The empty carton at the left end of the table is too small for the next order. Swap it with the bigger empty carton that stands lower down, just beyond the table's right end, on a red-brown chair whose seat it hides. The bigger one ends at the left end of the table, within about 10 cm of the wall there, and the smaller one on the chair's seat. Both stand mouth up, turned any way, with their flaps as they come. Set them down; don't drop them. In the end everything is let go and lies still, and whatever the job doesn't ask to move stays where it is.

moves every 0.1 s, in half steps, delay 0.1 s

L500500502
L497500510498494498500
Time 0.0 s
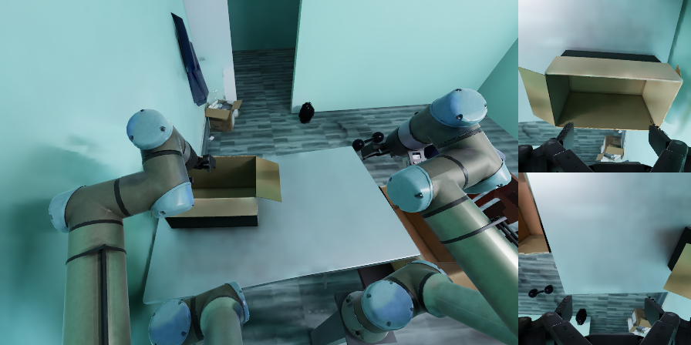C549 R591633379497588547401502490087 L446635369496589546400499493088

L492500522496488494500
L488500535495480490500
L485504547493474487500
L484508559489466485500
L483512571487462485500
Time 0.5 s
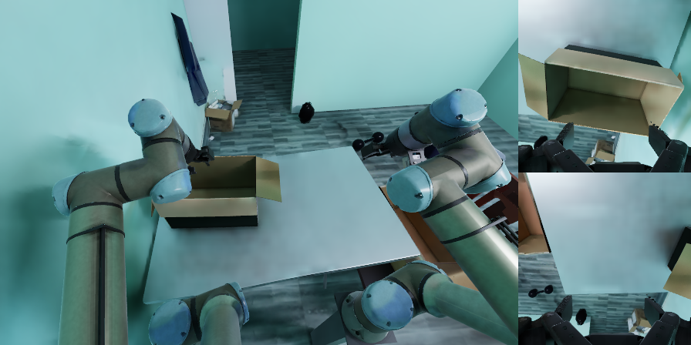C549 R591633379497588547401502490087 L443636376496591542402505480088

L481518579487458483500
L480526587487454485500
L479532595487450485500
L483540601485448487500
L483550605485446487500
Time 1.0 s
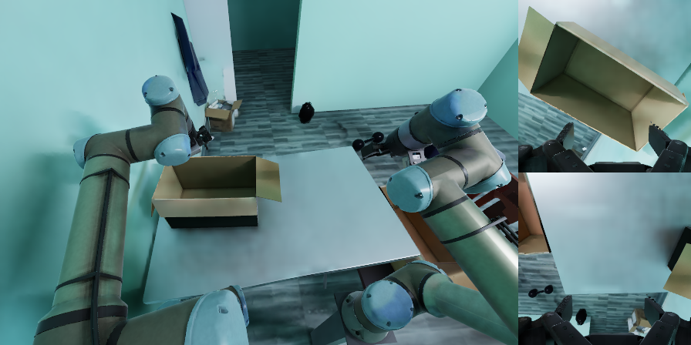C549 R591633379497588547401502490087 L439641395495595531416512446088

L487562605485444489500
L489572605487442491500
L493578604486444493500
L497584602486446495500
L499588596488448495500
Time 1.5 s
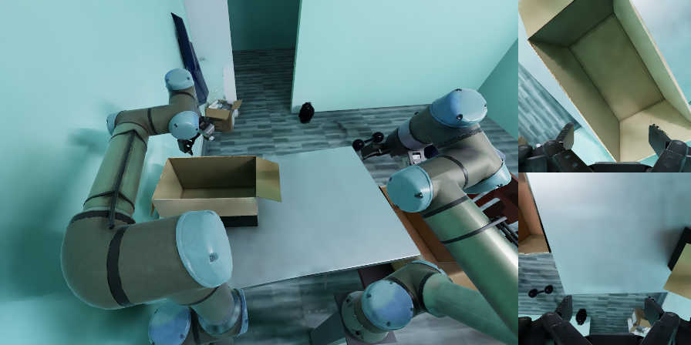C549 R591633379497588547401502490087 L436656418492598517449510415088

L502592588488448497500
L502592580490452499500
L505588571492458503500
L508584561494462504500
L507572551496468504500
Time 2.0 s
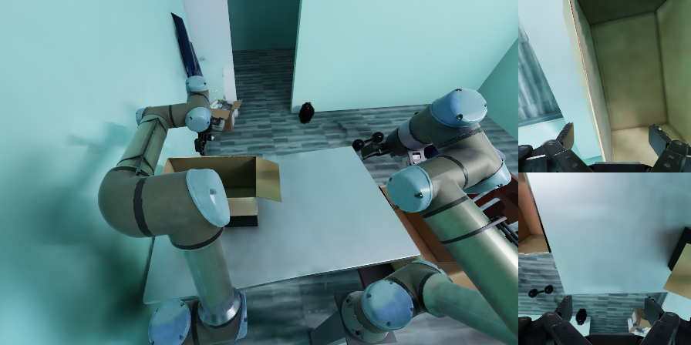C549 R591633379497588547401502490087 L437677437488599505484503401088

L507560541496474502500
L506546528496482502500
L505528518498488502500
L501512508
hold
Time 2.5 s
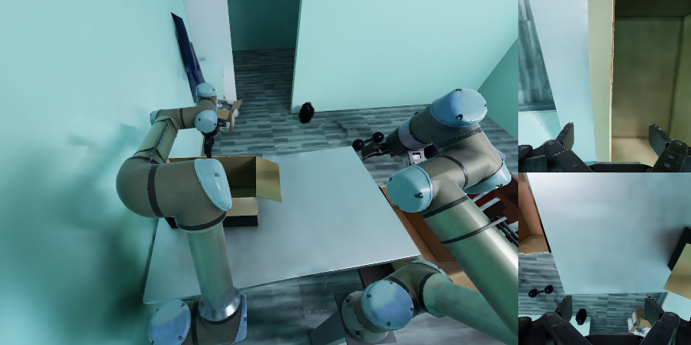C549 R591633379497588547401502490087 L438688444486599500501500400088

hold
hold
hold
L502512502500500500479
L504524502500500500479
L506534502500500500479
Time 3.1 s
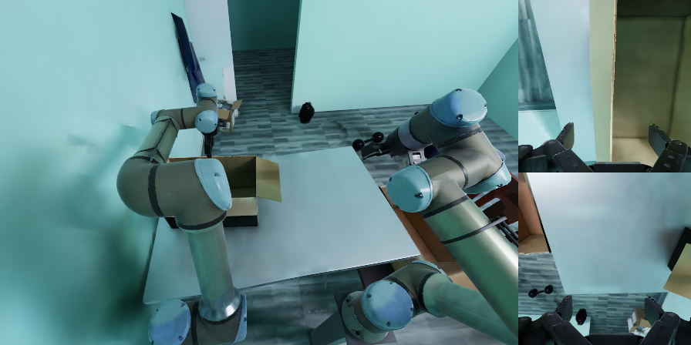C549 R591633379497588547401502490087 L438689444486599500501500400080

L506534502500502500494
L504534500
L502534500
L500536498
L500536500
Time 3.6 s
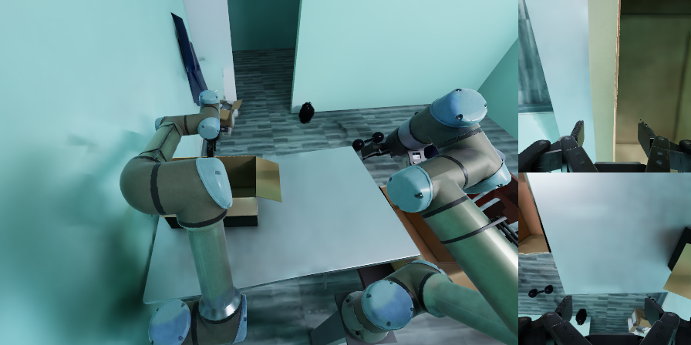C549 R591633379497588547401502490087 L439696445486599500500500400067

L500532500
L500532500498500500487
L500532498498500500487
L500536498500500500487
L500532498
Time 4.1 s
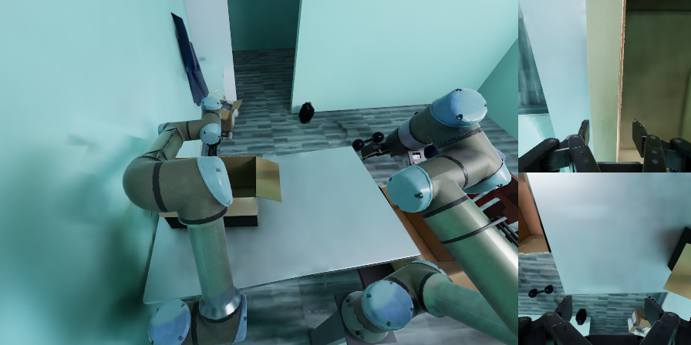C549 R591633379497588547401502490087 L439703445486599499500499400054

L500522500
L500510500498500500482
L500500500498500500482
L500498500500500500460
L500498500500500500462
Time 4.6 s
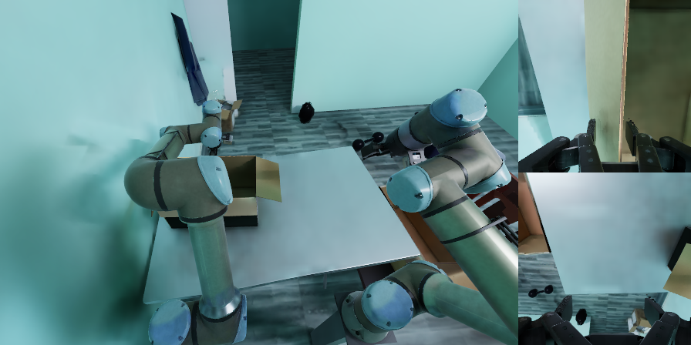C549 R591633379497588547401502490087 L439707445486599499500499400037

L500500500500500500466
L500498498500500500478
L500500500500500500479
L500500500500500500479
L500498500500500500479
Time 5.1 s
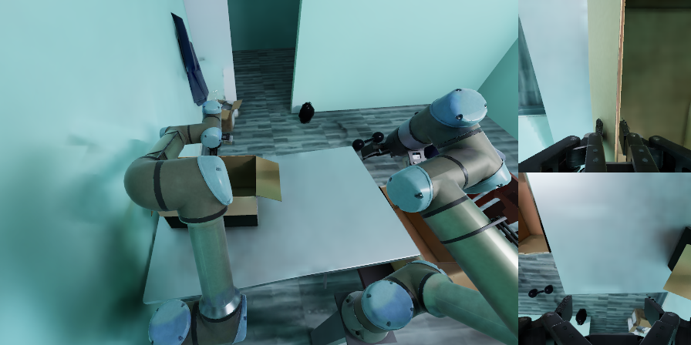C549 R591633379497588547401502490087 L439707445486599499500499400021

hold
hold
hold
hold
L500476500
L500454500
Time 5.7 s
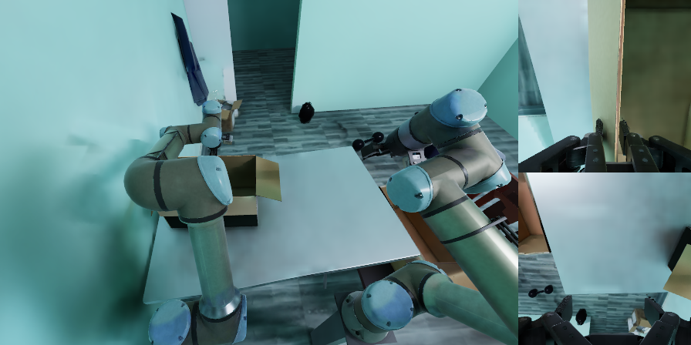C549 R591633379497588547401502490087 L439706444486599499500499400021

L500436502
L500436502
L500458502
L500480500
hold
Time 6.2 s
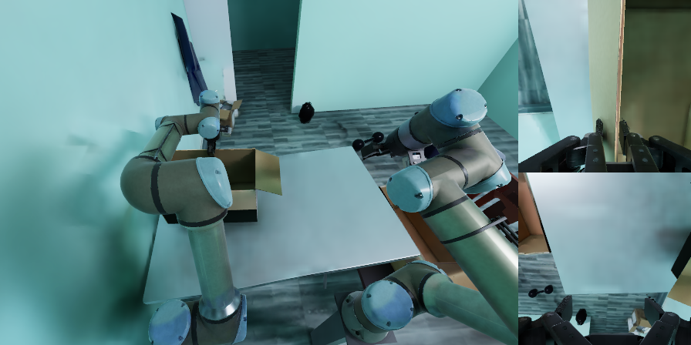C549 R591633379497588547401502490087 L439696445486599499500499400021

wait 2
L516500503500506498490
L558504508500520498490
L619508512500544498490
L682514511500566498490
L730518502500586498490
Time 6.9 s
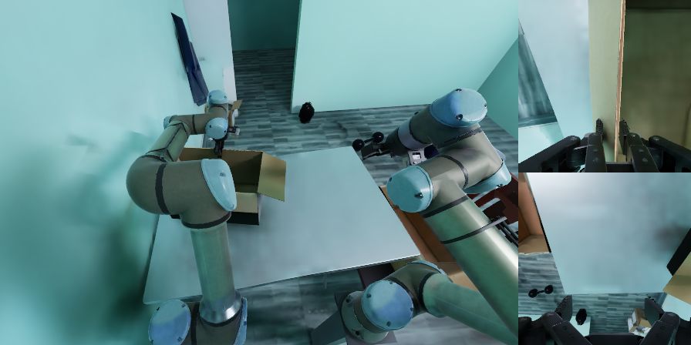C549 R591633379497588547401502490087 L452696446487599502483500401021

L766522486500596498490
L785522466502604498490
L793524442502606498490
L782522421502604498490
L757522410502596500490
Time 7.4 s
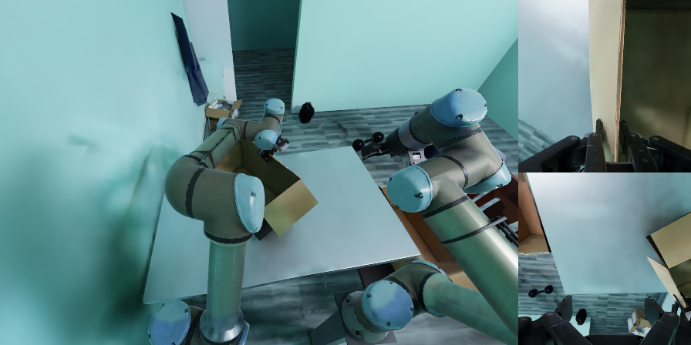C549 R591633379497588547401502490087 L513700439494599511419501441021

L717518409502582500490
L666516421502564500490
L604510447502540500490
L546506475500518500490
L510502495
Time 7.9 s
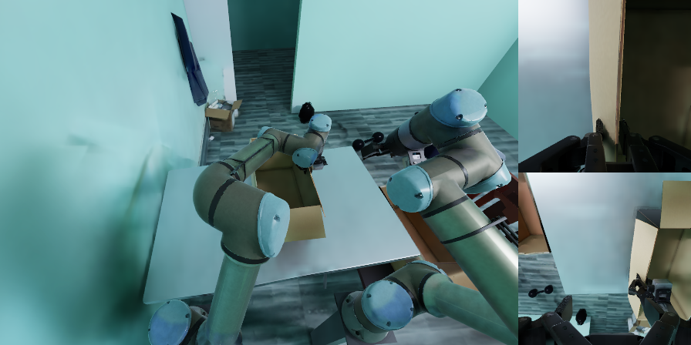C549 R591633379497588547401502490087 L552703422500599514401502490021

hold
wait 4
L500502502
L500504500
L500506500
L500506500
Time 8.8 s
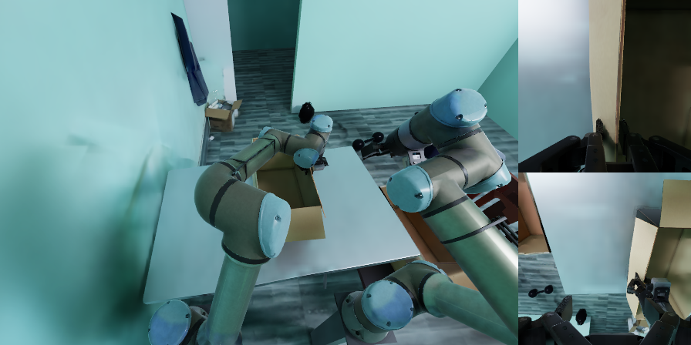C549 R591633379497588547401502490087 L553704422501599513400502490021

L500506500
L500508500
L500508498
L500508498
L500508498
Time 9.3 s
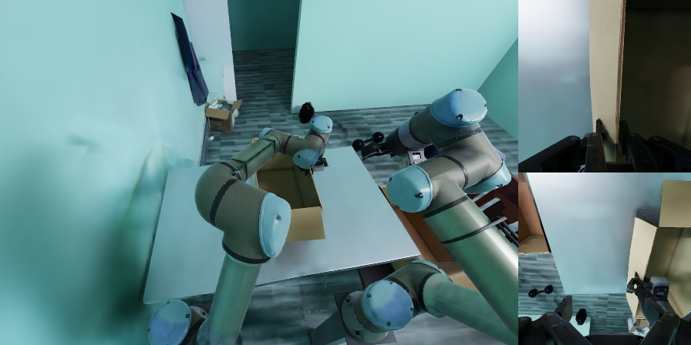C549 R591633379497588547401502490087 L553705422501599514400502490021

L500506500
L500508498
L500508498
L500508498
L500508500
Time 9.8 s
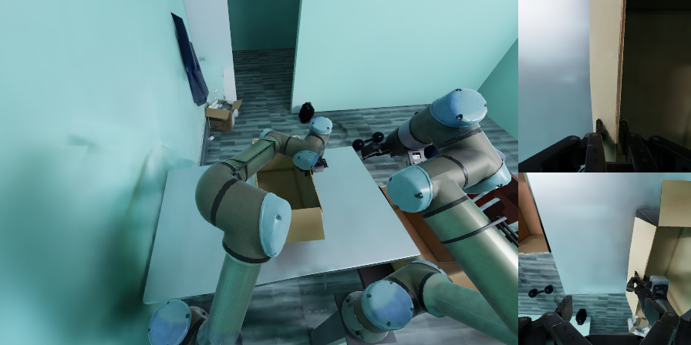C549 R591633379497588547401502490087 L553706422501599514400502490021

L500506500
L500508498
L498508498
L498510498
L500500500
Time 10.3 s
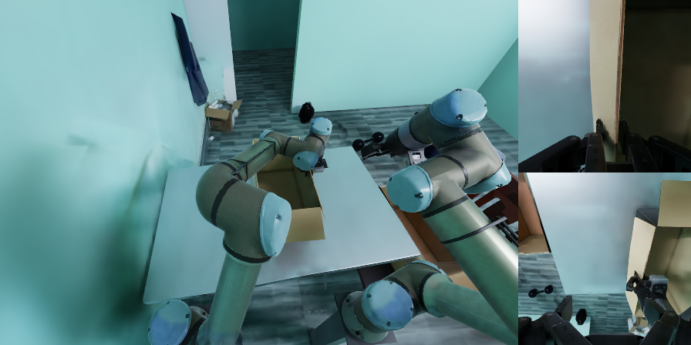C549 R591633379497588547401502490087 L553707422501599514400502491021

hold
L500498500
hold
hold
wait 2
L500500498502500500528
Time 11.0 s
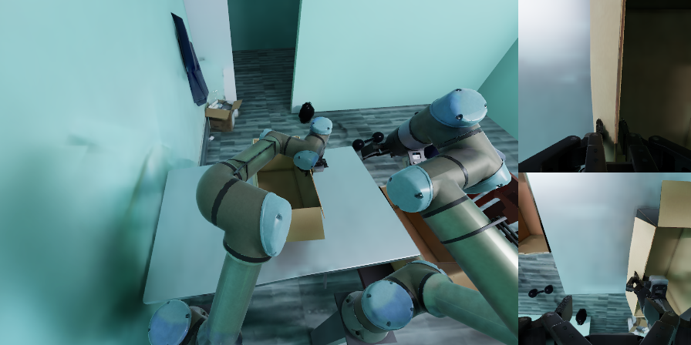C549 R591633379497588547401502490087 L553707422501599514400502491021

L500500498502500500528
L500500498500500498528
L502498498500500498520
L500498500500500500508
hold
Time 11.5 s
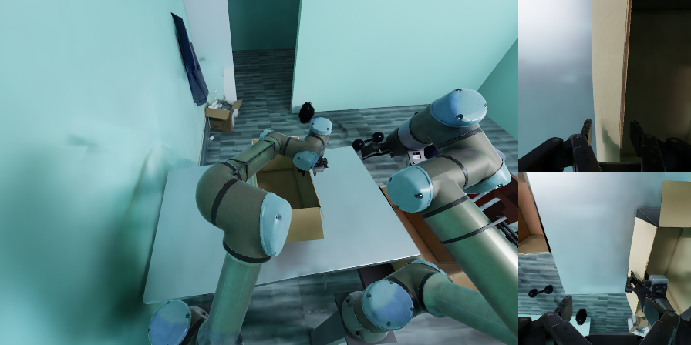C549 R591633379497588547401502490087 L553707422501599514400502490049

hold
hold
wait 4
L500470500
L500440500
L498398498
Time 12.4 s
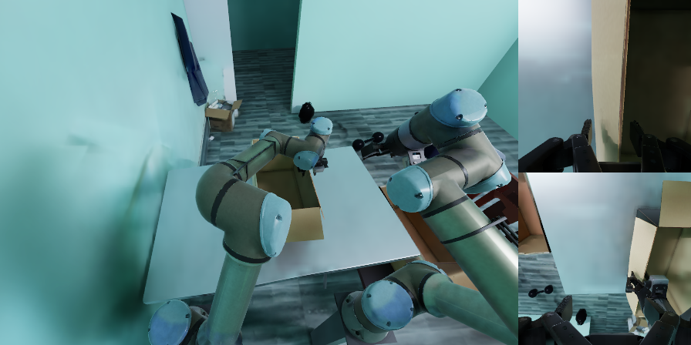C549 R591633379497588547401502490087 L553705422500599514400502490049

L496382498
L477374484
L462378475
L435392457500500498506
L423406449498500500506
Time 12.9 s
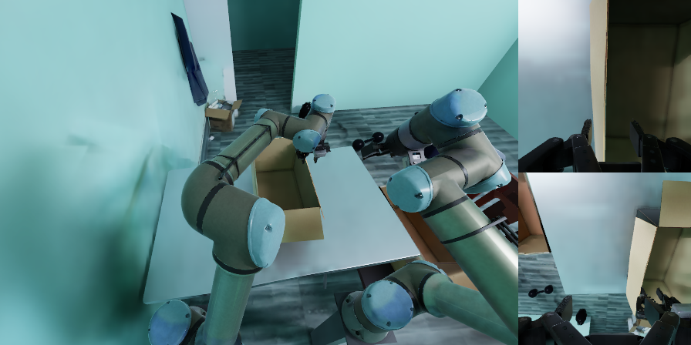C549 R591633379497588547401502490087 L549680419500599514400502490049

L412416440498502500509
L414416440
L412420440500502500507
L412418440
L410420440498500500508
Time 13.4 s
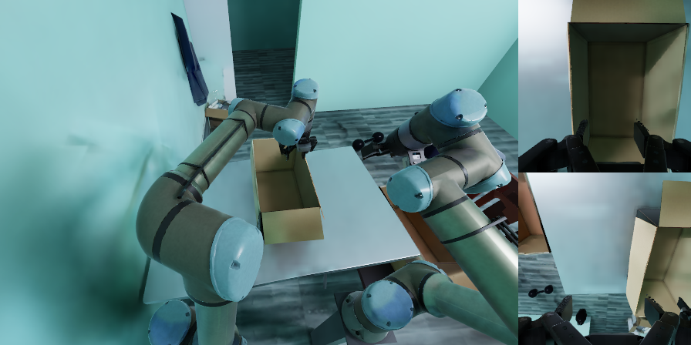C549 R591633379497588547401502490087 L530661406500599513400502491059

L412420438
L410420438498500500507
L412420438
L410420440500500500507
L412422440
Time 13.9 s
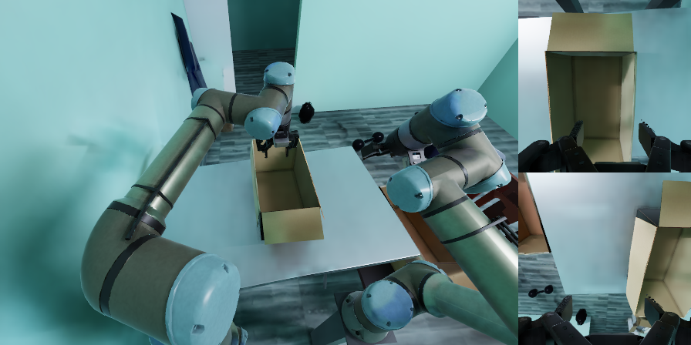C549 R591633379497588547401502490087 L510644392500599511400501491068

L412420438500500500507
L412420438
L412420438498502500507
L412420440
L414420438498502500508
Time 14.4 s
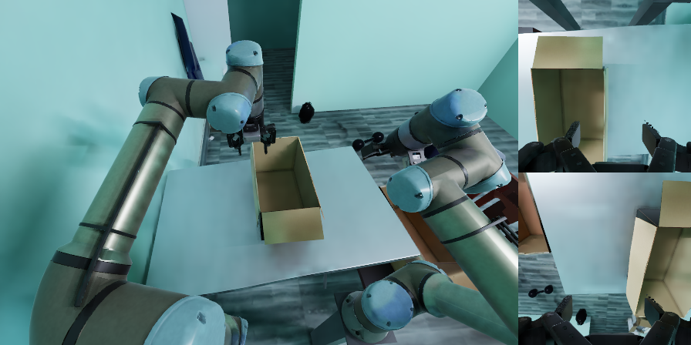C549 R591633379497588547401502490087 L490627378500599510400501492077

L414420436
L416420432500500500507
L419420428
L421420424500500500505
L425422423
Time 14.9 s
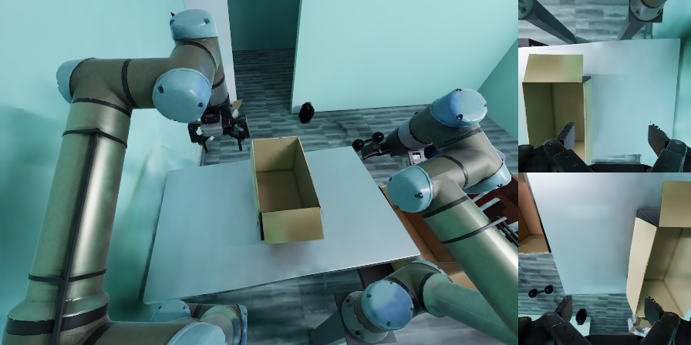C549 R591633379497588547401502490087 L471609363500600509400501492087

L427424419
L432424415500500502500
L434424411
L436426409498502502500
L440428408
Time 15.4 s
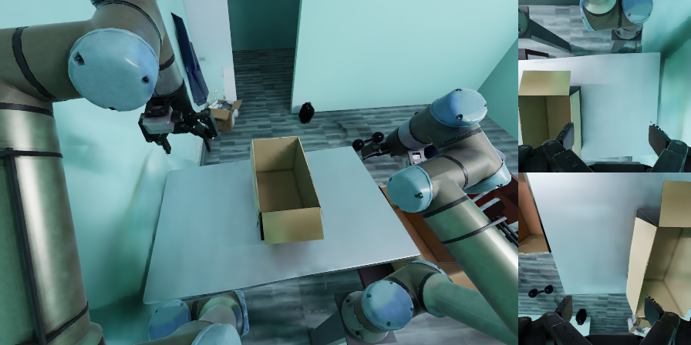C549 R591633379497588547401502490087 L455593345500600509400500492088

L444430408
L452438418
L455446427
L466456444
L471464452
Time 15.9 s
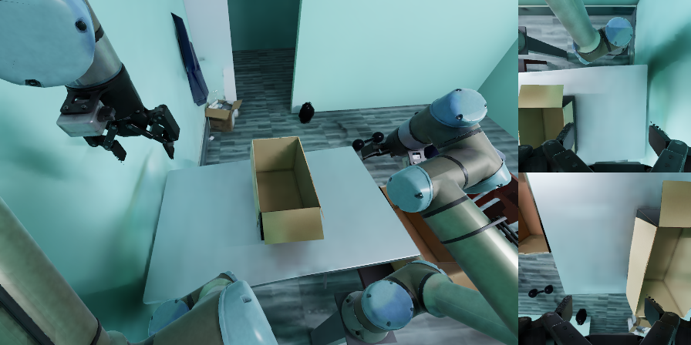C549 R591633379497588547401502490087 L443579326500600508400500493088

L486480473
L495492488
L502498498
hold
hold
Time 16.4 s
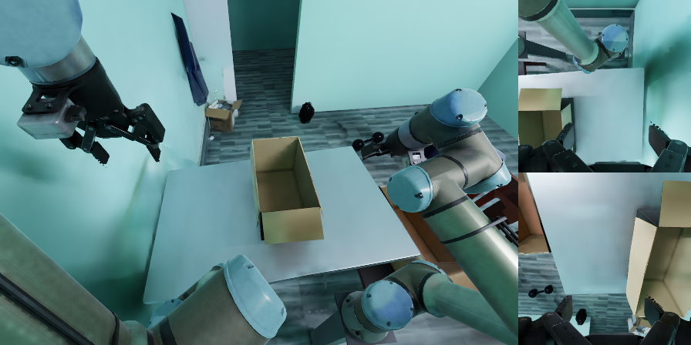C549 R591633379497588547401502490087 L441575322500600508400500493088

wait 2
R502500504
R507502519498500498500
R515506539496500496500
R526510562494498494500
R538518583492498493500
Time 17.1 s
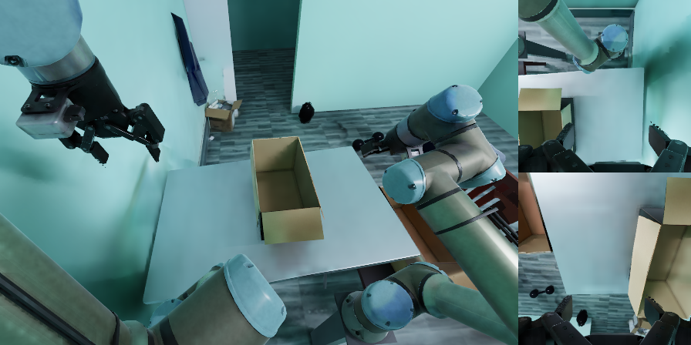C549 R593634383498589546401503489087 L441575322500600508400500493088

R557528602488498493500
R578544618486498493500
R605560628486498493500
R633582634486498493500
R663604632486498495500
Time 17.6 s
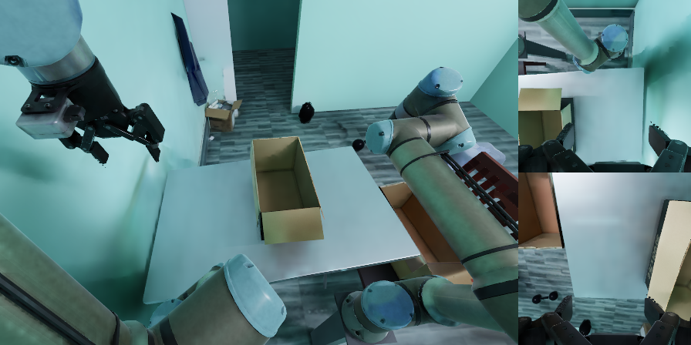C549 R609643408502592538401508487087 L441575322500600508400500493088

R692628624486496497500
R721652606488496499500
R743672579488496501500
R664618541492498501500
R669628520494498504500
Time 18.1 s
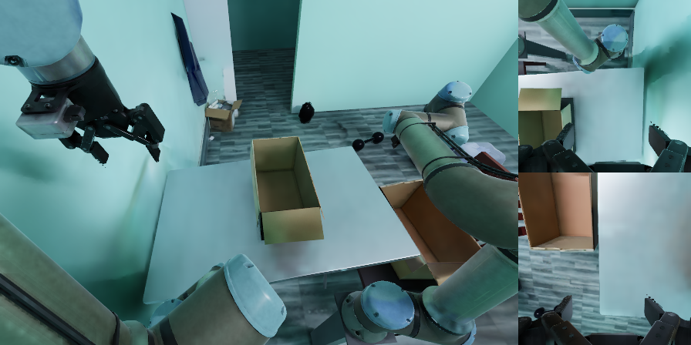C549 R655674431503596529402508484087 L441575322500600508400500493088

R692652501496498504500
R675638498
R668644478496498504500
R676658454498496504500
R659644455
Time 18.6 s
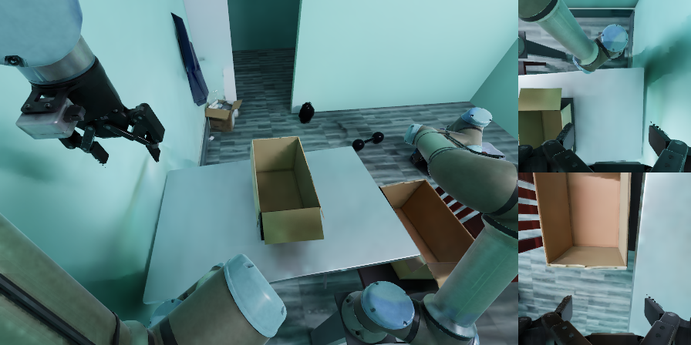C549 R692704431500597525402505482087 L441575322500600508400500493088

R640640442498498504500
R639646427
R678692394500498504500
R642670394502498504500
R609642405
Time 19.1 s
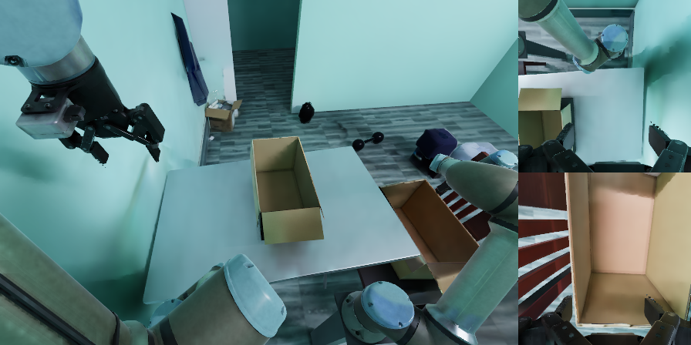C549 R728740414497597524402502481087 L441575322500600508400500493088

R575606425
R545566453500500502500
R520530477
R504508494
hold
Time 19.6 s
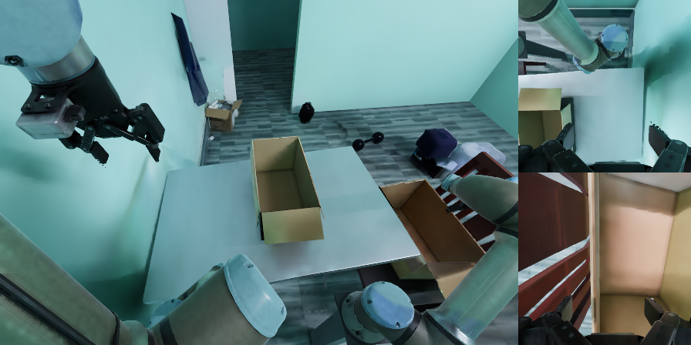C549 R741758401495597525402500480087 L441575322500600508400500493088

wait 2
R502512504
R505522510
R507530517500498500500
R509530517
R505524512
R505526508
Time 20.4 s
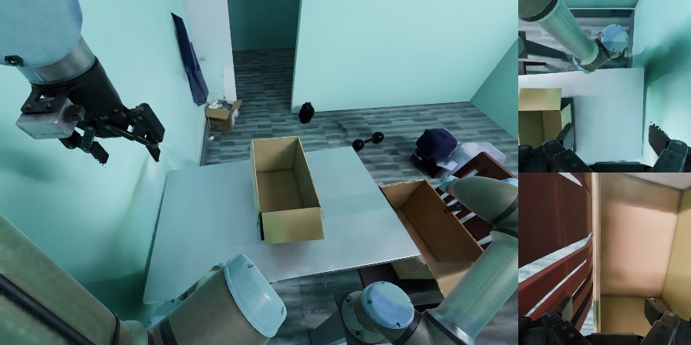C549 R742763403495597525402500480087 L441575322500600508400500493088

R502528506
R504534506
R502534506
R504534506
R502526504
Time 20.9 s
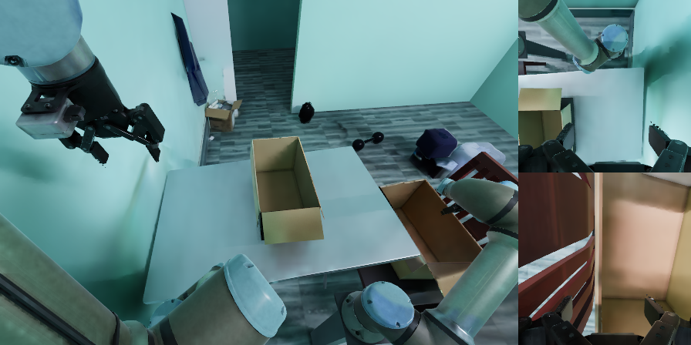C549 R743770405495597525402500479087 L441575322500600508400500493088

R504526502502500500469
R502528500502500500469
R504532500500500500470
R504530500500500500485
R506526500
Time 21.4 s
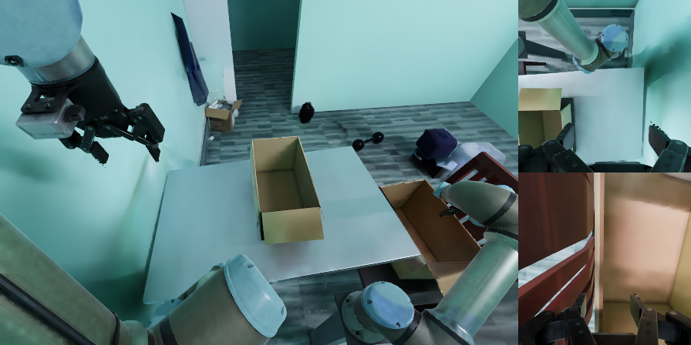C549 R743776405495597525402500479056 L441575322500600508400500493088

R504516500500500500483
R504504500500500500483
R500500500500500500460
R500500500500500500460
R500500500500500500461
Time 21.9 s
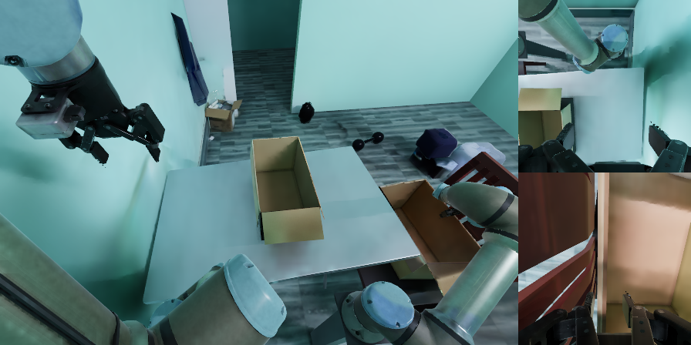C549 R744778405495597525402500479031 L441575322500600508400500493088

R500500500500500500476
R500500500500500500487
R500500500500500500487
R500500500500500500487
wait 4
R504480500
R506462500
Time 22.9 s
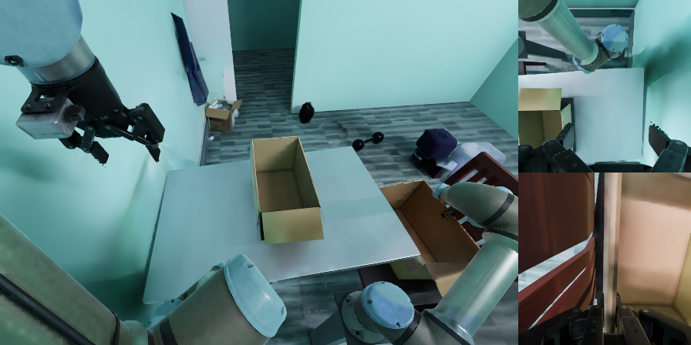C549 R744778405494597525402500479013 L441575322500600508400500493088

R508442501500502500490
R512436503
R508456503
R504480500
R502494502
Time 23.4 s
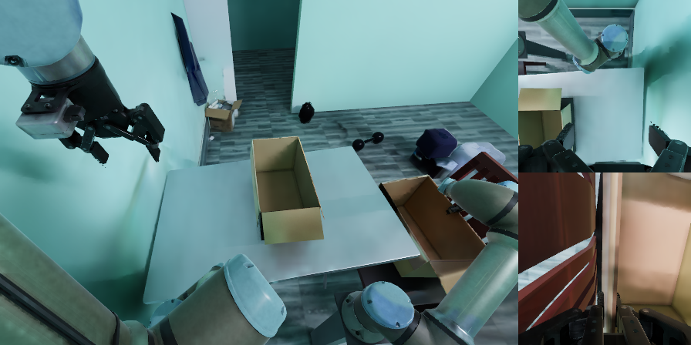C549 R745769405494597525402499480013 L441575322500600508400500493088

R502494502
R502494500
R502494500
R502494500
hold
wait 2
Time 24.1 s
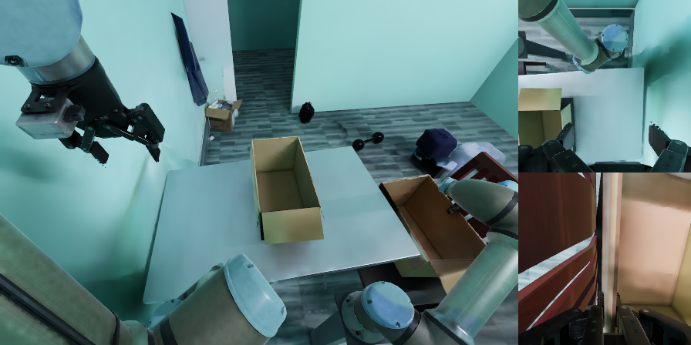C549 R745768405495597525402500480013 L441575322500600508400500493088

hold
R500476500
R500450500
R500418500
R500408500
R500390500
R502382500
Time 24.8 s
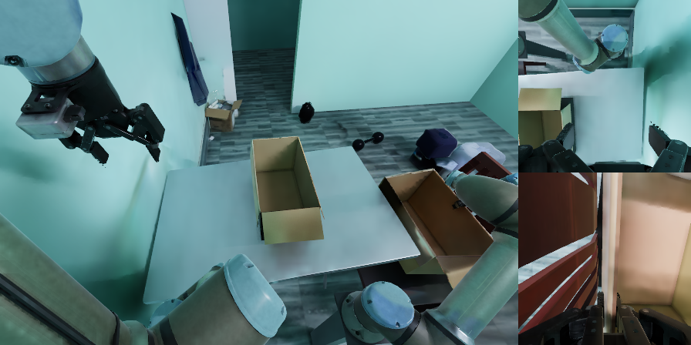C549 R745754405495597525402500480013 L441575322500600508400500493088

R504374500
R504374500
R502372500
R502372502
R502372502
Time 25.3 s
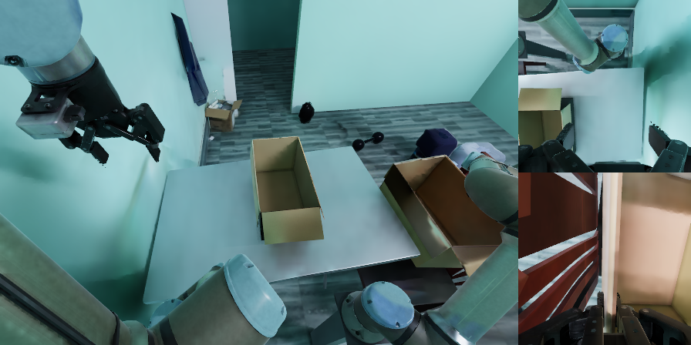C549 R746726405494597525402499480013 L441575322500600508400500493088

R502374502
R502372500
R502372500
R502372500
R502372502
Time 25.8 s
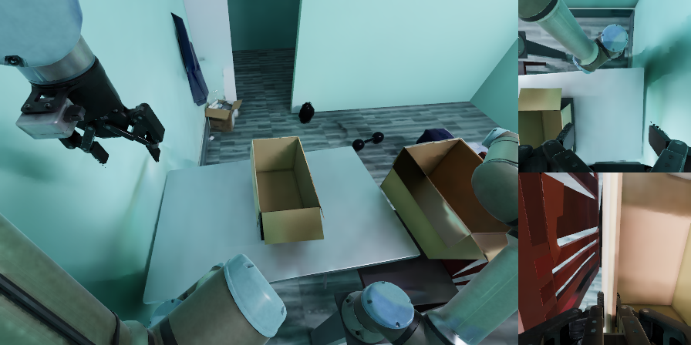C549 R746698405494597525402499480013 L441575322500600508400500493088

R492374503
R483376507
R459384515500504500490
R444390524500508500490
R422406531500512500490
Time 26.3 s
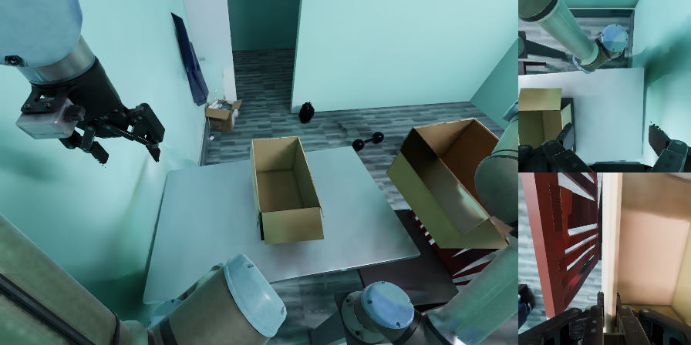C549 R742670407495597525402499482013 L441575322500600508400500493088

R413416534500510500490
R403428535500510500490
R401430535500510500490
R401432535500510500490
R401430535500510500490
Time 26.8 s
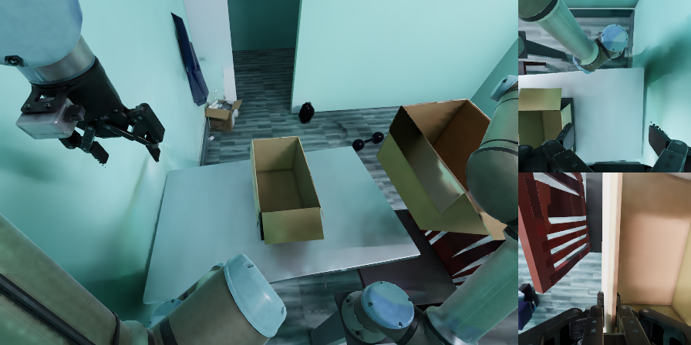C549 R722652414497597526401500490013 L441575322500600508400500493088

R401432537500510500490
R399432537500510500490
R399432537500510500490
R401432535500510500490
R401428537500510500490
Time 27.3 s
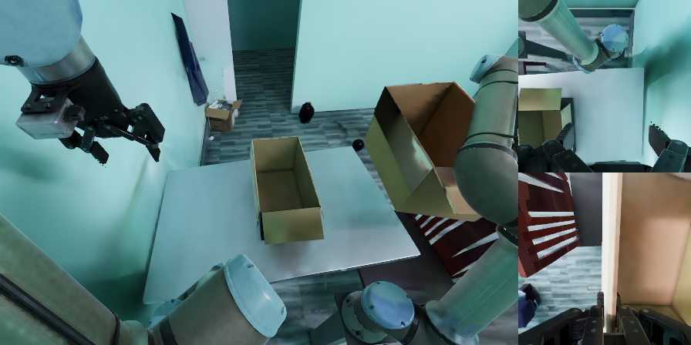C549 R699636422499597526400499498013 L441575322500600508400500493088

R401428537500510500490
R401428537500510500490
R403430535500510500490
R409434534500510500490
R416440532500510500490
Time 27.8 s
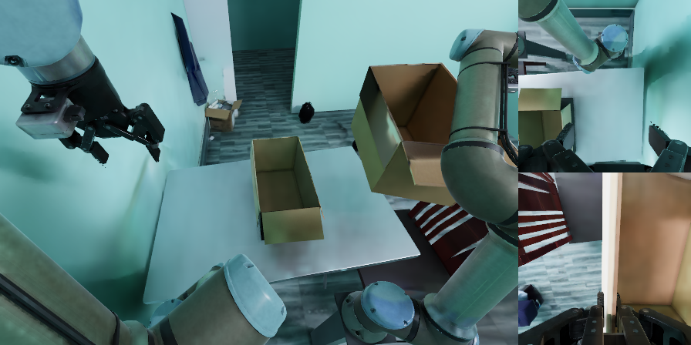C549 R677620430501597526400499506013 L441575322500600508400500493088

R430450527500508498490
R438456524
R465476514
R485490509
R502506504
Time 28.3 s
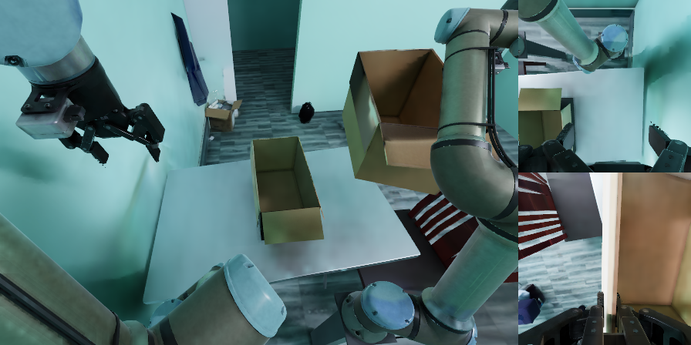C549 R664610434503597526400500510013 L441575322500600508400500493088

R502504504
hold
hold
R500504502
hold
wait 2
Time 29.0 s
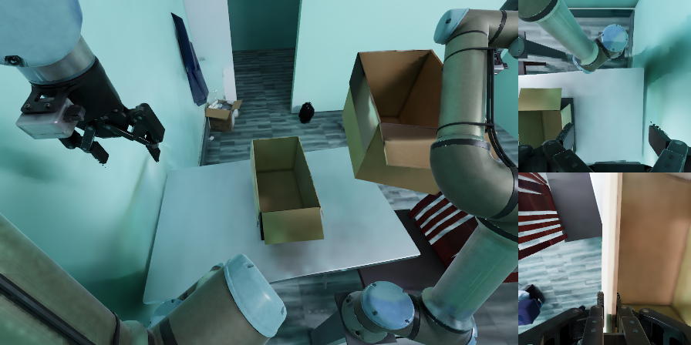C549 R664611435503597526401500510013 L441575322500600508400500493088

hold
R491498507
R464494526
R420490553498500502490
R372486575498498502490
R329482592498494502490
R287480598498492502490
R247480595496492502490
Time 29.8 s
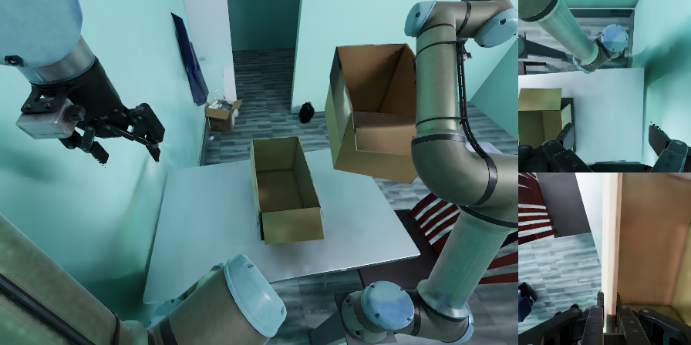C549 R639608449501597525400500508013 L441575322500600508400500493088

R212484580496492502490
R304490547
R292492528498494500490
R257494509498494498490
R275496508500494500490
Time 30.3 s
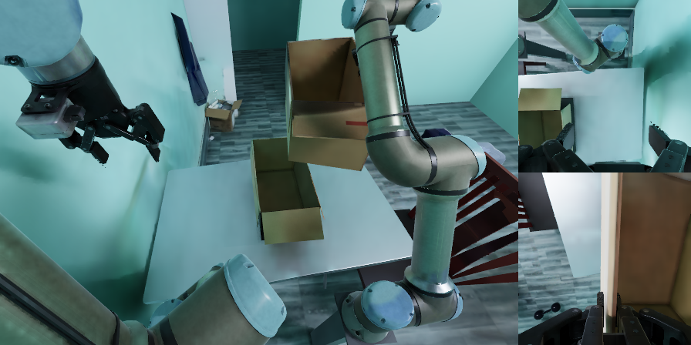C549 R588605462500597522400499503014 L441575322500600508400500493088

R277500485500494500485
R256504459500494500486
R278496461502494500486
R288508439500494498483
R281510417502494498486
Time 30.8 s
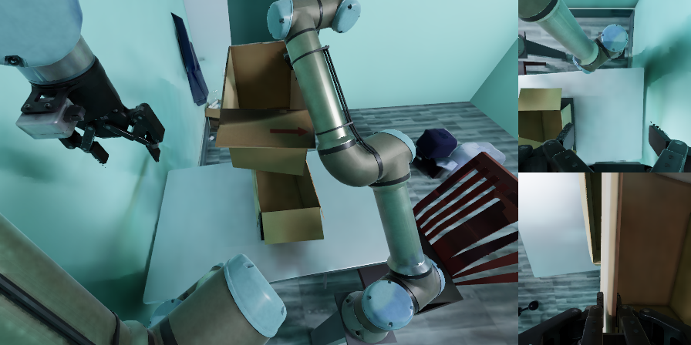C549 R534605457499597523400499498014 L441575322500600508400500493088

R301508422502494500486
R326506410502494502483
R331506396504494502485
R284518353504492500486
R323514359504492502484
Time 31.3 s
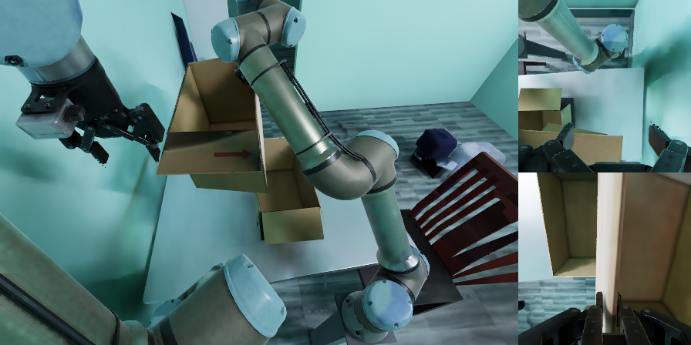C549 R489608436498597524400500493015 L441575322500600508400500493088

R366510380504494502485
R404510405502496502485
R444506440
R476500472
R494498494
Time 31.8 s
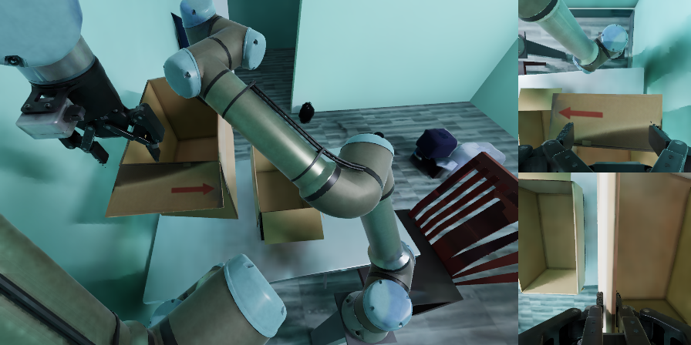C549 R464611414496597525401499489014 L441575322500600508400500493088

R502496500
hold
R502496500
R502496500
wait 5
R494508504
R475536512
R448576524
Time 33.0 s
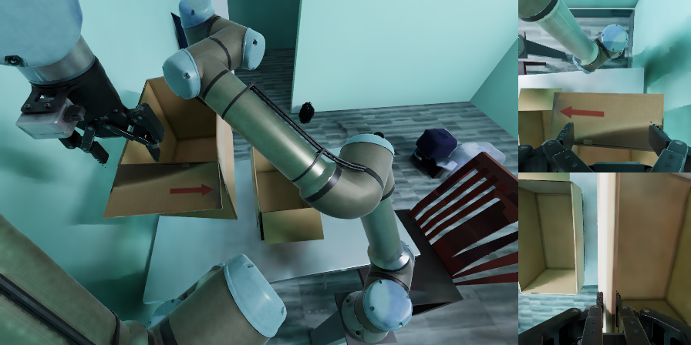C549 R463611414496596526401498489014 L441575322500600508400500493088

R426624533500500502490
R413656534
R416684532502500504490
R420698527
R435710518502502502490
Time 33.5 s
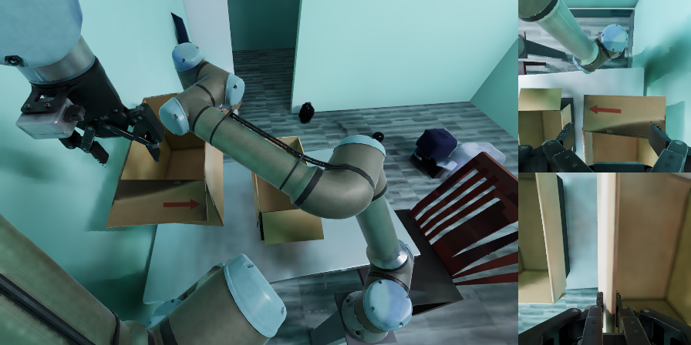C549 R447641421493596527401496489014 L441575322500600508400500493088

R447704508500502502490
R466690500500502504490
R478662494
R491628491
R494582494
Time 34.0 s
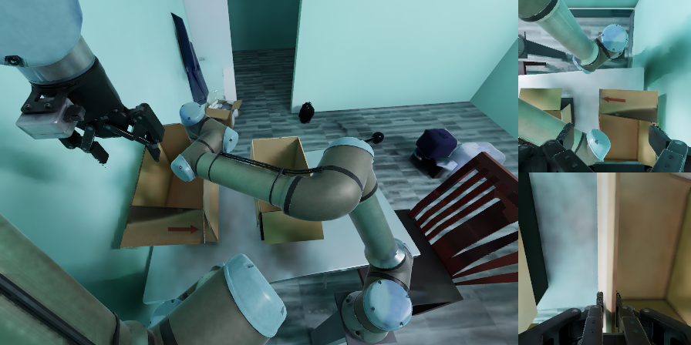C549 R438681422491596528401493490014 L441575322500600508400500493088

R498542496
R498516498
R500508498
R500506498
R498506498
R498506498
R500504498
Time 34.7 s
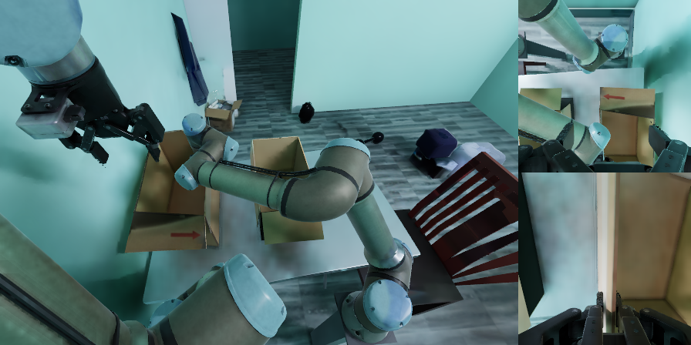C549 R438689422491596528401494490014 L441575322500600508400500493088

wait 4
R500500500
R500502500
R500504500
R500506500
R500506500
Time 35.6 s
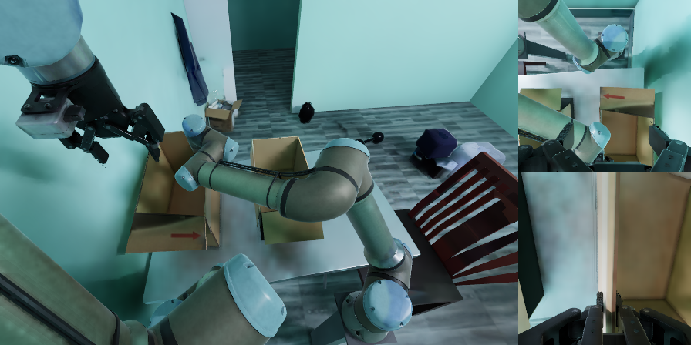C549 R438690422491596527401494490014 L441575322500600508400500493088

R500508500
R500508500
R500508500
R498508500
R498508500
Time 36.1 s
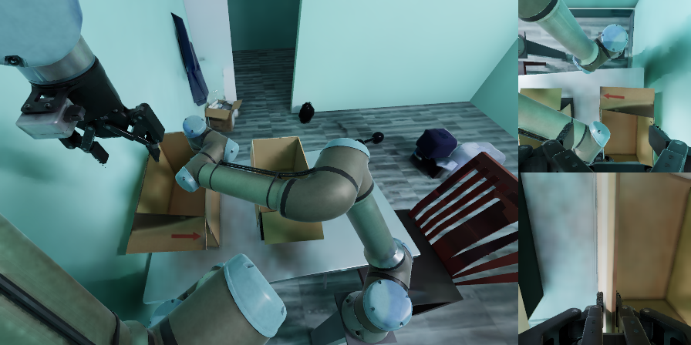C549 R438691422491596527401494490014 L441575322500600508400500493088

R498510500
R500510500
R500512500
R500500500
hold
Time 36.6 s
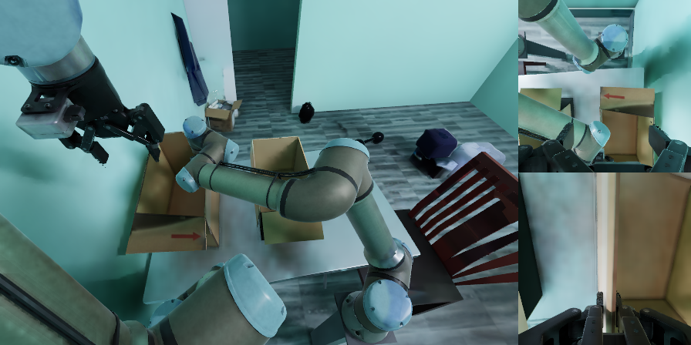C549 R437691422491596528401493490014 L441575322500600508400500493088

hold
hold
R500500500500500500534
R500500500500500500534
R500500500500500500534
R500500500500500500525
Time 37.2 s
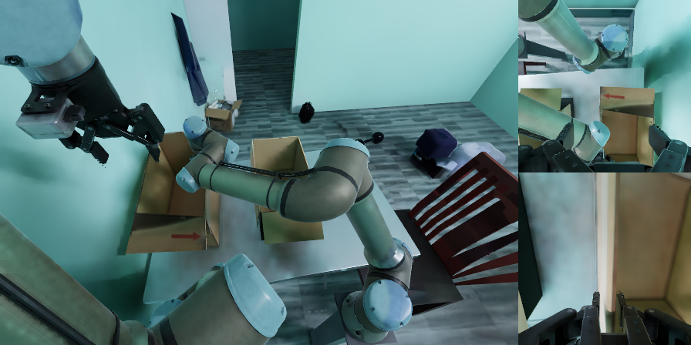C549 R437691422491596528401493490028 L441575322500600508400500493088

R500500500500500500513
hold
hold
hold
R500470500
R500440500
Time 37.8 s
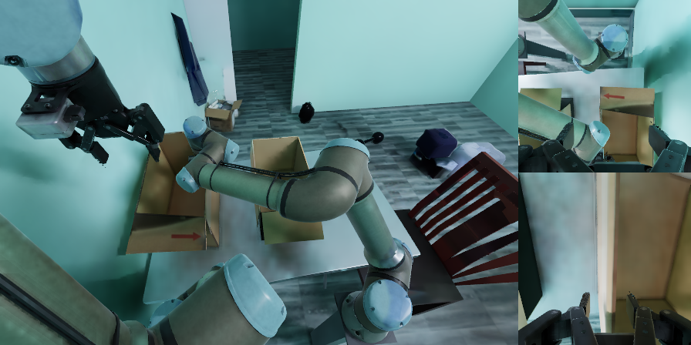C549 R438691422491596528401493490048 L441575322500600508400500493088

R500404500
R500392500
R500424500
R500466500
hold
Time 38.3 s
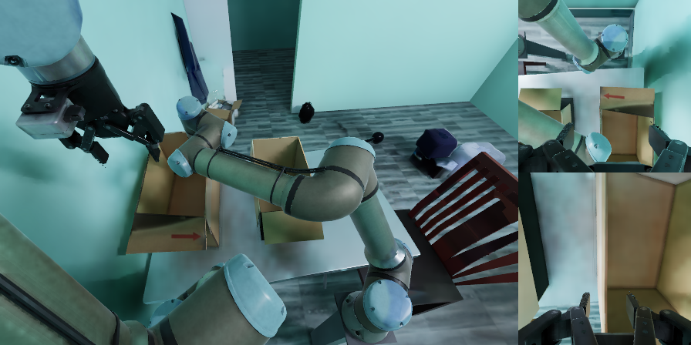C549 R437673422491596528401493490048 L441575322500600508400500493088

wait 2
R517502509
R570506529498500498500
R646510556496500494500
R722514569493500491500
R776522565491500491500
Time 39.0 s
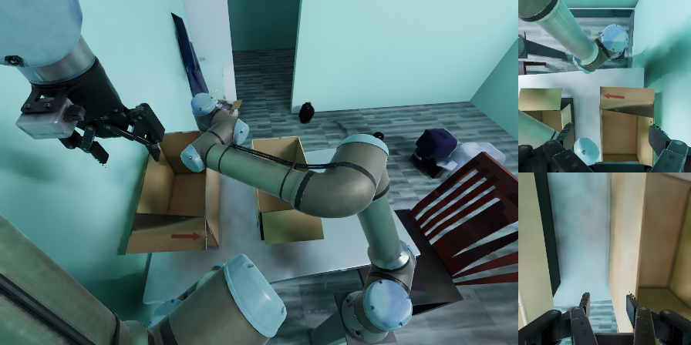C549 R454674428493596526401495490048 L441575322500600508400500493088

R814528546488500493500
R709520522492500495500
R710524501492500495500
R724532479492500495500
R704530480494500498500
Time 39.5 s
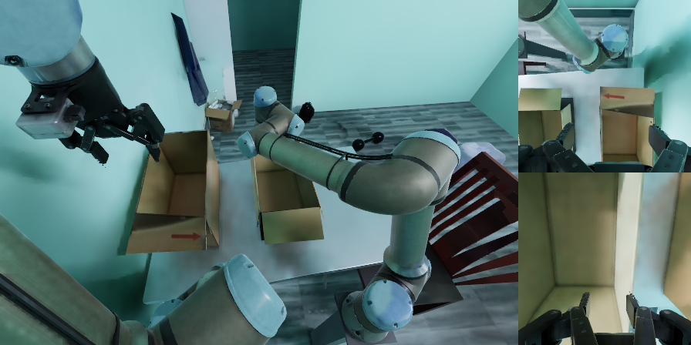C549 R509680435498598519400499491048 L441575322500600508400500493088

R677526466494500500500
R661530457494498500500
R691538441492500497500
R615522458
R552510480
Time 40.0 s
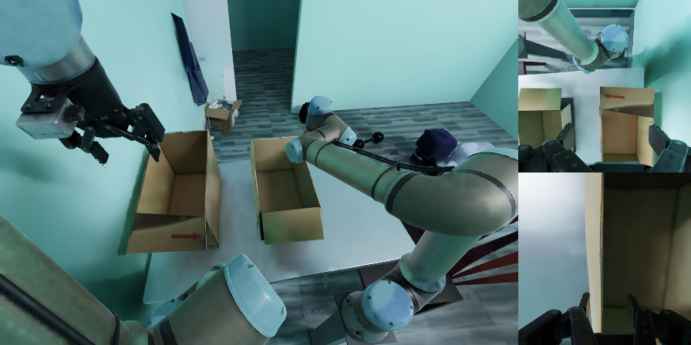C549 R551687425499599514400500490048 L441575322500600508400500493088

R512502495
hold
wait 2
R498512502498500500504
R494524504
R492534503
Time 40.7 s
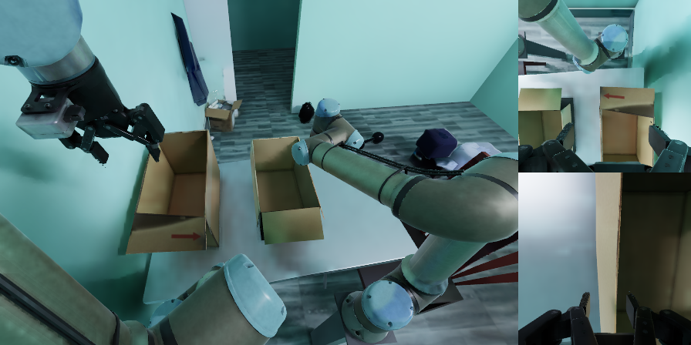C549 R555688424499599514400500491049 L441575322500600508400500493088

R492534503
R496524502
R498524502
R500526500
R498536500
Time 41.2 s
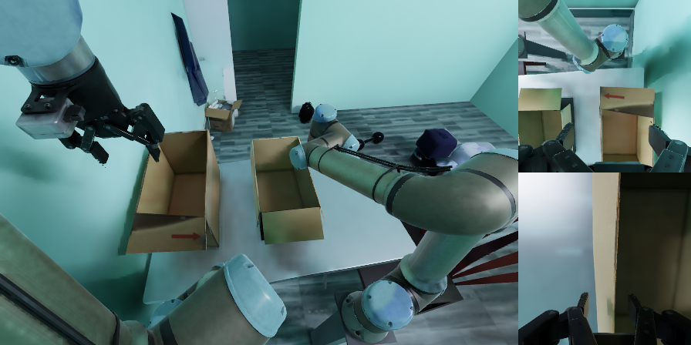C549 R553694424499599514400500490051 L441575322500600508400500493088

R498536500
R498534500
R500532500
R500534500
R500536500
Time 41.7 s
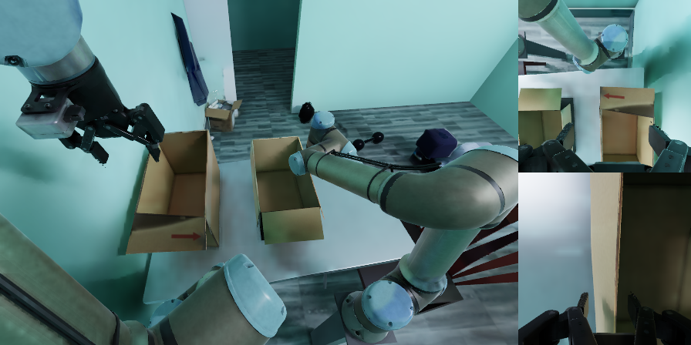C549 R553702425499599514400500490051 L441575322500600508400500493088

R500534500
R500524500
R500510500498500502483
R500500500498500502483
R500498500500500500460
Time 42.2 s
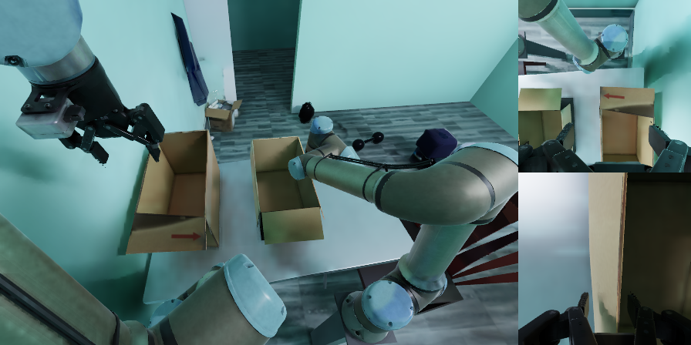C549 R553707424498599513400500490043 L441575322500600508400500493088

R500500500500500500463
R500500500500500500466
R502500500500500500477
R500500500500500500478
R500500500500500500478
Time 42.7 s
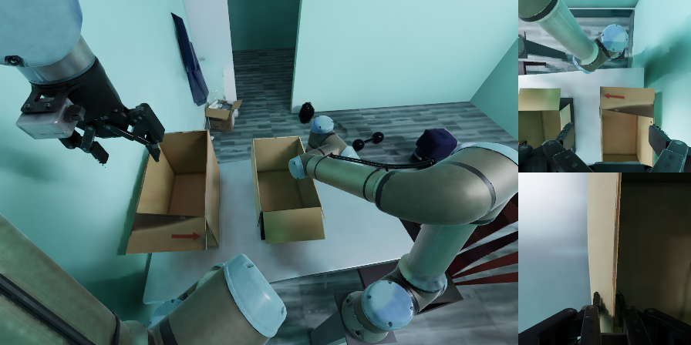C549 R553706424498599513400500490022 L441575322500600508400500493088

hold
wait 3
R500478500
R500456500
R500436502
R500434502
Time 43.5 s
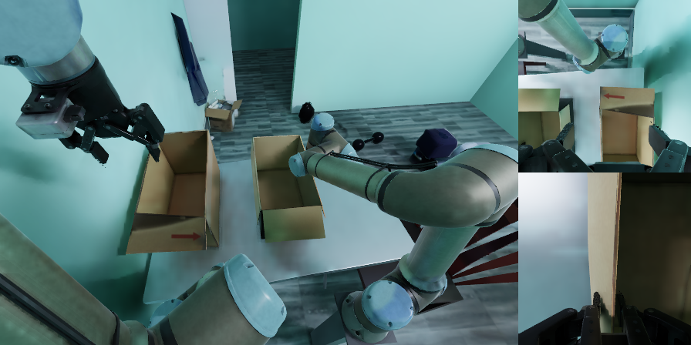C549 R553702424498599512400500490022 L441575322500600508400500493088

R500456502
R500478502
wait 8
R508500505
R531500518
R568498537
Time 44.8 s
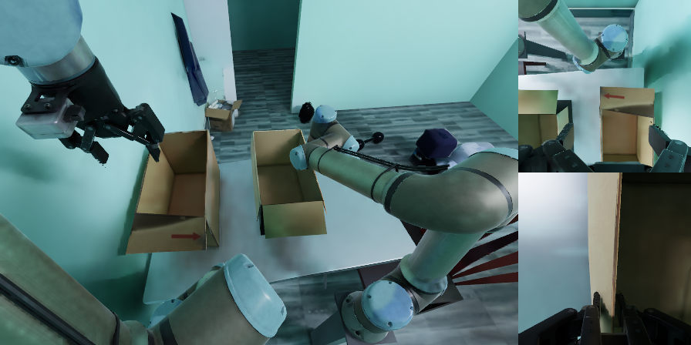C549 R554695425498599513400499490021 L441575322500600508400500493088

R607498551498498498490
R646498560
R682498565496498498490
R718500563496498500490
R747500551
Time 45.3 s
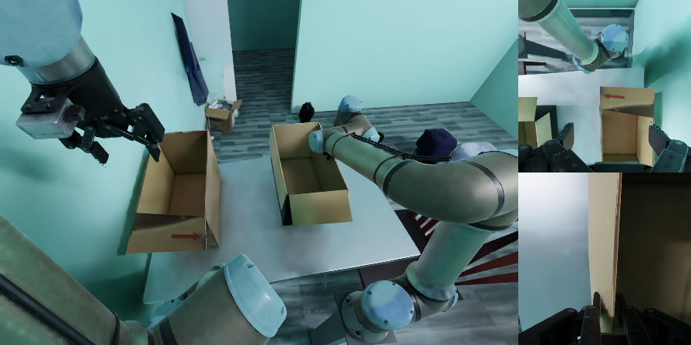C549 R584694437499599512401500489021 L441575322500600508400500493088

R776502533496496500490
R798504511
R814506484496496502490
R704506478
R705506458
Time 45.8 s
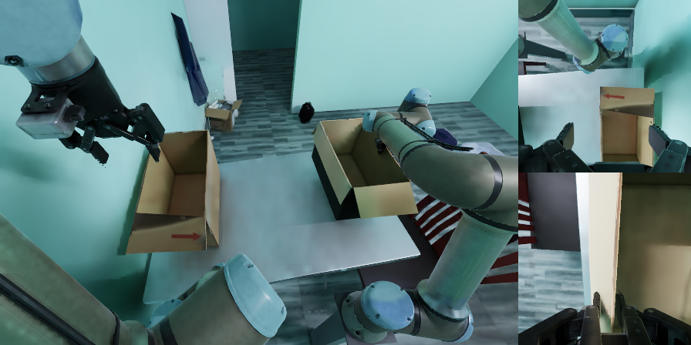C549 R647693442499599510401500487021 L441575322500600508400500493088

R725510435500498502490
R705510440
R690512425500496500490
R697512403
R681510410
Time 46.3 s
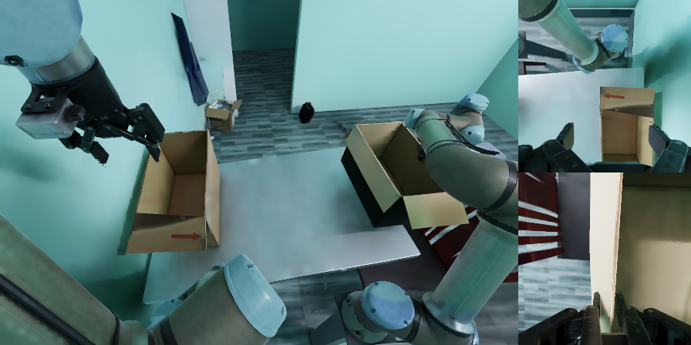C549 R691694429498599511401500485021 L441575322500600508400500493088

R655512404502498502490
R652512392
R694514355
R651514374502500500490
R607514401
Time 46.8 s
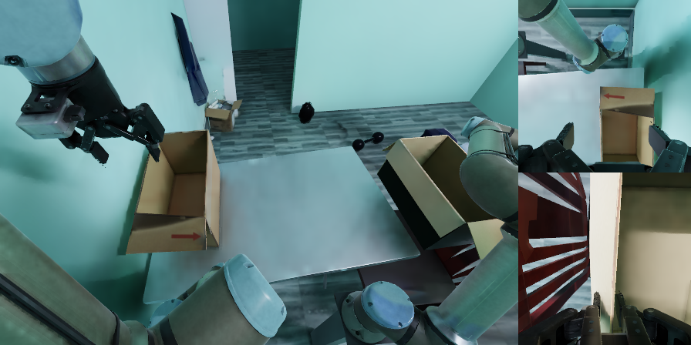C549 R731695403498599512401500484021 L441575322500600508400500493088

R565510436
R526508472
R505506492
R498506500
R498506500
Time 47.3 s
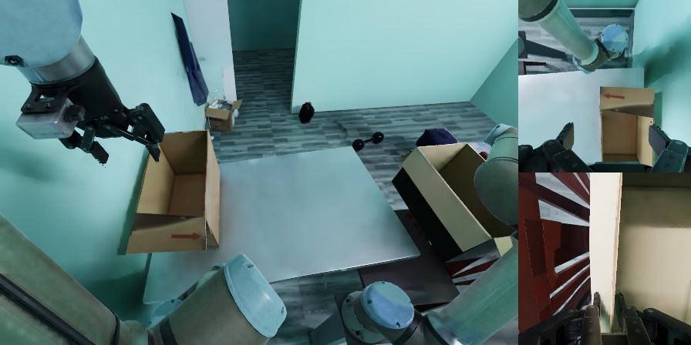C549 R743696392499599513401501484021 L441575322500600508400500493088

R498506500
R498504502
R498504500
hold
hold
hold
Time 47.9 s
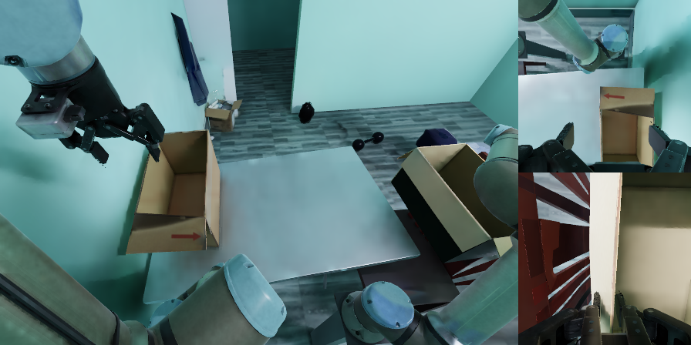C549 R743697392498599513401500484021 L441575322500600508400500493088

hold
R504520504
R513578515
R522660524498498498490
R524736528
R515782519496498498490
R500802504496498498490
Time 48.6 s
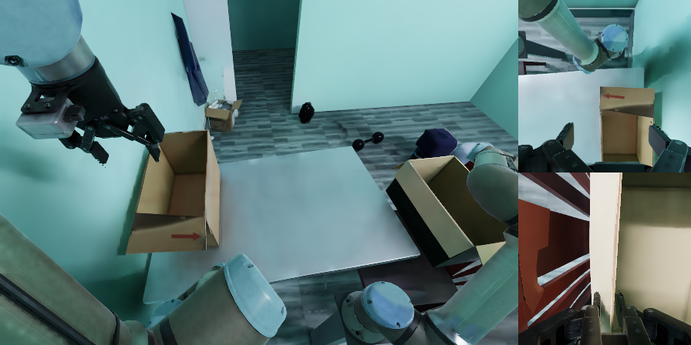C549 R746727396499599512401501483021 L441575322500600508400500493088

R481796487
R468764474496498496490
R464710469
R472634476
R487562487
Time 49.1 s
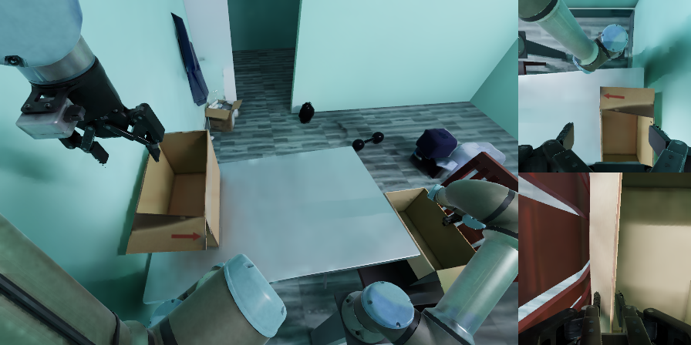C549 R742784393501599510402503482021 L441575322500600508400500493088

R496516496
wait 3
R500504500
R500506500
R500506500
R500504500
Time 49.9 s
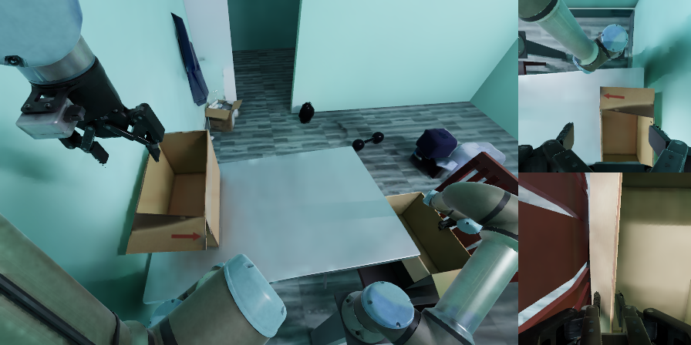C549 R741790392501599510402503482021 L441575322500600508400500493088

R502504500
R502506500
R500506500
R502504502
R502504502
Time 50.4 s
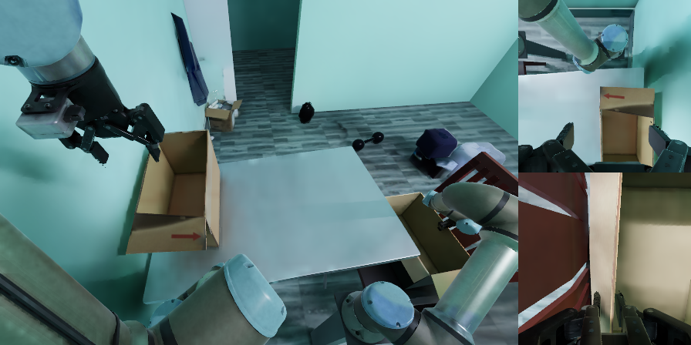C549 R740791392501599510402503482021 L441575322500600508400500493088

R500506500
R500506500
R502506502
R500506500
R500500500
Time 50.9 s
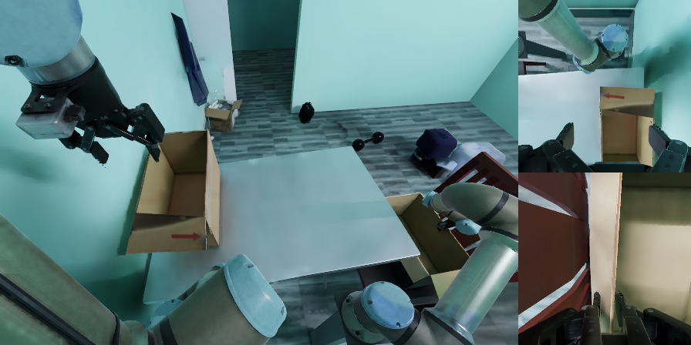C549 R741792392502599510402503482021 L441575322500600508400500493088

R500500500
R500498500
R500496500
hold
R500496500500500500523
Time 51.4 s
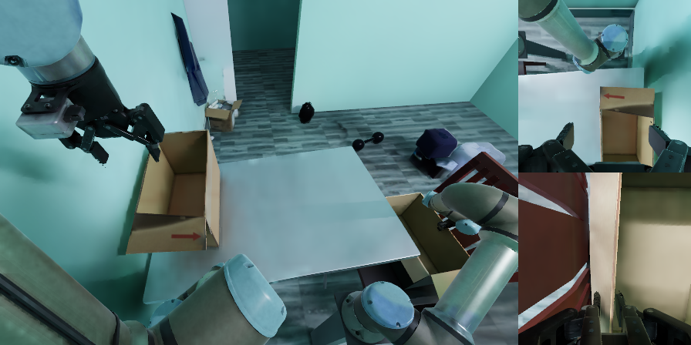C549 R741792392501599510402503482021 L441575322500600508400500493088

R500496500500500500523
R500496500500500500523
R502498500500500500515
hold
hold
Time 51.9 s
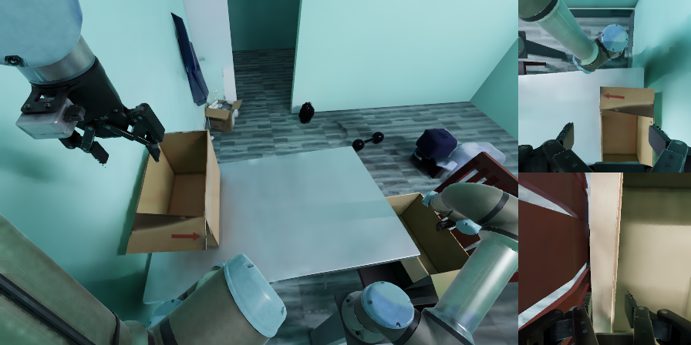C549 R741792392501600510402503482044 L441575322500600508400500493088

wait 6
R498466500
R498430500
R498388500
R496374502
R482368499
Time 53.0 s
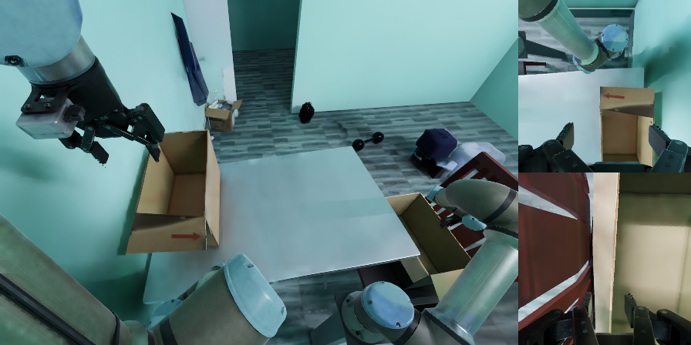C549 R741779392501600510402503482043 L441575322500600508400500493088

R468370498
R454374497500500500540
R448376498500500500540
R444380498500500500540
R444386496500500500531
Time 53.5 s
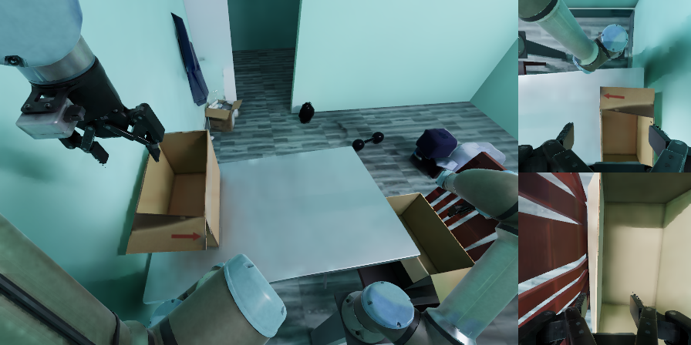C549 R733750391501599510402503482062 L441575322500600508400500493088

R454408497500500498519
R464428498500500498507
R480464499
R492482499
hold
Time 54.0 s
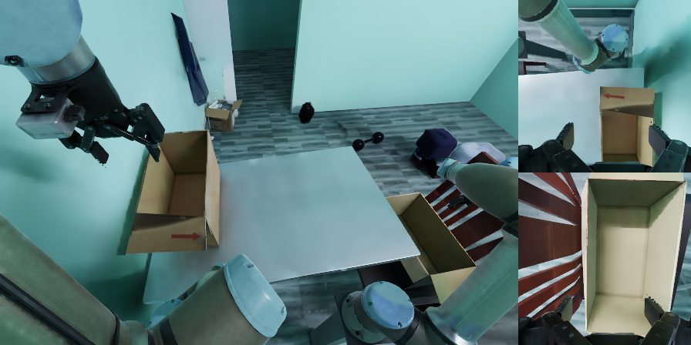C549 R725733391502599510402504482087 L441575322500600508400500493088

hold
hold
hold
hold
hold
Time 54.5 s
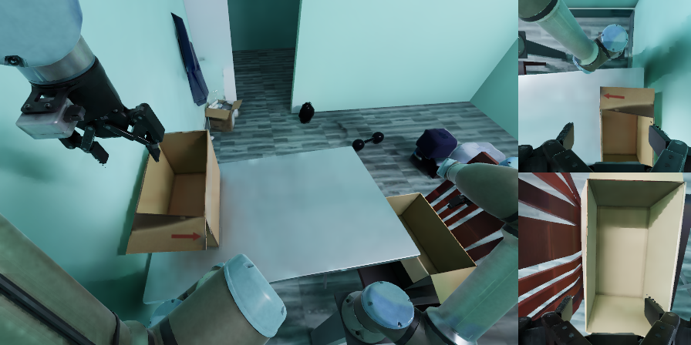C549 R725733391502599510402504482087 L441575322500600508400500493088

hold
hold
hold
hold
hold
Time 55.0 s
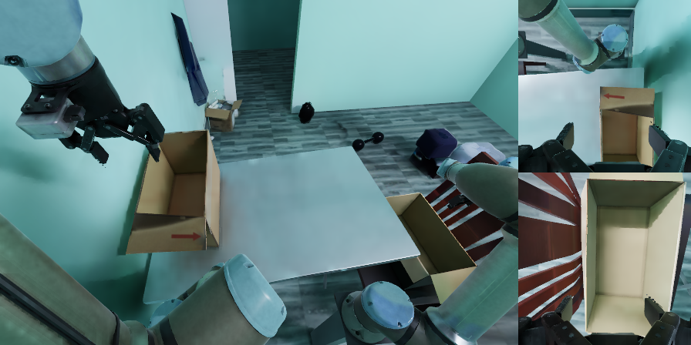C549 R725733391502599510402504482087 L441575322500600508400500493088

hold
hold
hold
hold
hold
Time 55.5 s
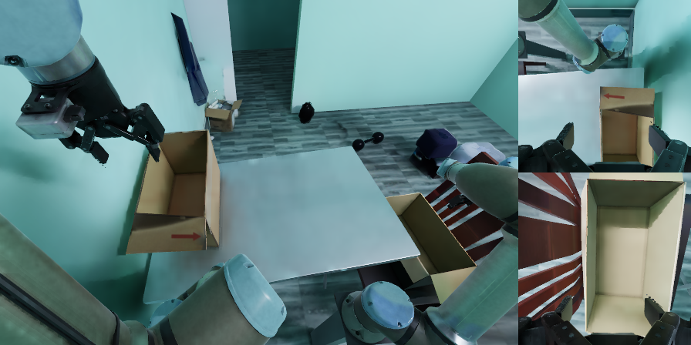C549 R725733391502599510402504482087 L441575322500600508400500493088

done
